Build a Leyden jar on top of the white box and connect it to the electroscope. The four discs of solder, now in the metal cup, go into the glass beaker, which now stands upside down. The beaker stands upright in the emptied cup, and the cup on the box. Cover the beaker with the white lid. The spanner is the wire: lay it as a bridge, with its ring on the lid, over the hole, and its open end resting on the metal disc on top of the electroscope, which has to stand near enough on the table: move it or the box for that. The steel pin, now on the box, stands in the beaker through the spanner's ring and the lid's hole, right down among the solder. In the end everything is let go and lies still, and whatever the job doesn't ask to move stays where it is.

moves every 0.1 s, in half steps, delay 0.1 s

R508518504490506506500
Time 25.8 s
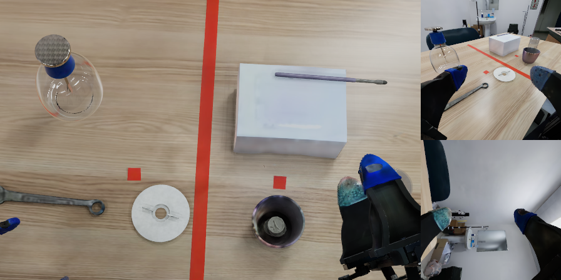C571 R534635292468493595498400492091e554624191 L451692282574498568568498426092e429650220

R518534507481512513500 L498496502
R522544509473516519500 L498496502
R525546511473516519500e482518501 Le480490507
R523546511473516519500e480524501 Le476488507
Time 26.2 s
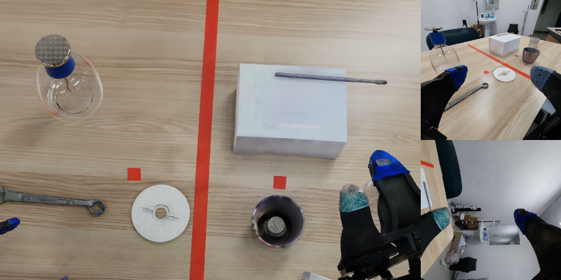C571 R537642293476505597507400507091e554625191 L452692283573497568568498427092e428650220

R523544511473518521500
R522542509473518521500 L496498502
R520542509473518519500
R520540509473516519500
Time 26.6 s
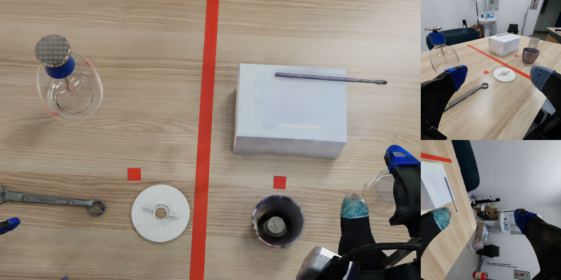C571 R542651295486522597523406525091e552629192 L451692282574498568568498426092e426649221

R520540509473516519500 Le478490509
R522538509473516519500 Le479488511
R523538511473518519500
R523538511473518517500 L496498504
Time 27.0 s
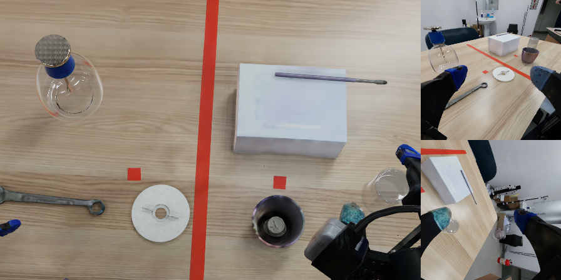C571 R546660296492541591541418540091e552634195 L452692282574498568567497426092e424647222

R523536511473516517500
R523536511473516517500
R527536511475518517500
R525538511475518517500e534518538 L513494511494498500500e484484497
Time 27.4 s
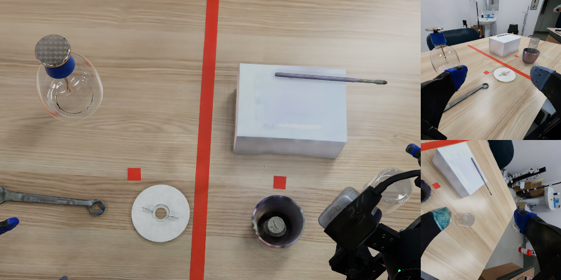C571 R549669298495558581556434550091e553641201 L451692282574498568568498426092e423647222

R525540511473518517500e546510542 L525486525488498503500e479478489
R522538509473514515500 L540472534482498503500
R518534509477514515500 L544468540478496503500
R516526507483512511500e535496530 L538468534484496501500
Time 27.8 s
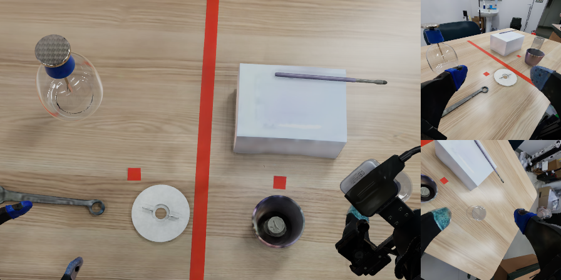C571 R554676299496572570570452553091e558645209 L457690289572507570570493429092e421644220

R514526507484510511500e545486528 L538470534482496501500e482482501
R518530505481510511500 L542470540478496501500e478484509
R516530507481512511500 L548466540480500501500
R518528509481512511500 L546466542480498503500
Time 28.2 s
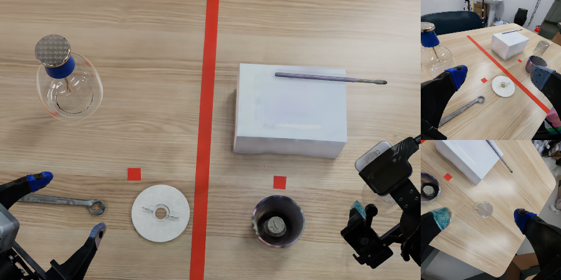C571 R556682300494580560578466553091e564644215 L464685297569519570573484433092e419642220

R516530507481512513500e534488534 L546462548480496503500
R520528507483512511500e536484532 L544460548484496501500
R520530505480510509500 L542464544486496501500
R516528505483510511500 L540468536486496499500
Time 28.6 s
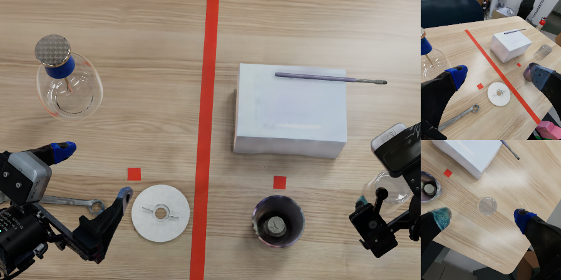C571 R559687301491586550584480550091e568644221 L471680306565532568576478438092e419644223

R514522505486510509500 L535470530490498498500
R512518503488508507500 L529476527492498498500
R508514504492506504500e515490515 L523480521494498498500
R508514504492504504500e517488515 L521484515496500498500
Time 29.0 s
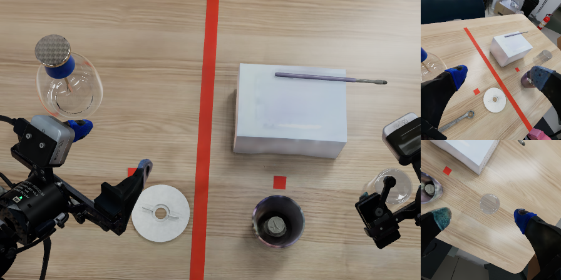C571 R561691302488590542588490547091e569645226 L477676311563539567577474442092e421648228

R510514504492504504500 L519486511496500498500
R510514504492506504500 L517488511496500498500
R510514502490506504500 L517488511496500498500
R508514504490504506500 L514490509496500498500
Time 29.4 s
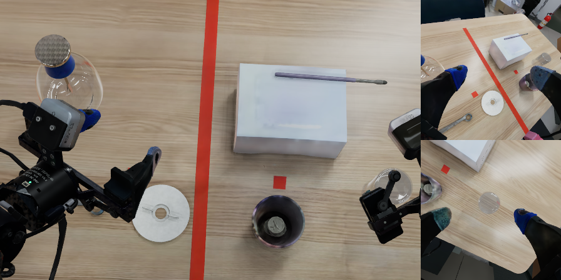C571 R562694303486592537590495544091e571644228 L479674314562542566578472444092e422649231

R508514504492504506500 L516488509496500498500
R506510502496504502500e510492510 L512492505
R502506500e510490504 L510492502
L506498498
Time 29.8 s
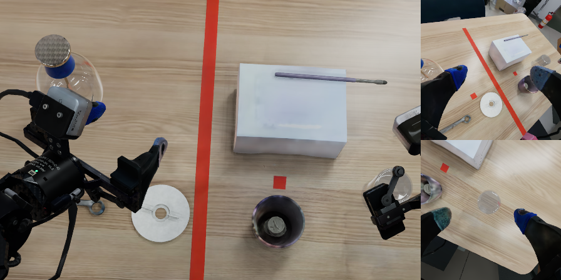C571 R563696303484593534590500543091e572644231 L481673316562543566578472445092e423651234

L506498498
L506498498
L504498498
hold
hold
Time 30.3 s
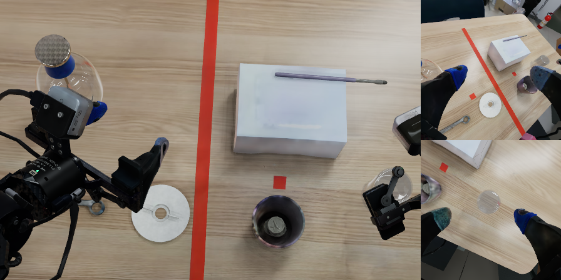C571 R563696303484593534591500542091e572643231 L481673315562543565578471445092e423651234

hold
R502512504500500500488
R504524506500500500488
R504546508498500500493
R502562508
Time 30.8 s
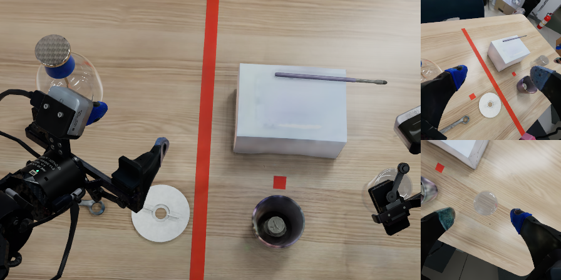C571 R565699304485593534591499542080e572644232 L481672315562543565578471445092e423651234

R500562504
R500556500e495506516
R496544500e499502514
R498538498
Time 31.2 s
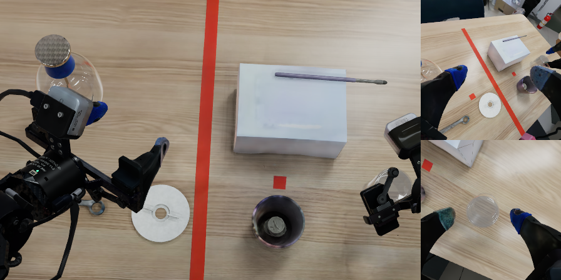C571 R564710305484593534591500542080e569646235 L481672315563543565578471445092e423651234

R502522500500500500460
R496510500500500502460
R498502500500500500460
R498500500500500500460
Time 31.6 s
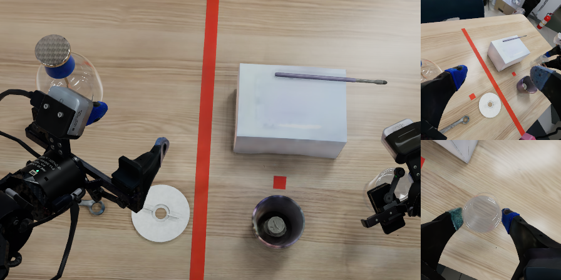C571 R565714305484593534591500542053e569647237 L481672315563543565578471445092e423651234

R498500500500500500460
R498500500500500500460
R498482500506500504490
R498464502514498509490
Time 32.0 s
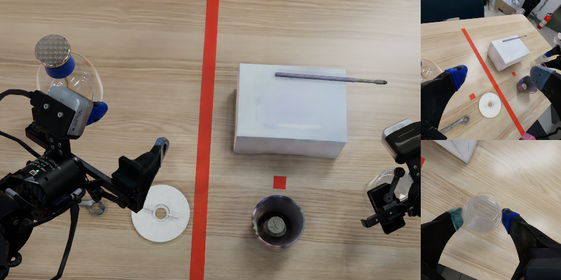C571 R564714305484593534591500542053e569646236 L481672315563543565578471445092e423651234

R484448503525498515490
R474440505533498516490
R454444502535496520490e518472453
R448448502535496520490e512474459
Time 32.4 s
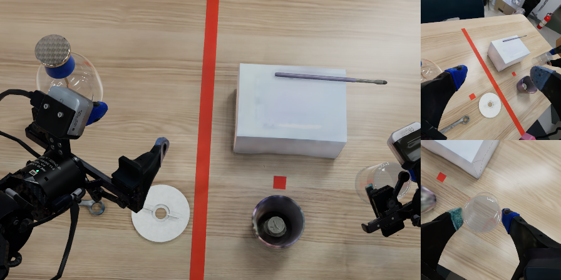C571 R560705306474583550590502543053e571644229 L481672315563543565578471445092e423651234

R446454501535494518490 L506496498488498491500
R442458499533494520490 L512490495477496481500
R446456501533496520490 L516482499473496477491
R446454503535496520490 L516480499473496477491
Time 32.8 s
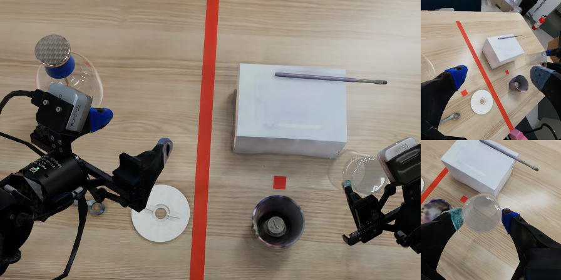C571 R550696306462565566588504547053e571641222 L483672314565545561576458450090e424651235

R448454502535496520490 L514480501473496475494
R448454502535498520490 L514480501473494475500
R450456502535498520490 L514482501473494477500
R448458500533496522490 L514484499471496477500
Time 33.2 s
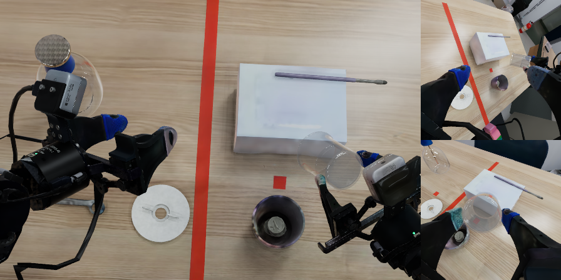C571 R540687307454541579587503549053e567643217 L486669313571546553568437463084e426653237

R448458498533496522490 L514484499471496475500
R448460498533496520490 L512484501471494475500e540522506
R448460498533498520490 L512486499471494477500e550526506
R448460500533498522490 L514482501471494473500
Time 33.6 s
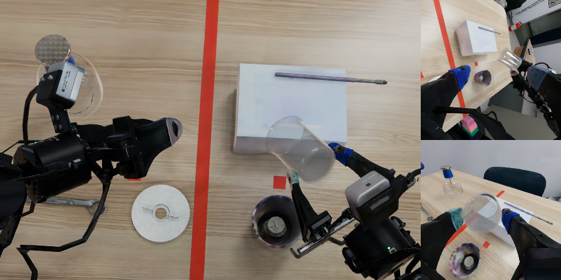C571 R530679307448514584585502552053e562647216 L489666312577545545558421480083e430656239

R448456502533496522490 L516484501471494473500
R450456502533496520490 L514486501471494477500
R470472501521498513490 L508492502483498485500e544516506
R474478501517500511490 L506492502487498487500e550518504
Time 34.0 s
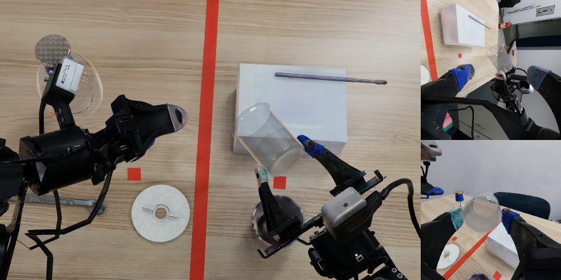C571 R520671307446489583584502555053e556651217 L492663311583541538545411498083e436658241

R474474501519500511490 L508492504483494485500
R468474502519498513490 L510492502483496487500
R478478501514498509490 L504494502488496491500
R484482501512498507490 L504494502488498491500e534508506
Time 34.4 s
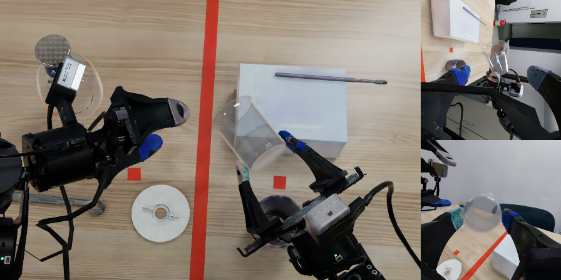C571 R514667307446476581583501555053e553653219 L494662310586537536537407508083e443661241

R486484501510498508490 L504496502490498492500e536508506
R486486501508500508490 L506494506492496490500
R488488501508500506490 L504496502492498492500
R488486501508498506490 L502500502490498494500
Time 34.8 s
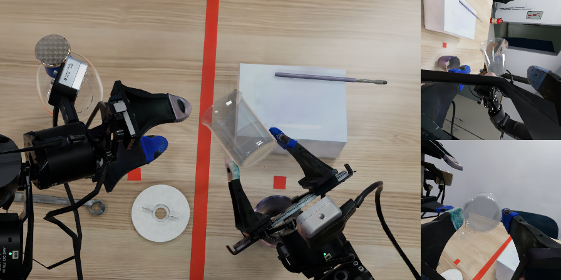C571 R512665307447469579583501556053e551655221 L495660310587535534532406514083e447661242

R488486501508498506490 L502498502490498494500
R490488500508500506490 L502498502492498494500
R496494500
R500496500
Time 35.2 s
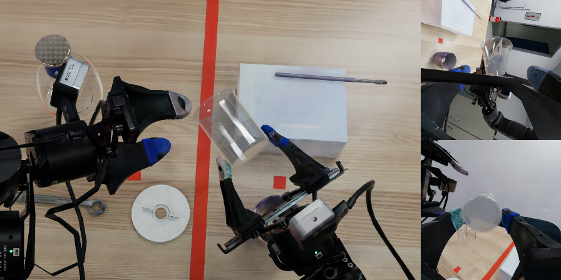C571 R510663308448464577583501556053e549656222 L495660310588534533529406519083e448662242

R500496500
R500496500
R500496500
R500496500
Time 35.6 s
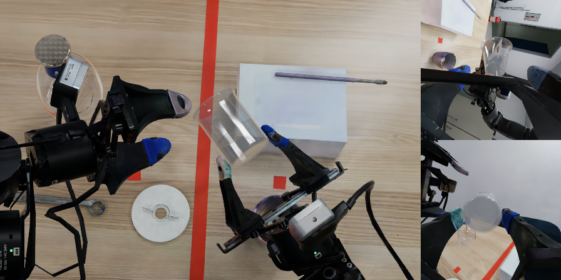C571 R510663308448464577583501556053e549656222 L495660310588534533529406520083e448662243

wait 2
L512506507
L527512513
L543518520
L553522523
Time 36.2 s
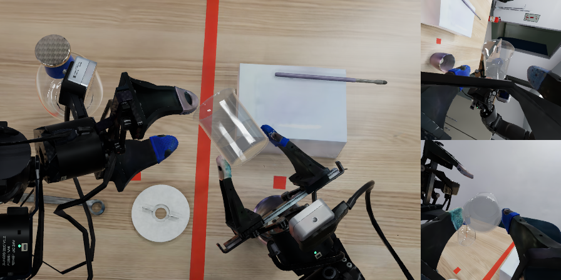C571 R510663308448463577583501556053e549656222 L498662312588534533528406521083e450662244

L549518522
L541514518
L523506511502502500460
L510502504502502500460
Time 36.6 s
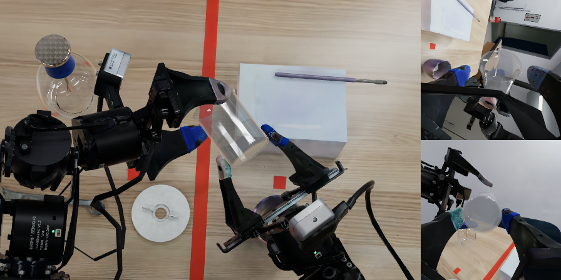C571 R510663308448463577583501556053e549656222 L506665316589533532528406521077e454662247

L502500502502500502460
L502502500502500502460
L502502500502500502460
L502502500502500502460
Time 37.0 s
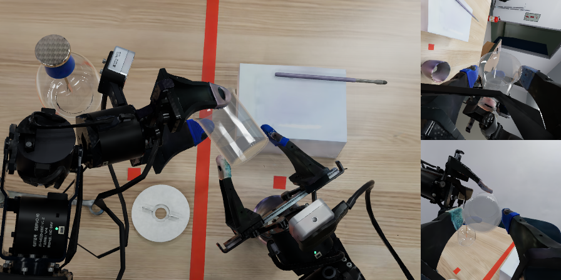C571 R510663308448463577583501556053e549656222 L507665316589533532527406521059e455662247

R500500500500500500530
R500500500500500500530
R500500500498500500525
R500504500498500498506
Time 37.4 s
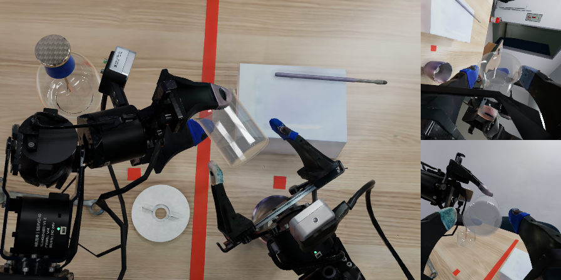C571 R510662308448462577583500556078e549656222 L507666316588534533529406520059e455662247

R500504500
R502506500
R502504500
L504500500512506503490
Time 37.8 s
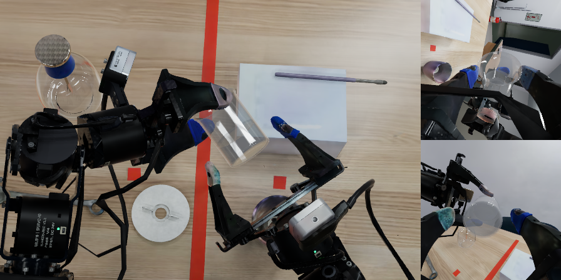C571 R510662308448462577583500556081e549656222 L507666316588534533529406520059e455662247

L510500500524512507490
R509508486 L512502497531516511490
R521514471 L510504502533516512490
R532530454496500498500 L508504502529514513490
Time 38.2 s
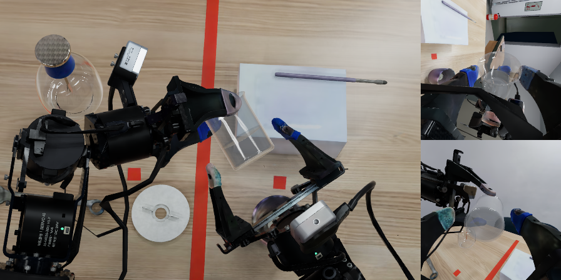C571 R510662306448462576582501557081e550655221 L509665315590531531533406500059e454662248

R538538448494500496500 L506504502525512511490
R536538454494500496500 L504502504522510509490
R528550467483500489509 L506502504525512511490
R527562475473502481509 L508502502531514513490e477496515
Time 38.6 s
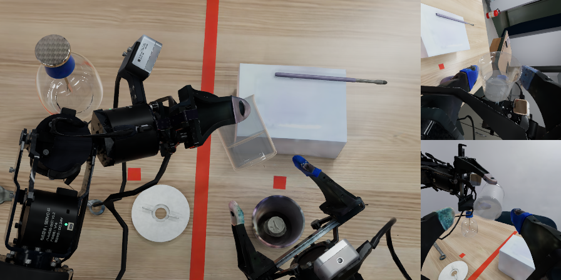C571 R516669297447466578582501557083e553652216 L511665315591531528537409480059e452661250

R525568479467502478506 L510502502535514512490e473494517
R521564483469502477500 L508504502533516514490
R519558487471500479500 L508506504533516514490
R519558487469502479500 L508502506535514512490
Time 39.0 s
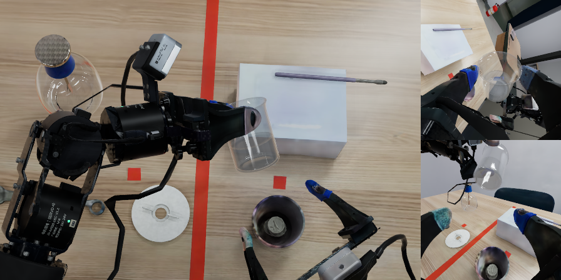C571 R520683293444492583583501556090e556649213 L514665315592532525540420456059e449661252

R519558487469502479500 L508502504535514512490
R517554485471500481500 L508502504533514512490
R514532493483500489500 L504502504518508509490
R512528493486500491500e496498494 L502502506516506507490e483492517
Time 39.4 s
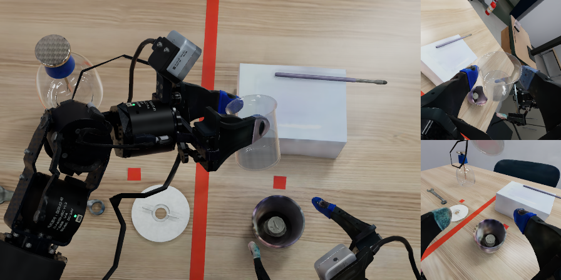C571 R524694291445516582583501555090e558646211 L516665315592533523539435435059e447660255

R512532493483502489500e494500494 L502502504518508507490e481492517
R512532493485502489500 L500504504518508509490
R506522494490500492500 L500502506516506507490
R506520496490500492500 L502500506514506505490
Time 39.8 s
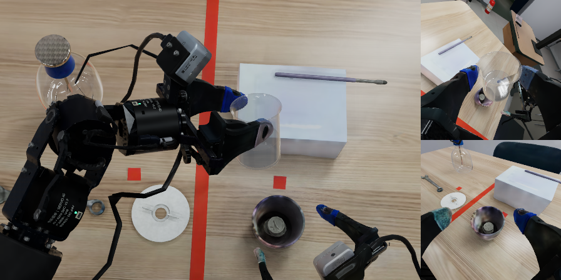C571 R526700290447528580583501555090e558646211 L517665315592534521537444426059e445659257

R506516496492500492500 L502500504512504505490
R506512498494502494500 L500500504512504505490
R506512498494502496500 L502500504512504505490
R506514498494500496500 L502500506512504505490
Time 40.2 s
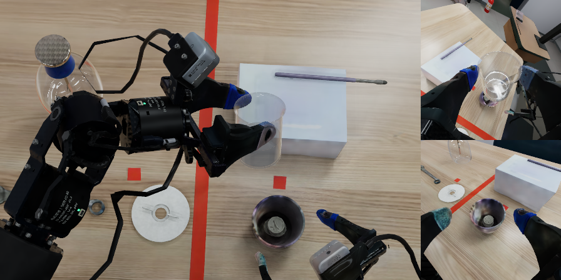C571 R526703289448535578584501555090e558646211 L518665315592535520536451421059e445658258

R506514498494500494500 L502500504512504503490
R504508498 L500500504506502502490e488494509
L498502504e488494507
L494502506
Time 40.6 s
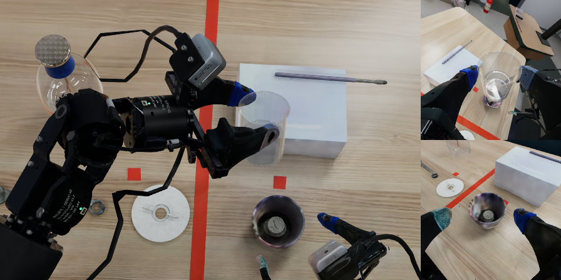C571 R527705288449539577584501555090e558646211 L519665315592535519534456417059e445658259

L494500506
L496500504
hold
hold
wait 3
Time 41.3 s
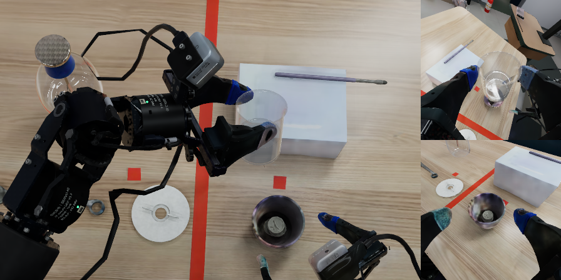C571 R527705288449539577584501555090e558646211 L519665315592535520535456417059e444658260

R498510508
R497522516
R491538524
R483552527
R483552523
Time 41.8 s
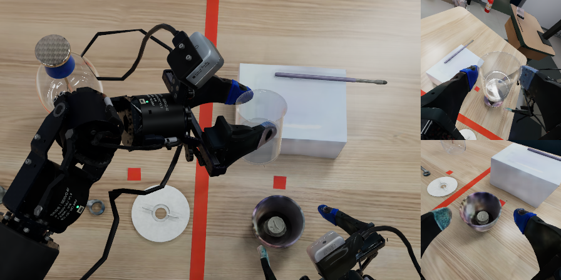C571 R527710292451539578584499554090e556650215 L519665315592535520535456417059e444658260

R485546517
R490534506
R492524500
R496512498498500500460
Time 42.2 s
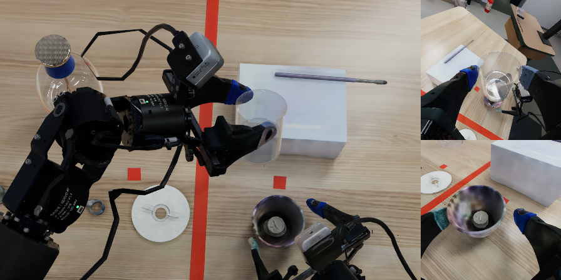C571 R525717296450539577584500554090e553654222 L519665315592535520535456417059e444658260

R496506498498498502460
R496502498500498502460
R496502498500498500460
R496502498498500500460
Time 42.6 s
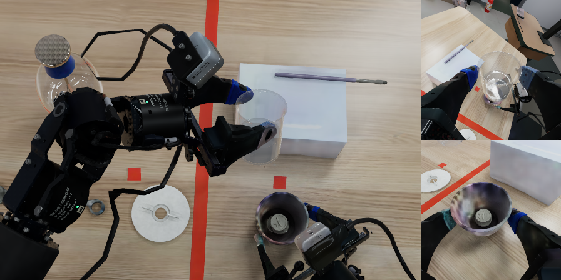C571 R525718296450539577584500554070e552655222 L519665315592535520535456417059e444658260

R496502498498498500460
R496484496
R496464498
R505434522508492498490
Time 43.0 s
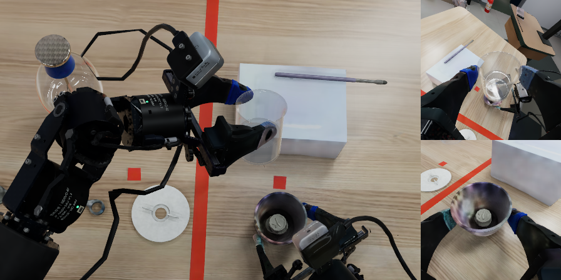C571 R524717295450542576584501555070e553654222 L519665315592535520535456417059e444658260

R518412551516486491490
R528404577521480487490
R526406585523474485490
R528408591525472483490
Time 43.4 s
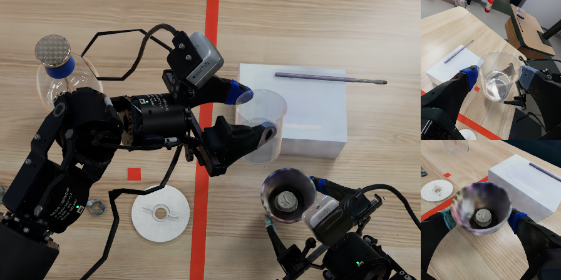C571 R527704303443540572576491565070e560651222 L519665315592535520535456417059e444658260

R530410589525472481490
R526414583523474483490
R522420577523474483490
R511428564521472483490e538466572
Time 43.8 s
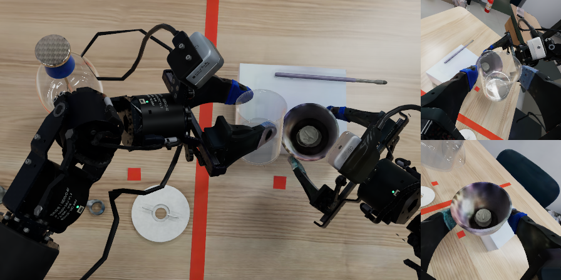C571 R532688320435537566559471575070e568648235 L519665315592535520535456417059e444658260

R509434558519472483490e536460572
R502440550519472483490
R498442544519472483490
R490448535519472485490
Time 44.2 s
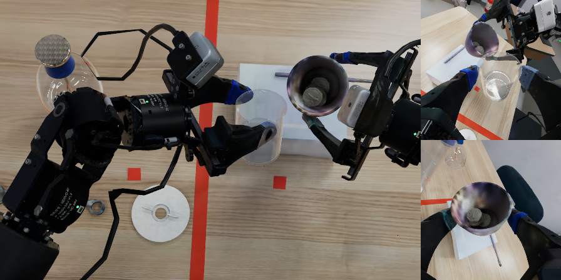C571 R533676330427539556538455581070e573641248 L519665315592535520535456417059e444658260

R487450531521472485490
R479456521519472485490e510460546
R475458515517472485490e510458544
R472464509519470483490
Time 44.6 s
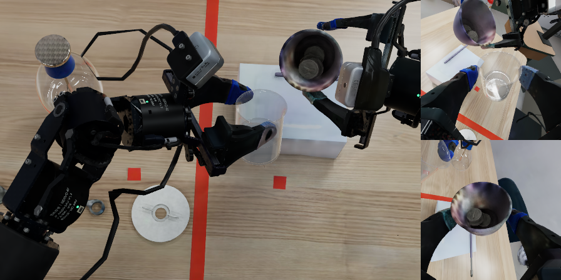C571 R530669334421542546515442580070e573636258 L519665315592535520535456417059e444658260

R470466509519470485490
R466466508519470487490
R462466504519470487490
R466466502519470485490
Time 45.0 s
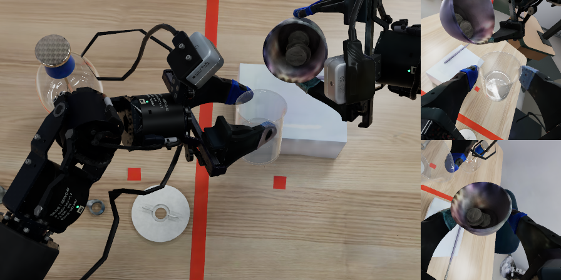C571 R525663335419547534491432573070e573631264 L519665315592535520535456417059e444658260

R466466500519470485490e497466530
R470472497517474487490e499468524
R478480493516478489490
R480486493512482493490
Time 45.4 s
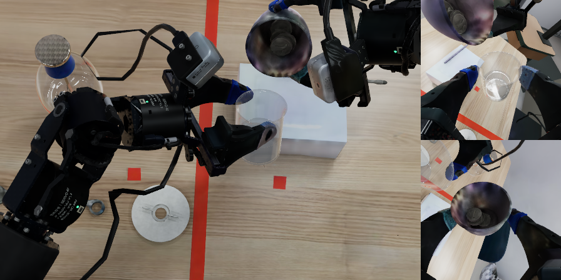C571 R520659335419553525471426561070e572626269 L519665315592535520535456417059e444658260

R482486493508486496490
R484486493508486496490
R484486491510484496490
R482486491512484495490
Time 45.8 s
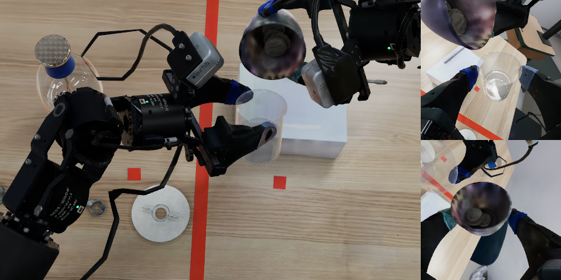C571 R518658334420556520461425554070e572624271 L519665315592535520535456417059e444658260

R484488491508488496490
R490490494504492500490
R494492498
R496494500
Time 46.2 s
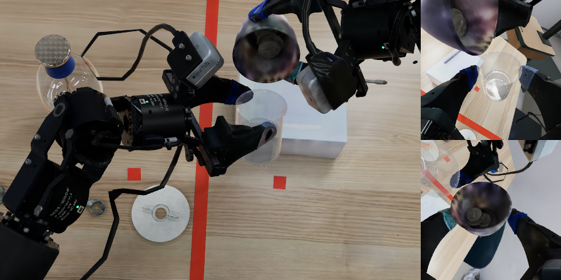C571 R516657332420558517456425549070e572623271 L519665315592535520535456417059e444658260

R496494500
R496494500
R498494502
R498496500
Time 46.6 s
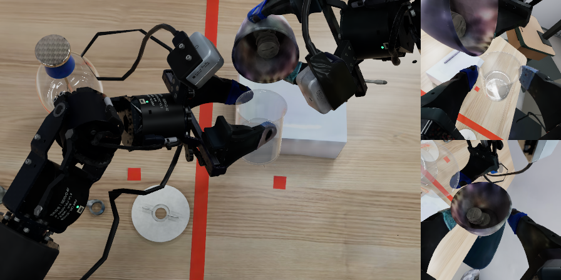C571 R516657332420558517456424548070e572623272 L519665315592535520535456417059e444658260

hold
hold
hold
R500500492514502499490
R499498482526502497490
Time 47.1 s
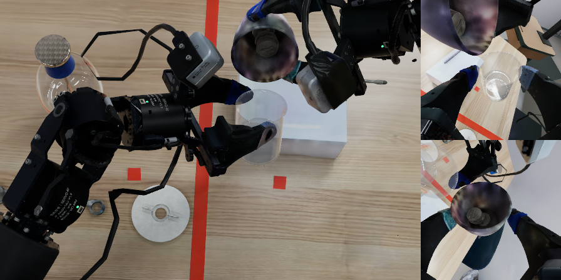C571 R515656332420557518456423546070e572623271 L519665315592535520535456417059e444658260

R499498474532498496490
R497492476536498498490
R497492480538498498490
R497492482538498498490
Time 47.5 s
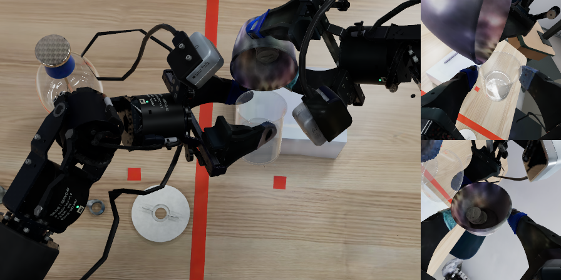C571 R515656329421553531455415528070e577624263 L519665315592535520535456417059e444658260

R495492486532498498490
R498494490524500499490
R500494492522500499490
R502494494524500497490
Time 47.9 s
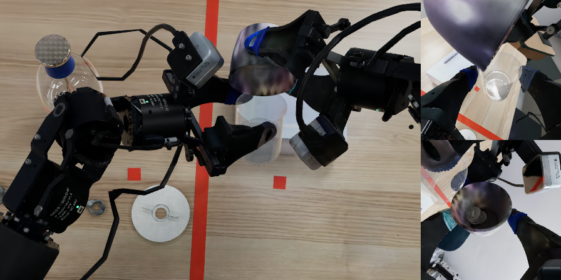C571 R515655327421546541454412510070e580625257 L519665315592535520535456417059e444658260

R500494494524500497490
R498494494522500499490
R500494492522500499490
R500494492524500499490
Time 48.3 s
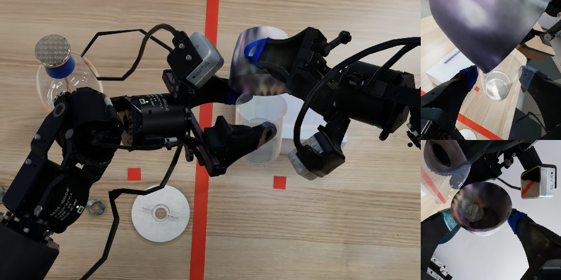C571 R515654326422540548453412496070e581624254 L519665315592535520535456417059e444658260

R500494492524500499490
R500494492522500499490
R500496492522500499490
R500496492522500497490
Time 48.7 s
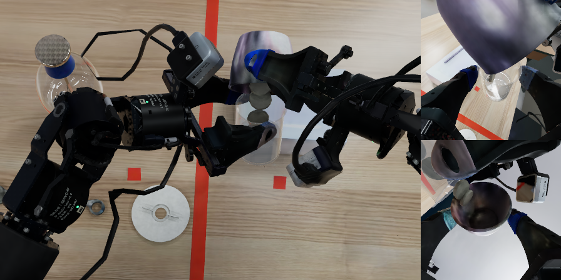C571 R515653324422532554452414482070e582624251 L519665315591535520535456417059e444658260

R500498490522500497490
R500498490522500499490
R500502492512500499490
R500504496
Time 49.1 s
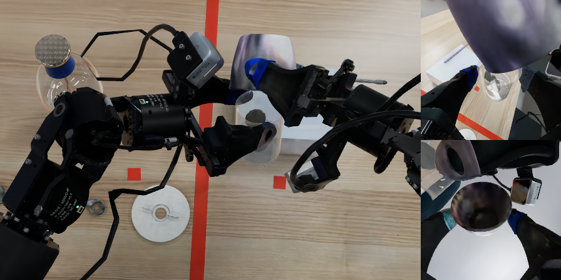C571 R515651324422524558452418469070e583624249 L518665315591535520535456417059e444658260

R500504498
R500504498
hold
R500504498
hold
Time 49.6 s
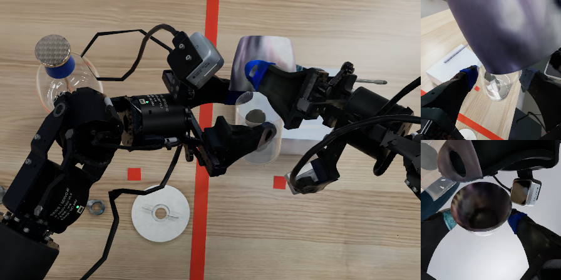C571 R515652323422524558452418469070e583624249 L518665315591535520535456417059e444658260

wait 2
R503498512490504506490
R503496524483510515490
R504496534479514521490
R504494538479516523490
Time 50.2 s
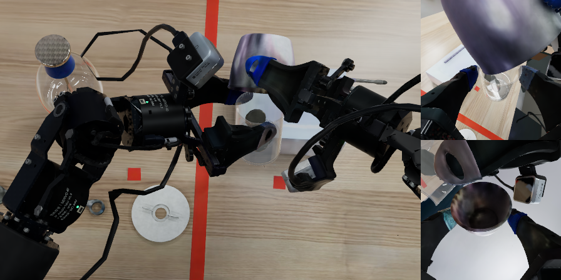C571 R515653325423524559456413479070e582625250 L518665315591535520535456417059e444658260

R506500536479516525490
R507506528479516525490
R507518518477516523490
R506524510475516523490 Le488496505
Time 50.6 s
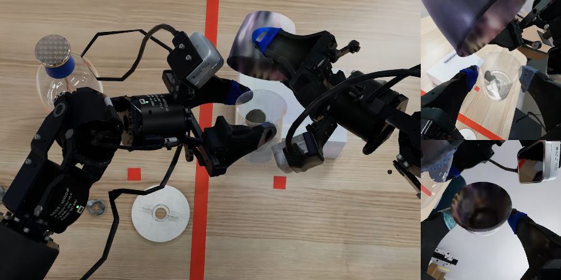C571 R515653330426521564471404497070e580628252 L518665315591535520535456417059e443658260

R506528508475516525490 L497512488502498500490e482498493
R506528506477516525490 L493526476
R506528506477516525490 L465530478516496501490
R506526506475516525490 L441526487528492501490
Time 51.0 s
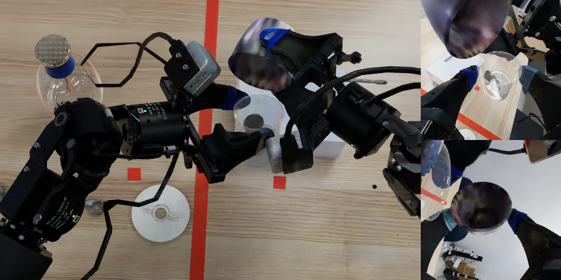C571 R516659331430520568488402517070e579631251 L517668314591534522536459416059e440657257

R506524506475516525490 L424520500532488502490
R506526504477516525490 L422520502532488502490e436478457
R504526504477516525490 L422516502534488500490e434472463
R506526506477516525490 L422518498534488502490
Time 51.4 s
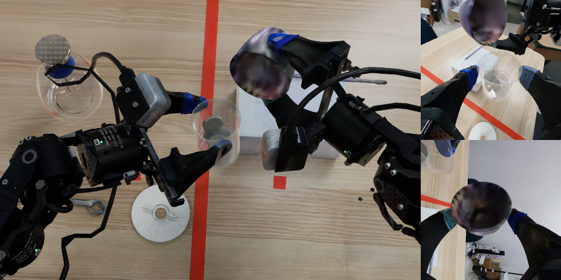C571 R517665331434520572508406534070e578634251 L504670314589525537542479412059e431656248

R506524506477516523490 L434520495526490503490
R506524504475516523490 L444518499522492503490e461474484
R504524504475516525490e485524489 L468512500512496501490e466476502
R504524504477516525490e483526489 L488508497
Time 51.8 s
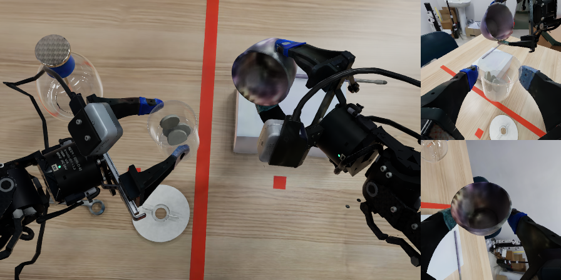C571 R518670332438523575527416548070e576637249 L492673314587518547548495413059e424652243

R506526504475518525490
R506526504475516525490 L500496502
R506524506477516525490 Le485486515
R506526506477516525490 Le481482517
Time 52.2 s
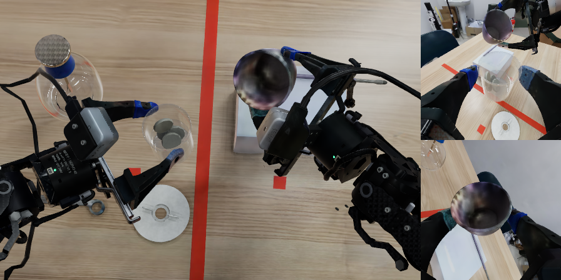C571 R519675332443526578547432557070e573641248 L492673314586518547548496413059e422650244

R506526504477516525490
R506528504475516525490 L498498502
R506528504475516525490
R506526504477516525490
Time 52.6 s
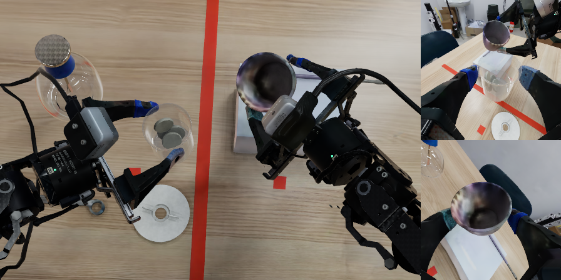C571 R520681332447530579564453561070e571644247 L492673314587518547548496412059e420648246

R506528504477516525490 Le487486513
R506530504477516525490 Le487486513
R506534504475516525490
R506536504475516525490
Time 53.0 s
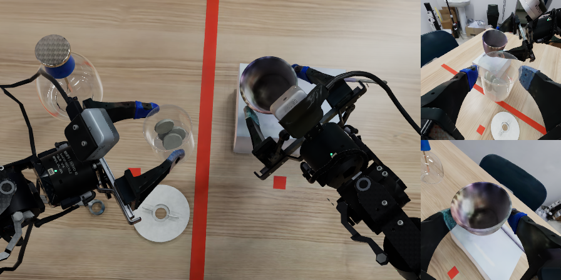C571 R520687333450534579577475559070e568647247 L492673314587518546548496412059e418647247

R504542504477516525490
R504546504477516525490
R502542502485512515490
R504532502494506506490e476516501 Le492490510
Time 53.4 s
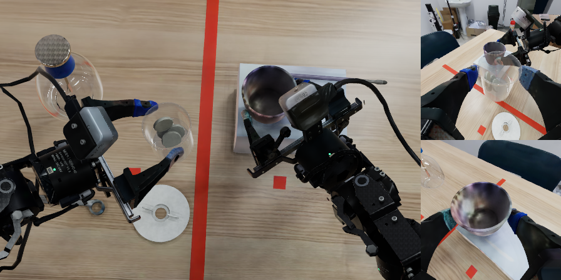C571 R521695333452540578585497553070e564650247 L492673314587518547548497412059e418647247

R502514502500502504522 Le492490508
R502504504500502504522
R502498504500502502519
hold
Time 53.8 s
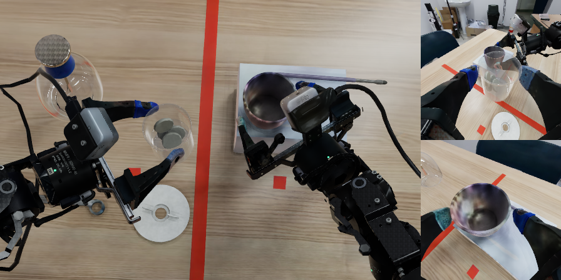C571 R521699333453540578586500552089e561651247 L492673314587518547548496412059e417646248

R500496504
R500496504
R500498502
R507490488
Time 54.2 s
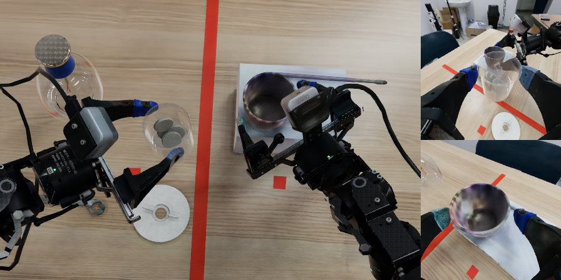C571 R521699333453540579586500551090e562651246 L492673314587518547548497412059e417646249

R517480473
R528470457 L516500509
R532464448 L531502519
R526464451 L537502520
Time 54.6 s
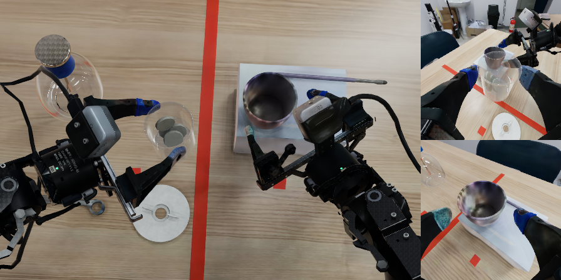C571 R525695327453540579586501551090e566649241 L493673315587518547548497412059e418646250

R522464449504500502500 L549504526
R521462447506502502500 L560506533
R523464443506502502500 L572504539
R512474463 L549500526
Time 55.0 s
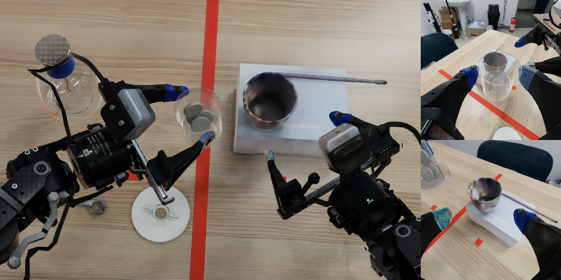C571 R530688317454538580587500550090e574641233 L502674320586519547548497412059e425651255

R512478465502502502500 L547498524
R514474463504504504500 L549506526
R516478461e515466471 L553504527
R510482467 L547500520
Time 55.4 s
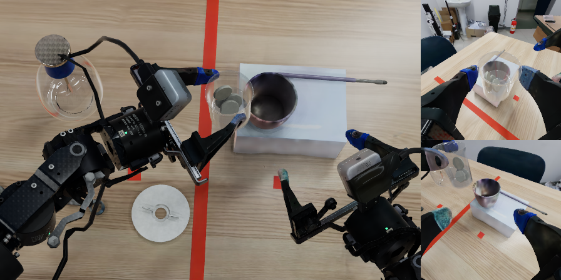C571 R533683310455535582588500548090e578635227 L511675326586518547548497413059e433654260

R509484476502502502500 L535502516
R507486482 L527504513
R505490484 L525506511
R505490488 L520506509
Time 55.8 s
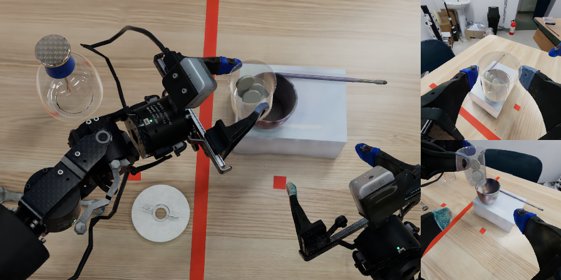C571 R535680305455534583588501548090e580630224 L517674329587517547548496412059e439654264

R503492488502500500500 L518504507
R504492490 L516504507
R504494490 L516502507
R506492490502502502500 L518502507
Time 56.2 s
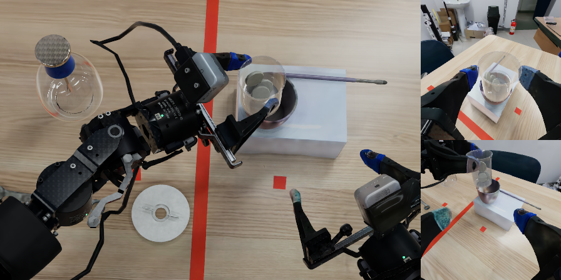C571 R536679303455533583588500547090e581628223 L520675330587518547548496412059e441655265

R504494494 L512502505
L508502502
L504502500
L504502500
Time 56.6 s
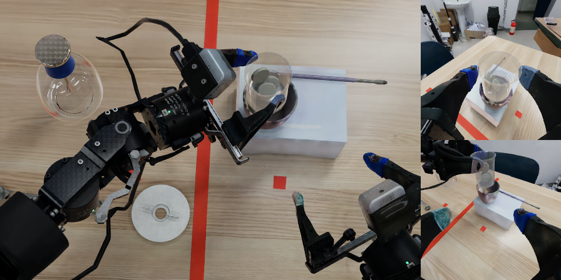C571 R537678302456532584588501547090e581626223 L522675331587518547548496412059e443655266

L502504500
L502504500
hold
hold
hold
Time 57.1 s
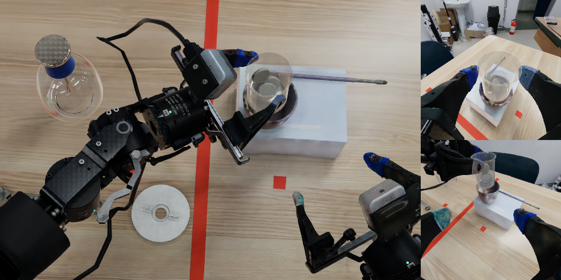C571 R537678302456532584588501547090e581626223 L522675331587518547548496412059e443655266

hold
L508508502
L516514505498500500490
L514526503
L506530502
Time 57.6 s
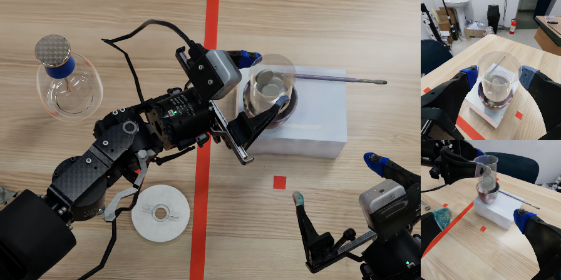C571 R537678302456532584588501547090e581626223 L524677332586518547548496413059e445655267

L500538500
L500540498
L502532498
L504526498
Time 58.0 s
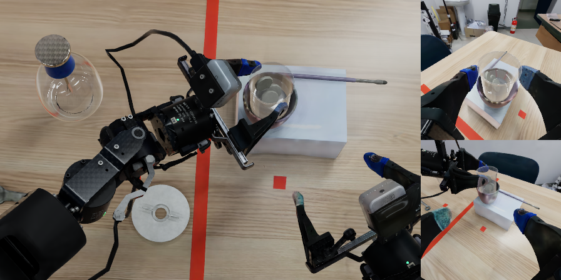C571 R537678302456532584588501547090e581626223 L524684332586518547549496413059e448655268

L504520500
L502518500
L502508500498502500525
L502504500498502500525
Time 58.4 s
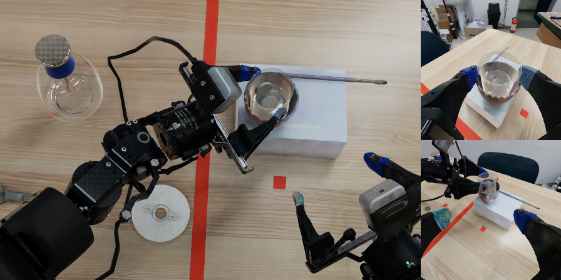C571 R537678302456532584588501547090e581626223 L524688332586518547548496413060e450655269

L502500500500500500521
L498506498
L496510496
L496508498
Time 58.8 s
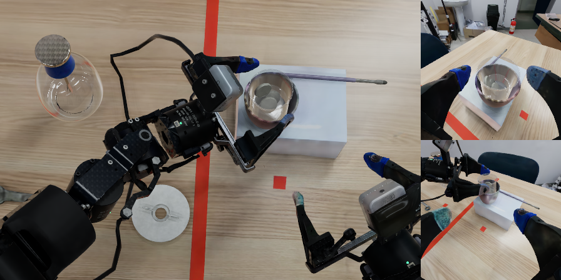C571 R537678302456532584588501547090e581626223 L525687332587517546548496412082e450655269

L496508498
L486490493
L475474485
L451462486500494500494
L433464487498490502494
L433470485498490502500
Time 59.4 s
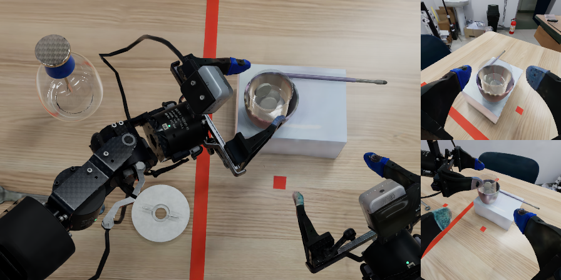C571 R537678302456532584588501547090e581626223 L520682329586518547549495413079e443655265

R488510499494498496500 L428490493496482504500
R474520497488498493500 L422508502494474506500
R472518499488498493500 L428516501494474506500
R458526496484496491500 L430516501494474504500
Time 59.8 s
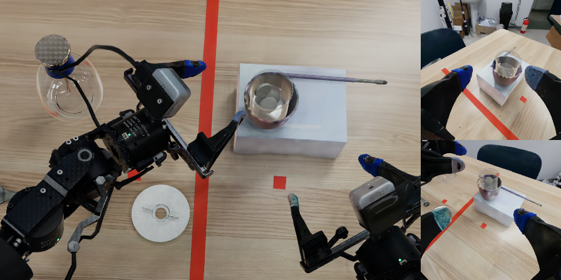C571 R535681302457538582588500547090e581628223 L506679329578521559561495421077e434655258

R448536497477496485500 L426514502494472504500
R446530497479496489500 L434514501494476506500
R444528499482496491500 L438514501494478506500
R442538497479496489500 L434512503496474504500
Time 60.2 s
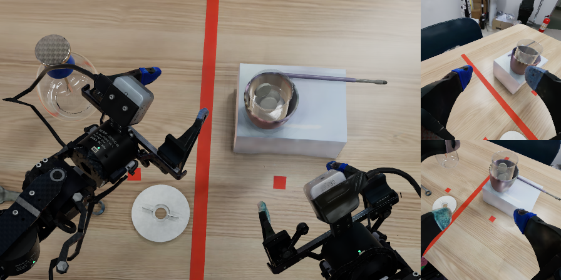C571 R526687301460554574587498549090e577634225 L493682330566525571574495433077e429654251

R438536497479494489500 L434512503496474504500
R438536499481494489500 L438512499494478504500
R438538499481494489500 L438508501494478504500
R436544497479494489500 L436510503496476504500
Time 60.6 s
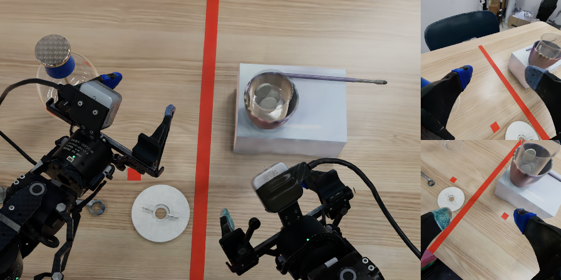C571 R514695300462567564585498552090e571644229 L481684331552529580585495447077e426653247

R456530500488496493500 L458508502498484502500
R456530500488496493500 L458508500496484502500
R450540498485494489500 L446506505496478502500
R432542497484492491500e435540529 L436508505496476504500
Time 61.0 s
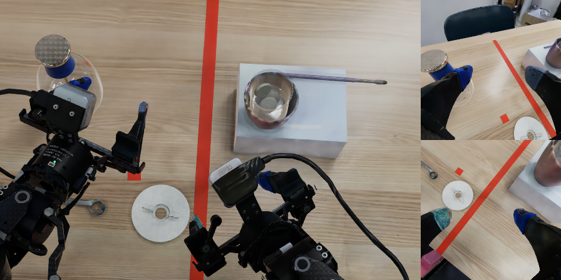C571 R505702299465576555584499555090e563651234 L471686332540532586591496459077e424652243

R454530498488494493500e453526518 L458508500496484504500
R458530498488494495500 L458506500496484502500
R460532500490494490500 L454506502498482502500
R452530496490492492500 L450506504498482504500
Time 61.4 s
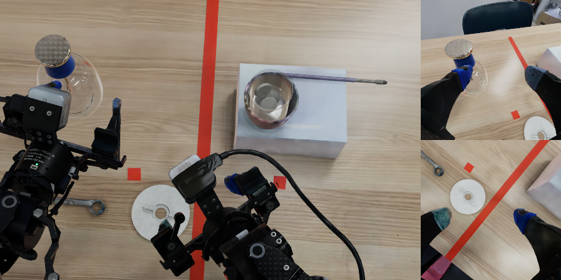C571 R495708299468582547582500557090e553657239 L462687332528535590596497472077e423651241

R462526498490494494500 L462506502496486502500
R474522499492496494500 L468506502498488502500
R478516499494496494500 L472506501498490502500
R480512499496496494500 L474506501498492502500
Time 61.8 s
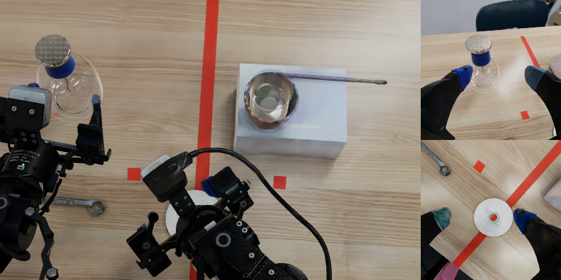C571 R489713298469586540580501560090e546659243 L456688333519536591598498480077e423651240

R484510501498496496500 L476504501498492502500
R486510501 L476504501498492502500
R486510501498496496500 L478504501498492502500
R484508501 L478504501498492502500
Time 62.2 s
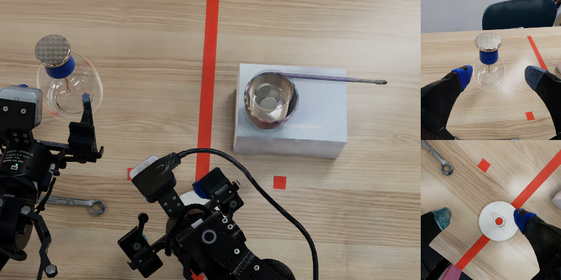C571 R486715298470588538580501561090e543659244 L452689333514537592599499485077e423651240

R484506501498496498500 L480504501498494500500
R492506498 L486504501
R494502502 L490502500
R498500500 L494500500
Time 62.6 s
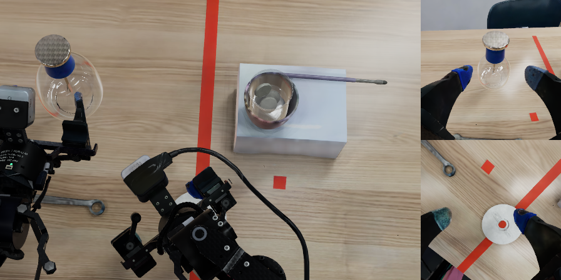C571 R484716298471588537579501561090e541659245 L450689333511537592599499488077e423651239

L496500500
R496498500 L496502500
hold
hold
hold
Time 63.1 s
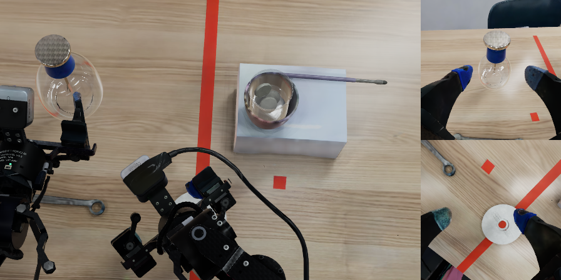C571 R484716298471588536579501562090e541659246 L449689333511538592599499489077e423651239

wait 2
R516504499
R530510501
R558518499 L501506516500500502494
R570522499 L504512532500500502494
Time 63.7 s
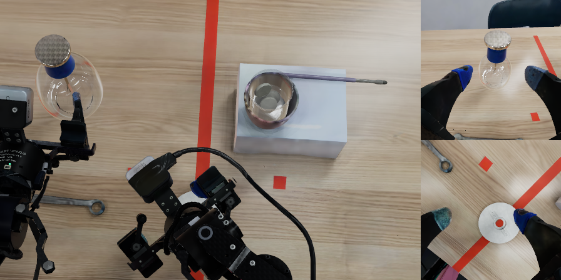C571 R487717298470588536577500563090e544659245 L448690334511538592599499489076e423651240

R550516498 L505506528
R524520499 L514508541
R508526500 L513520559
R512526495 L512510549
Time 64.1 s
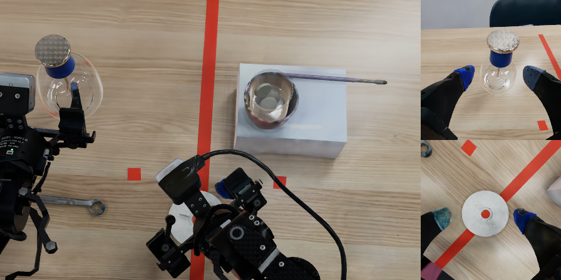C571 R495721299470588537577499563090e548658244 L448694340510540591599500489071e425653245

R510522496 L512500541
R502520498 L514504539
R502518498 L511506529502500500460
R504514498 L513496515504502498460
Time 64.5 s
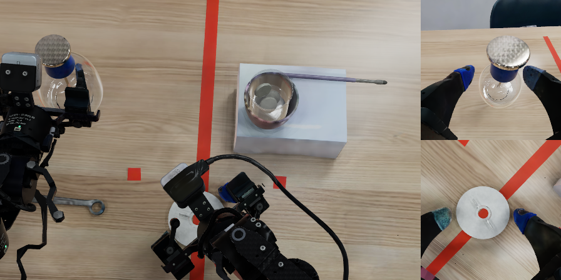C571 R496725298471588537578500563090e548658244 L448696347509539591599500490065e429654252

R502508500498502500485 L510494506502502498460
R502504500498502500485 L506496502502502500460
R502504496498502500491 L506496502502502500460
R504504496498502500493 L506496502502502500460
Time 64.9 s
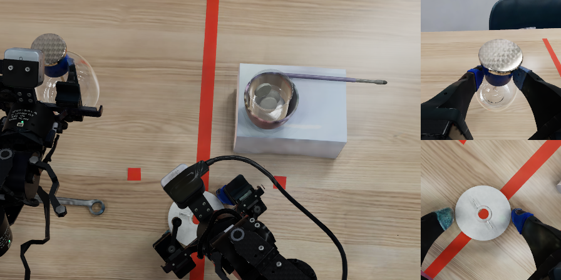C571 R496726298470588537578500563084e547658244 L449696348510539592599500489042e430655253

R504502496498502498493 L506496502
R504502498498502498493 L504496502
L506482500
L508466498
R502488500 L533468482502508500490
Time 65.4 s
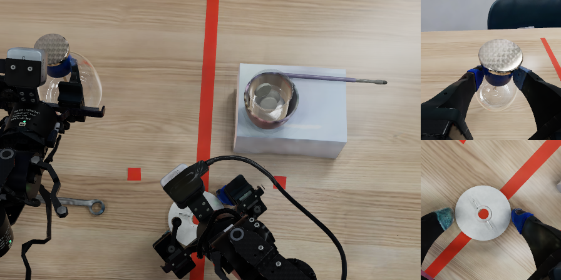C571 R496726298471588536578500563084e547658244 L451695348511539591599499488042e430655252

R502474500 L551480470502514500490
R498472502 L547494470500514500490
R510456508504502502490 L546500466500514502490
R522440507502506502490 L552496463502514502490
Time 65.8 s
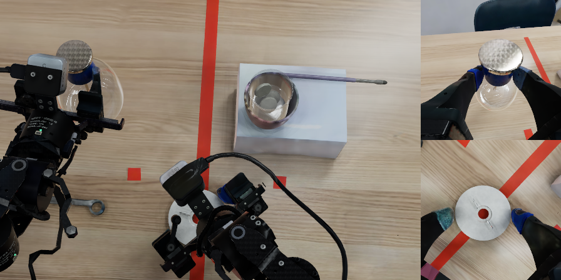C571 R496722298472589535578500562084e549658244 L460692343519539590598499480042e429654249

R523442511504506502490 L551494468502514500490
R525444515504508502490e519494485 L551498470500514500490
R537442514502512502490e521492483 L551496470502514500490
R541442518504512502490 L554494467502514498490
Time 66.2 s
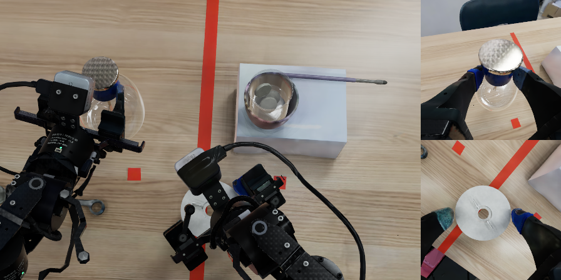C571 R502712299474589537582500558084e554656242 L469692337527539588596500471042e429655247

R539442520504512502490 L556496465502514498490
R539440522502514502490 L556496465502514500490
R539442526504516500490 L556494467502514500490
R539442528504516500490 L545500476502512498490e517510487
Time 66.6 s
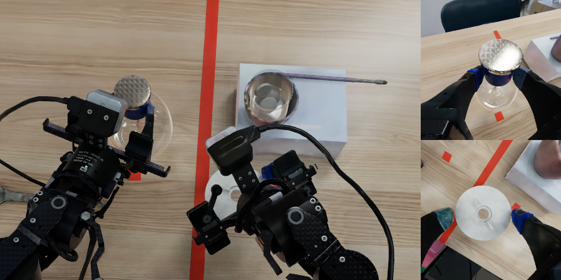C571 R511702302477589538587501549084e558654241 L480692330536539585592500461042e430655245

R539438530504516502490 L533508480502508498490e517510489
R542440534506516500490 L525514485500504498490
R540442532504516500490 L514514491
R542440532504518500490 L506514498
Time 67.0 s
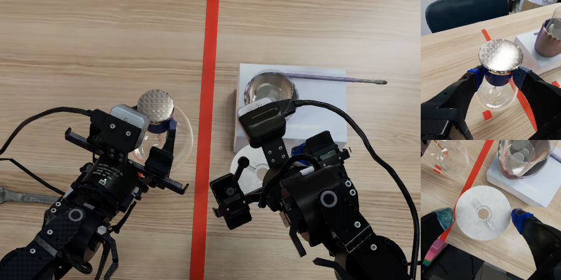C571 R519692307482590540592501539084e561652243 L486694326541539582589500455042e432657244

R535448530506514500490 L500510502
R527458525504510500490 L500504502502500500532
R525464519502510500490 L502498502502500500532
R517472515504508500490e517484513 L502498502500500500527
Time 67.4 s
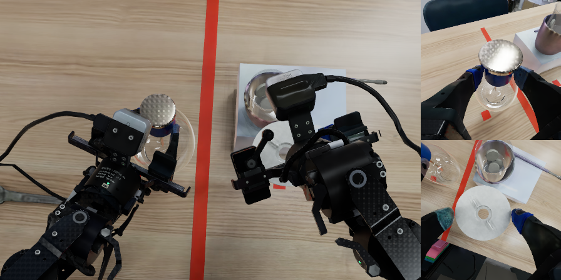C571 R525683311486590542595501531084e563650246 L486696326541538583590500455055e433657244

R504486508e514488507 L500500500500500500508
R500494504
R496496502
R496496502 L491494482
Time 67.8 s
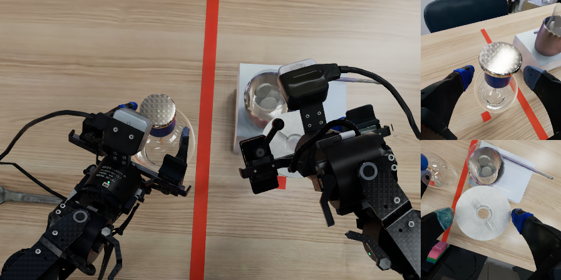C571 R527681313487589543596500528084e565649247 L487695326541538583589500455072e433657243

R498496502 L484488467
L468486449496502502493
Re516486505 L453486440494504506493
Re518484507 L453490446494504506495
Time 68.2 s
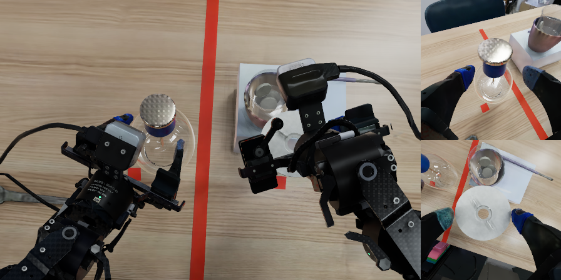C571 R527681313487589544596501528084e565649248 L484692320543537582589499454068e428654239

L450510458489512515500
L443524471483520521500
L433530483483524523500
L433530489483524523500
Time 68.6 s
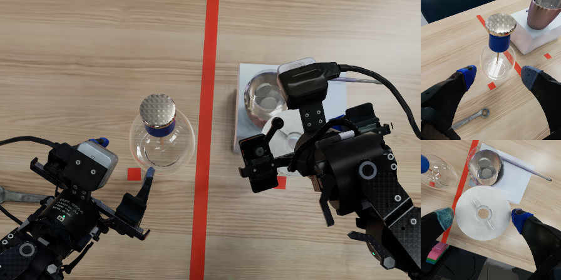C571 R527680313487589544596500528084e567647248 L476694312548548573583502444066e419647237

Re516484507 L434534493483524525489
Re516482507 L434530497483524527489
L434530497483524525494
L438528497485524525500
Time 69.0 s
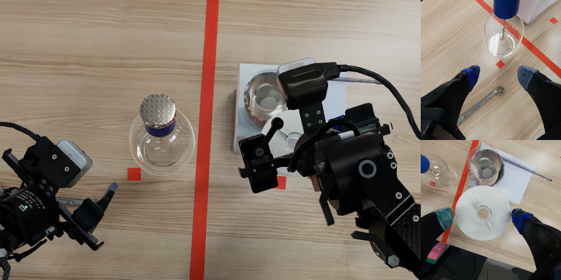C571 R527680313487589544596500528084e569645249 L465701309553564556570505429056e412641241

L436530495485524525500
L440530495485524525500
L436530497483524525490
L440528499483522523490
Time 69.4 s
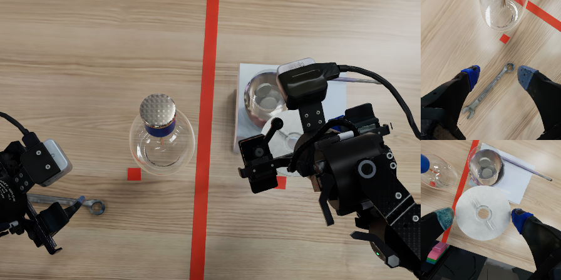C571 R527680313487589544596500528084e569645249 L455707306551578537554505416054e410637245

Re510488506 L458514506493512516494
Re510488506 L466512504495510512500
L468516496491514512500
L464518498493512512500
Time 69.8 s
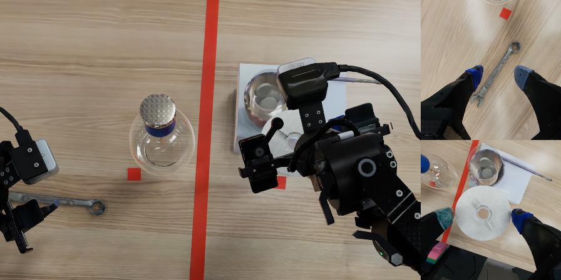C571 R527680313487589544596500528084e570644250 L447711305546586525543503410046e410637249

L478510503494510508500e497488526
L484510501494508506500e495484526
L480504505496506506500
L476502507498504508500
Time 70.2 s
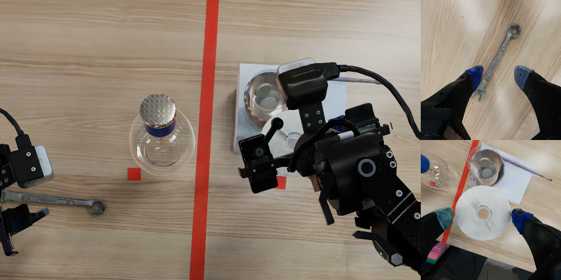C571 R527680313487589544596500528084e570644250 L443714303542589517536500407046e410636253

L480504501498506506500
L484508499496506506500
L484508499496506506500e499486522
L492504500e497486518
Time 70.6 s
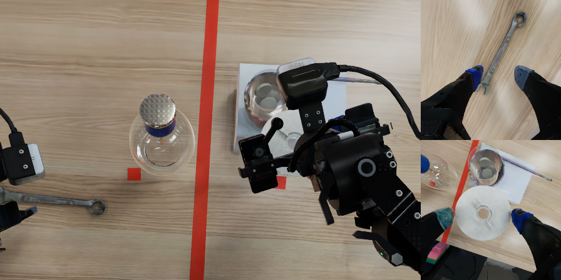C571 R527680313487589544596500528084e570644250 L440715303539591513532500405046e410635255

L492496504
L490494510
L494498504
L496498504
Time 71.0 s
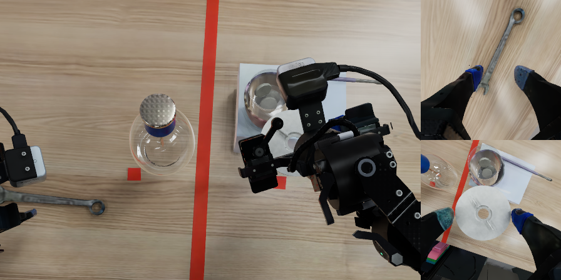C571 R527680313487589544596500528084e570644250 L439716303538592511530499405046e410634257

L496498504
L496498502
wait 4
R493504520
R488506543
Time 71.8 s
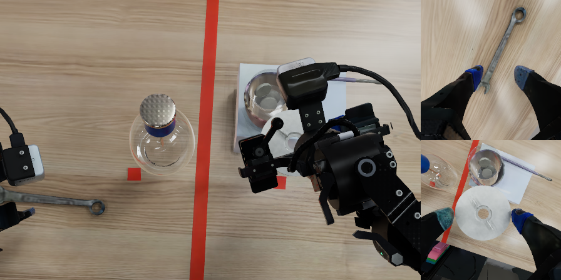C571 R527680313487589544596500528084e569644251 L439716303538592512531500405046e410633257

R481508561
R481508569
R488506547 Le498490510
R490508545 Le499488512
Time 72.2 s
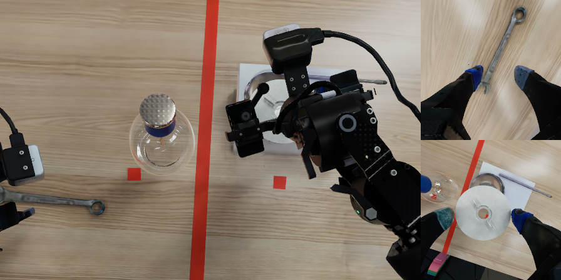C571 R523681324486589544596501528084e564645259 L439715304539591512531500405046e410633257

R487514557
R486518545 L500498504
R497526518
R502520500500500498514
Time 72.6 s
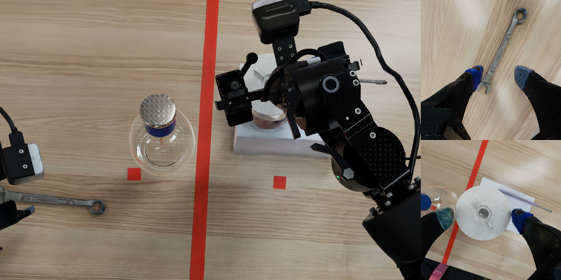C571 R521683333487588545596500528084e559645265 L439715304538591512531500405046e410632258

R500512496500498500508
R498506496498498500506
R498504498
hold
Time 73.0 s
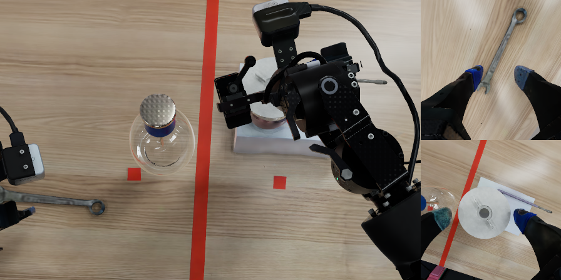C571 R522685334487588545596500528090e559646265 L439715304538592512531500405046e410632258

R498504496
R498502498 L506516504
L510532508
R500482498 L520546507
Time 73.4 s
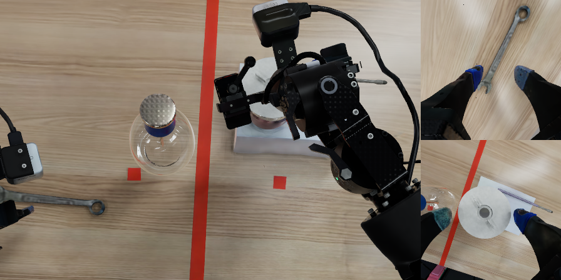C571 R521685333487588545596500528090e559646265 L438717304538592513532500405046e411633259

R502464494 L524552507
R510456500504510510488e524484497 L518540503
R520462503507520522488e529490485 L514526499
R530482505507526524493 L510512500500500498460
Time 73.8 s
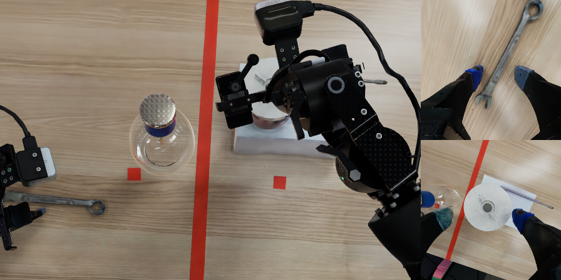C571 R522680332484588544597505525083e560645264 L440725305538592513532500405046e415638262

R526496505505528526500 L506506500500500500460
R526510501503528528486 L506502498500500500468
R528510505505528528486 L504502498498502500486
R530512503503528526492 L502502496498502500489
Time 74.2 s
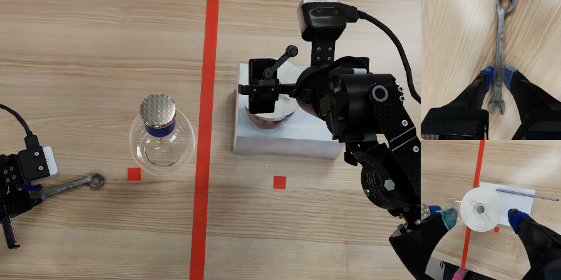C571 R526680333477583551597523508069e563646258 L441725306538591514532501405013e416639262

R528510503503530526500 L504502496498502500489
R530510505503530528488 L504502496498502500489
R530514503503528528488 L504502498
R530514503503528526493e478524469 L504482498
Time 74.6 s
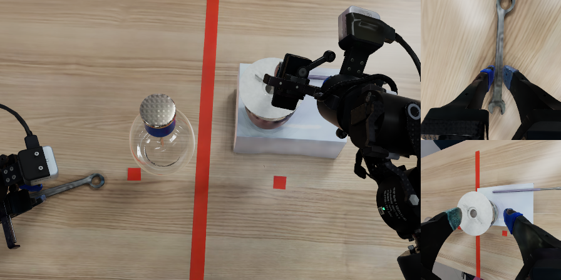C571 R531681334472576558591541490057e562649252 L441725306539591513532500405013e416639262

R528514503501528526500e473524471 L504464498
R524512503501526526489 L518444501502502498490
R524512503501524522489 L524434507504504500490
R522512503501520518494 L534434508502504498490
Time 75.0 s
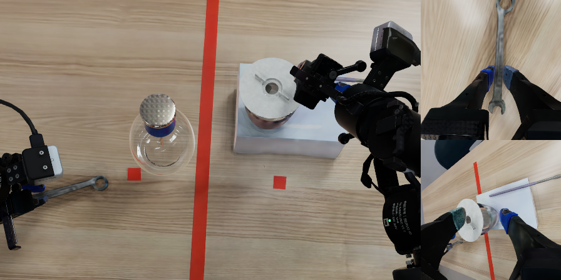C571 R536684334470570565579556476046e558653247 L444719304538592510529499404013e413636261

R520510503501520516500 L539436510504506498490
R522510503501520516500 L545438512504508498490
R520512501499520518500 L551438510504508496490
R516510499499514512500 L533458510504504496490
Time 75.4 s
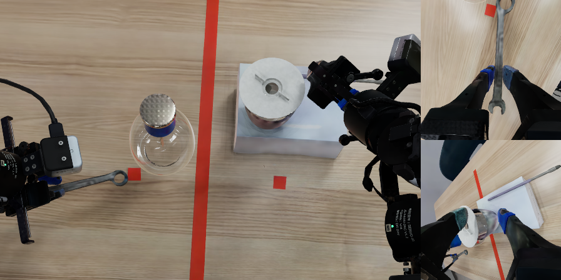C571 R539686335470566569568565467043e556655245 L452709305539592508524499403013e411632260

R516508499499514512491 L533458510504504498490
R520510501501516514491 L539450510502506500490
R524514503499520516495 L559436515504508496490
R516512501499514512500e476510499 L539456514504504496490
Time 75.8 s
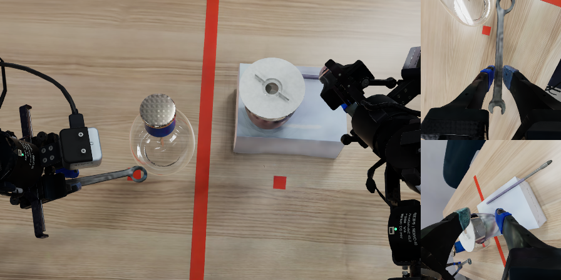C571 R542687335471564571558571460035e553656243 L459701305539592506520498402013e411631262

R516510501499514512500e472510501 L543460514504504496490
R520512501497516516500 L547456516502504498490
R526516499497520516500 L567442521504506494490
R518510499498514510500 L547458518504504494490
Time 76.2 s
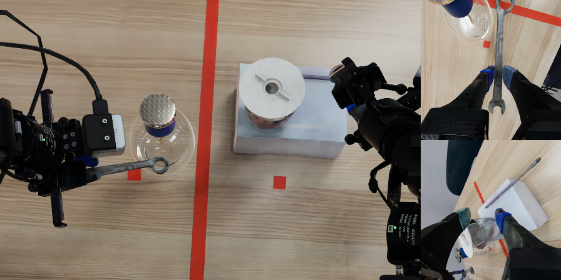C571 R545689336472562574547576454035e550658244 L467693307539592505517498401013e412631265

R516512499496512510500 L545464524504502496490e518494531
R522514501497516514500 L551464528e526498541
R528516503495520516500e471506511 L568456535
R518510501497514512500e471506511 L547468526
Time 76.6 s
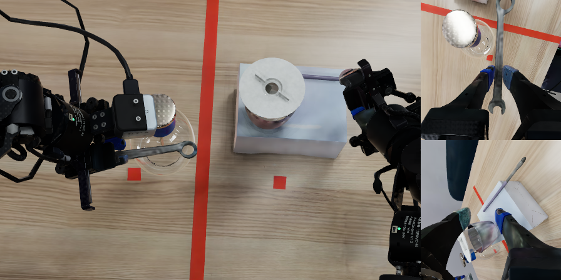C571 R548692335474561575536578448035e548658244 L477687310540591505515499401013e417631272

R516508505499514512500 L544476532502498496490
R522512505497518514500 L548480542500494496490
R526516503495520516500 L563476551502494496490
R518508503496514510500 L548480534
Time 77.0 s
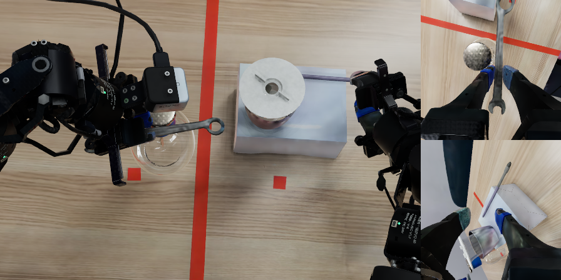C571 R552695336476561575523579443035e544659246 L485683317540591506517499401013e423632278

R518508503496512510500 L541484530502496496490
R516508503497514512500 L538488532500494496490
R520512501497514512500e485500515 L540488534500494496490
R514510501496512510500e485500515 L535486528
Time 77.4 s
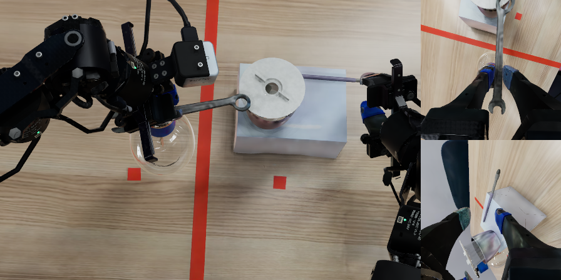C571 R555697336478562576512579439035e543659247 L493681323541591508519500402013e431632283

R512506503498510508500 L527490523502496498490
R510502504498506504500 L519490517
R512504501498508506500 L517496511
R514504503498510508500 L513500511
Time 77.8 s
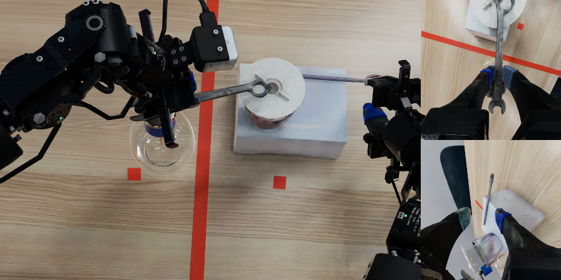C571 R556699336479562576505578438035e541659249 L498680326542590508521500402013e435632286

R514506501498510508500 L514500509
R512506503498508506500 L514500509
R512506501496508506500 L516500509
R512504501498510508500 L514500509
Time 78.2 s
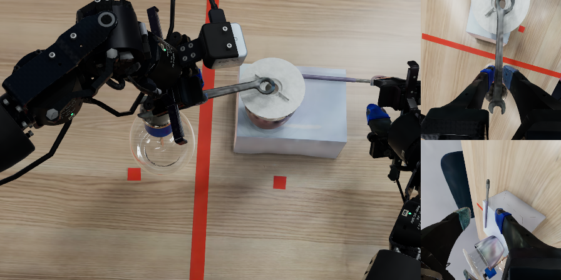C571 R558700336480562576499577436035e541659250 L500681327542590508521500402013e438632287

R510502502500506504500e490498510 L510498508
R506500502e492500508 L504496506
R500496504 L500496506
R502498502 L500496506
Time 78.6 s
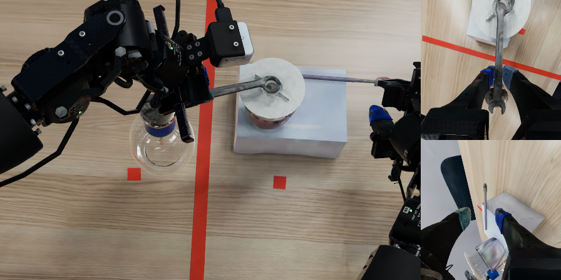C571 R559701336481563576495576436035e540658251 L502681328542590508521500402013e440632288

R502498502 L500496506
R502498502 L500496504
R502498502
hold
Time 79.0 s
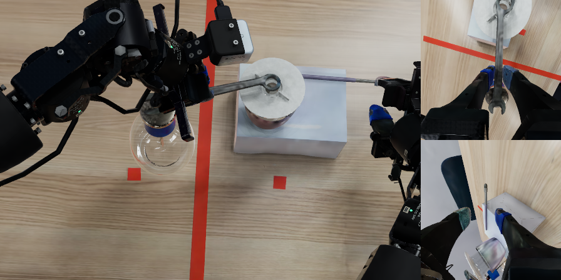C571 R560701336481562576495577436035e540658252 L502681328542590509521500402013e440632288

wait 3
R502508508500502500500
R503520516
R499532528498504500500
R498540534498506500500
R497534530
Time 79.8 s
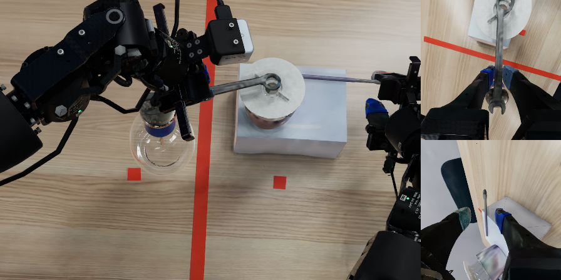C571 R559705341482561577493577437035e541657256 L502681328542590509521500402013e440632288

R495528520
R498516508498498500465
R500506502498498500465
R504502498498500498479
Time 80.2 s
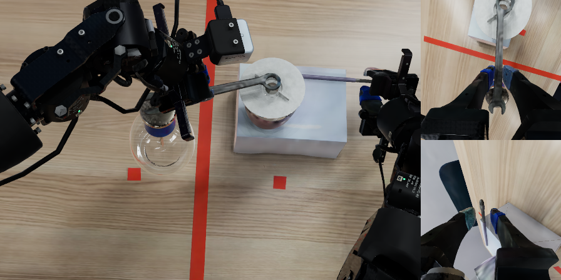C571 R559709345483561577491577437013e542654262 L502681328542590509521500402013e440632288

R502500500498500498495
R500502498498498498495
R502502498500498498495
R514486493
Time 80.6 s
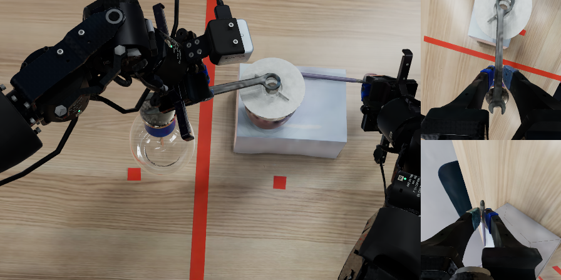C571 R559709345483562577491577436005e543654261 L502681328542590509521500402013e439632288

R529470489
R541450486502500496495
R543442484504498492495
R541438484506496492495
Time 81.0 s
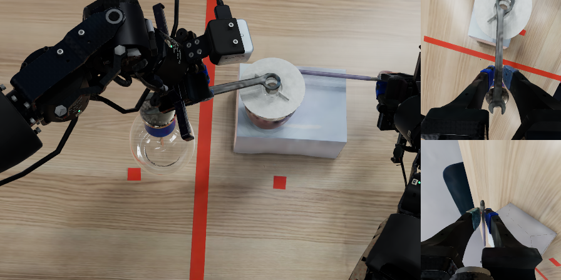C571 R564702343482562577493577436005e544655259 L502681328542590509521500402013e439632288

R527434489509490484495
R514428493513484473495
R502452498509488482495
R496458500511486479495
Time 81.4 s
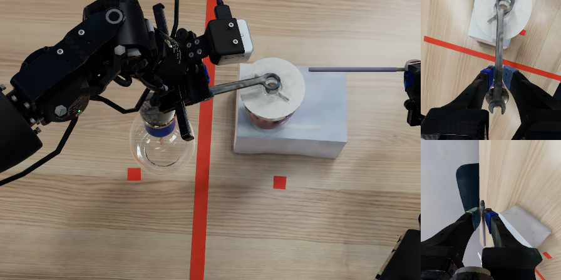C571 R569689341484558580506581442005e546656254 L502681328542590509521500402013e439632288

R490454498513482475495
R488440503517478469495e499504488 L502510500
R488438503516478467495e502502490 L502518500
R486440503517480471495 L502522498
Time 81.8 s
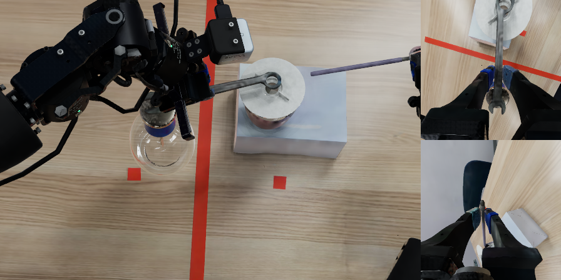C571 R567679342485554583528583451005e547657252 L502681329543590510522501402013e440632288

R482446501515478471495 L504520496
R480450501515478469495 L506512496498500500524
R476452501517478469495 L504506496498500500524
R468456500515476471495 L504504496498500500519
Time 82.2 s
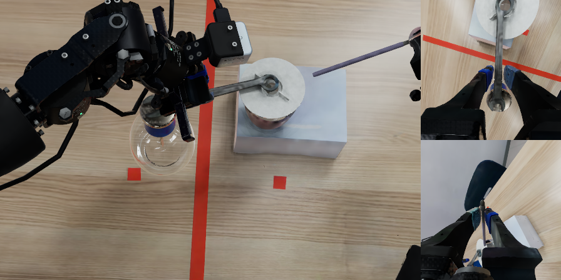C571 R564668343483548586551579466005e549657250 L502684329542590510522500402025e440633287

R466458498515474471495 L502504496
R462462498515474471495 L502504496
R460466496513476471495 L502504496
R456470496513474471495 L498484496
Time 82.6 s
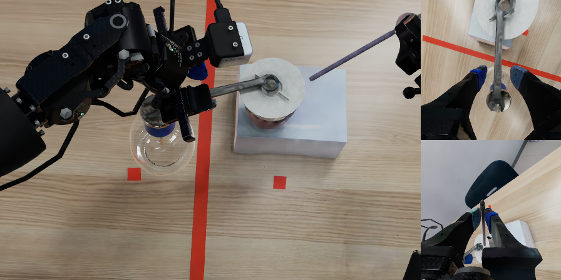C571 R557660343477542588570570485005e551656249 L502684329542590510522500402035e440633287

R454470496513474471495 L494464496
R450476496513474471495 L492454490507496486500
R448476497513472471495 L487454489515488473500
R446480495511472473495 L479476479515486469515
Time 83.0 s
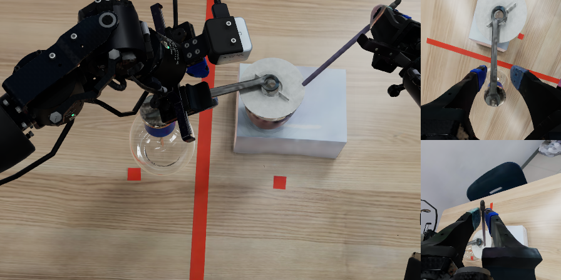C571 R548654342469540587583555504005e553656248 L502677327548587513524501403035e436633286

R446480495511472473495 L477492475513486471515
R442480497513472473495 L477498473511484471508
R442480497513472471495 L479498475513484469500
R442482497513472473495 L481500473513486469500e457522434
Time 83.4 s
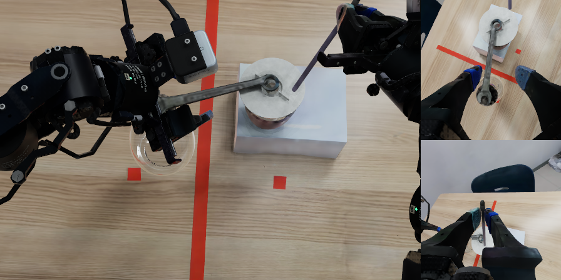C571 R537651341461540583589538524005e555654249 L500674323564572527535504406049e425636276

R442480497513472473495 L481502471511486469500e463520434
R442482497511472473495 L483500471511486469511
R444480497511472475495 L483502471509486474511
R464486498507482484495 L487504479505492484507
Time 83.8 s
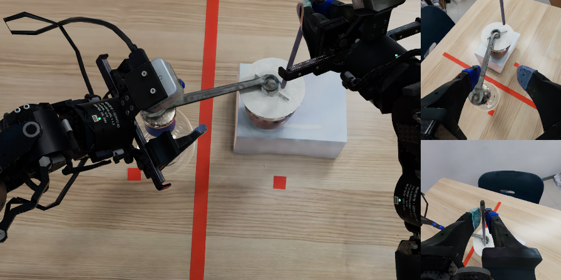C571 R525647341452541578588519544005e556653253 L498672319575552540545504411057e418639265

R472492497507486486495 L489504483505494486500
R472496497507486486495 L491496486507492484500
R468494498505486486495 L491498484505492486500
R474496497504490490495 L493500484504494490500
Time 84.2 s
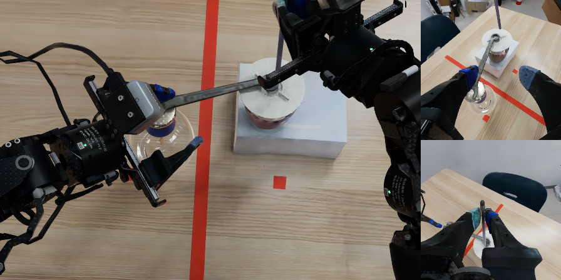C571 R519646340449543575584507554005e557652255 L497672317578541547550502414060e415640259

R482496497504492494495 L494498490504498494500
R490504498502496496495 L496498492504498492500
R494510500 L494496492506496490500
R494514500 L494498490506494490500
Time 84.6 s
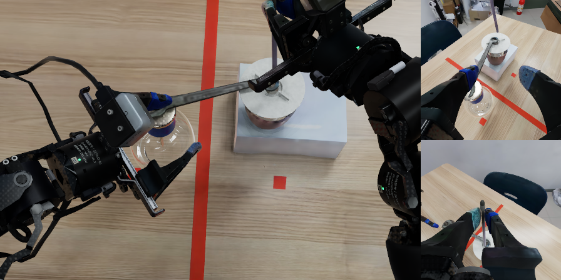C571 R517646340448544573582502557005e557651257 L496671315580534550553501415060e414640256

R496516498500498500495 L492500490506494490500
R496520496 L494498490504496490500
R498514498 L496502494
R498508498 L496502500
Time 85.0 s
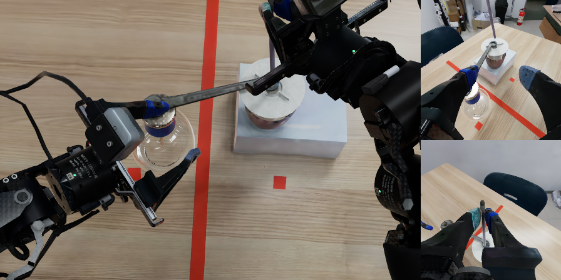C571 R516647340448543574582501557005e556652256 L495670313581526553555499417060e414640253

R498504498 L496500502
R498504498 L496500502
R498504498
R498504498
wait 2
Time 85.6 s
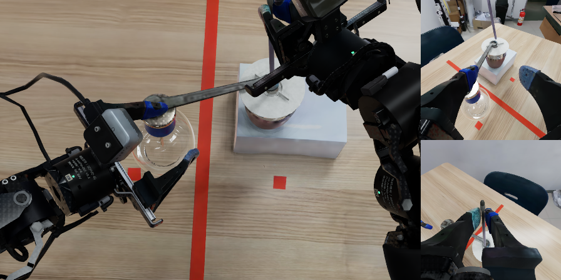C571 R516648340448543573582501557005e556652256 L495671313580526553555499417060e413640253

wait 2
R500504504500498500509
R498506506
R500508506
R500506506
R500504506
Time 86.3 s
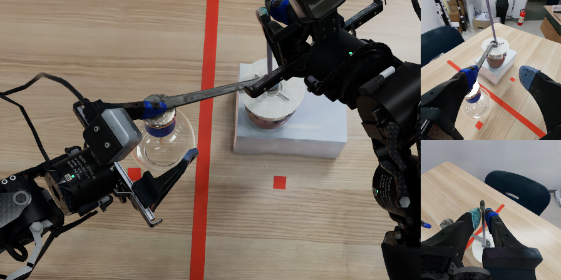C571 R516650340447544573581502558005e556652256 L495671313580526553556499417060e413640253

hold
hold
R502496502
R502496502
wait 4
R502502502
R502506502
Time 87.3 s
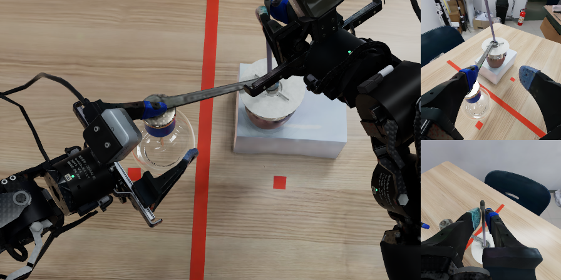C571 R516650341447544572581502558006e556652256 L495671313580526553556499417060e413640253

R502508502
R502510500
R502512498
R502514496
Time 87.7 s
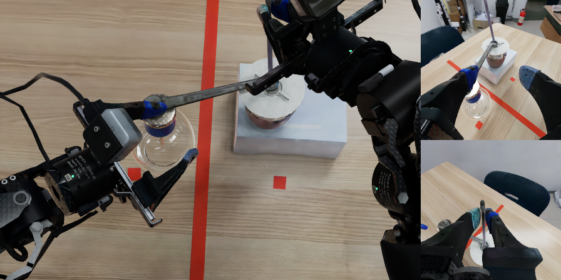C571 R516651342447543573581501558006e556652256 L495671313580526553556499417060e413640253

R502518496
R502518496
R502518496
R502520496
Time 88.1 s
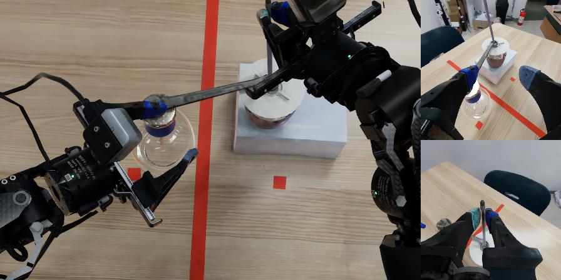C571 R516653341447543573581502558006e556653254 L495671313580526553556499417060e413640253

R502516496
R502516496
R502518496
R502516496
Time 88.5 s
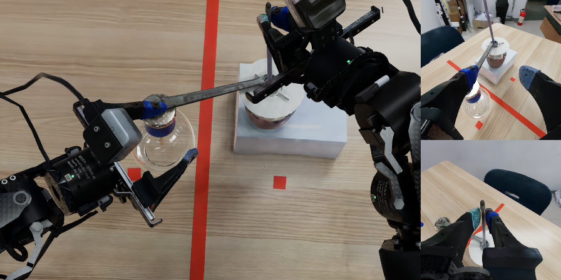C571 R516655341447542573581502558006e556653253 L495671313580526553556499417060e413640253

R500512496
R500506498
R500506498
R500506498
R500506498
R500504498
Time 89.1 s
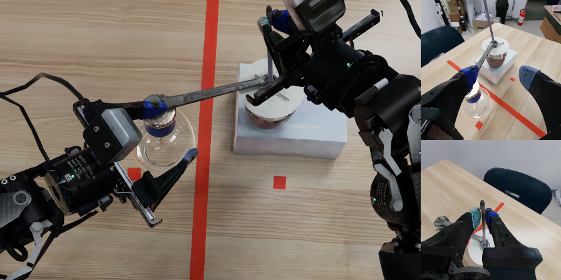C571 R517656341447543573581502558006e556653253 L495671313580526553556499417060e413640253

hold
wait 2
R502516496
R502528494
R504540492
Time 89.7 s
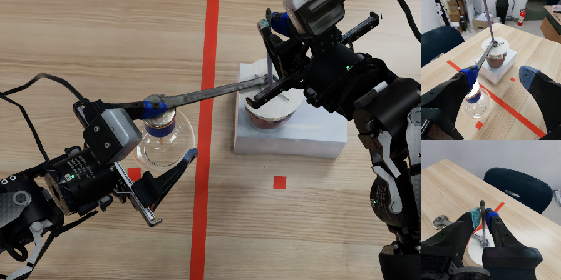C571 R517658340447543573581502558006e556653252 L495671313580526553556499417060e413640253

R504538492
R504532494
R504524496
R504518498
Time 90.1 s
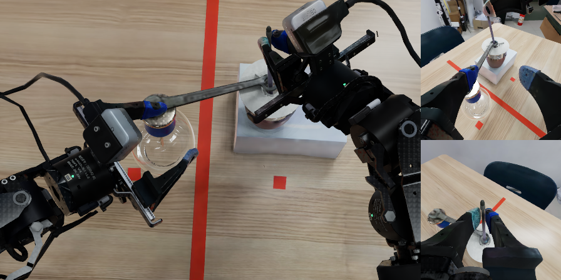C571 R517665339447543573581502558006e556654249 L495671313580526553556499417060e413640253

R502518498
R502518498
R502518496
R502518496
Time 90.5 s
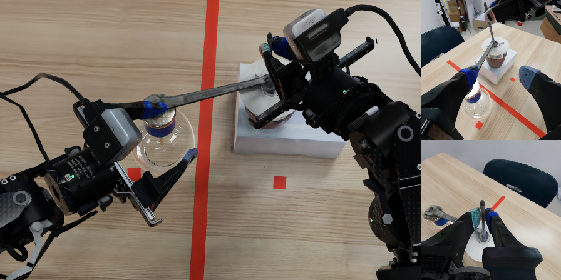C571 R518668338447543573581502558006e556654248 L495671313580526553556499417060e413640253

R500516498e512496495
R500510500500500500540e512494497
R502504500500502500540
R500498502502502500531
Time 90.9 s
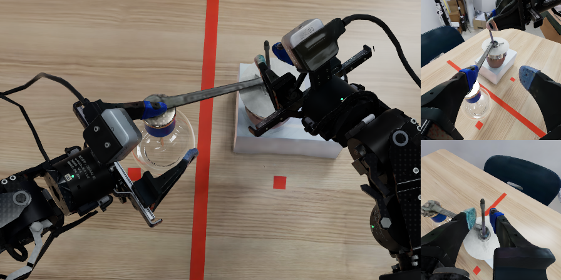C571 R518671338447544572581501558028e557654247 L495671313580526553556499417060e413640253

R500496502502500500512
hold
hold
hold
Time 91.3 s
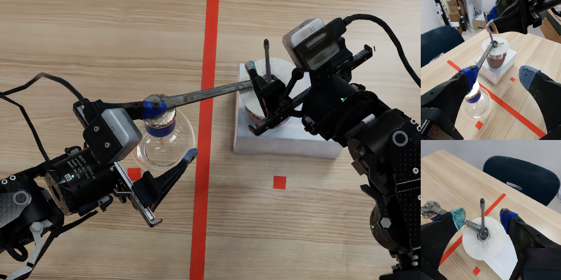C571 R518671338447544573581501558049e557654246 L495671313580526553556499417060e413640253

hold
R511490485
R521482471
R528478463
R526478467
R523480471
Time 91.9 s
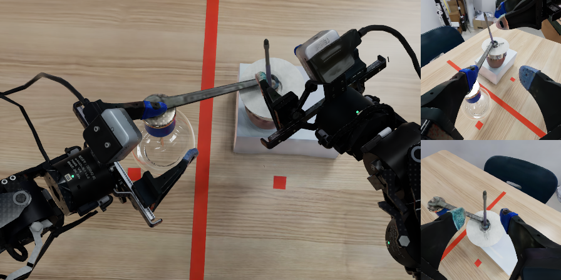C571 R522668333447543573581502558049e561653242 L495671313580526553556499417060e413640253

R517484477
R509490488
R508494490
R509494488
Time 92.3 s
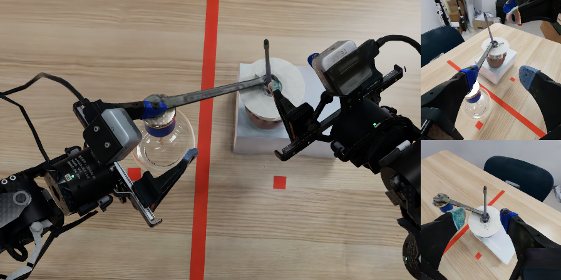C571 R524666329447543573581501558049e564651238 L495671313580526553556499417060e413640253

R511492487e517486487
R509490488e517486489
R509492488
R507494488
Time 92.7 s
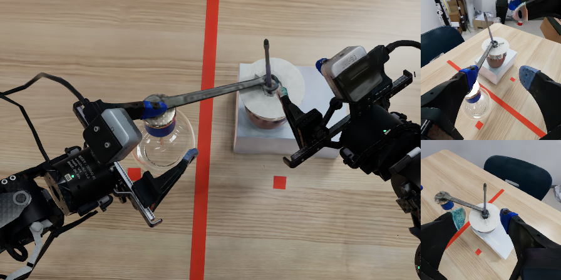C571 R526665326447544573581501559049e566649236 L495671313580526553556499417060e413640253

R508494494
R504496498
hold
hold
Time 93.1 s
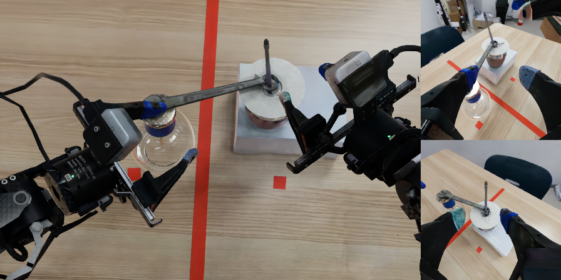C571 R527664325447544573581501558049e567649234 L495671313580526553556499417060e413640253

hold
hold
hold
hold
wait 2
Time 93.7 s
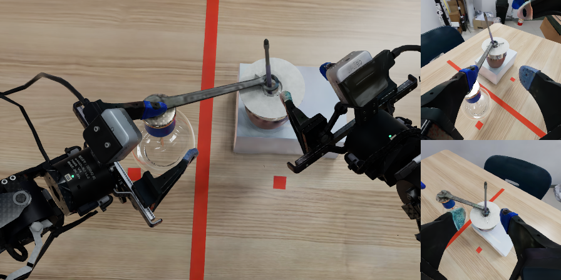C571 R527664325447544573581501558049e567648234 L495671313580526553556499417060e413640253

hold
hold
hold
hold
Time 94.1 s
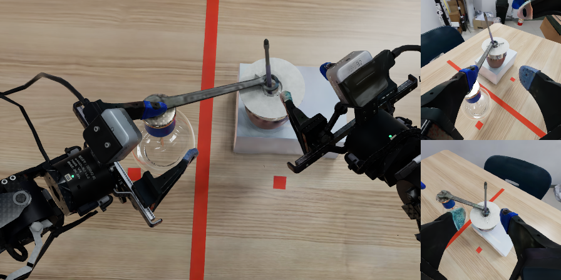C571 R527664325447544573581501558049e567648234 L495671313580526553556499417060e413640253

hold
hold
hold
hold
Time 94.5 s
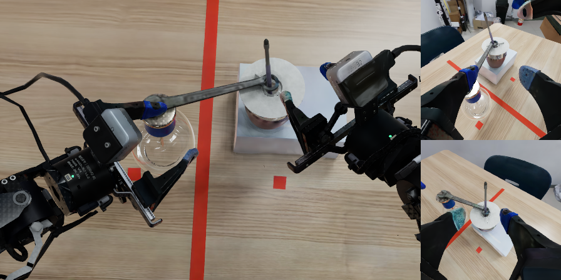C571 R527664325447544573581501558049e567648234 L495671313580526553556499417060e413640253

done
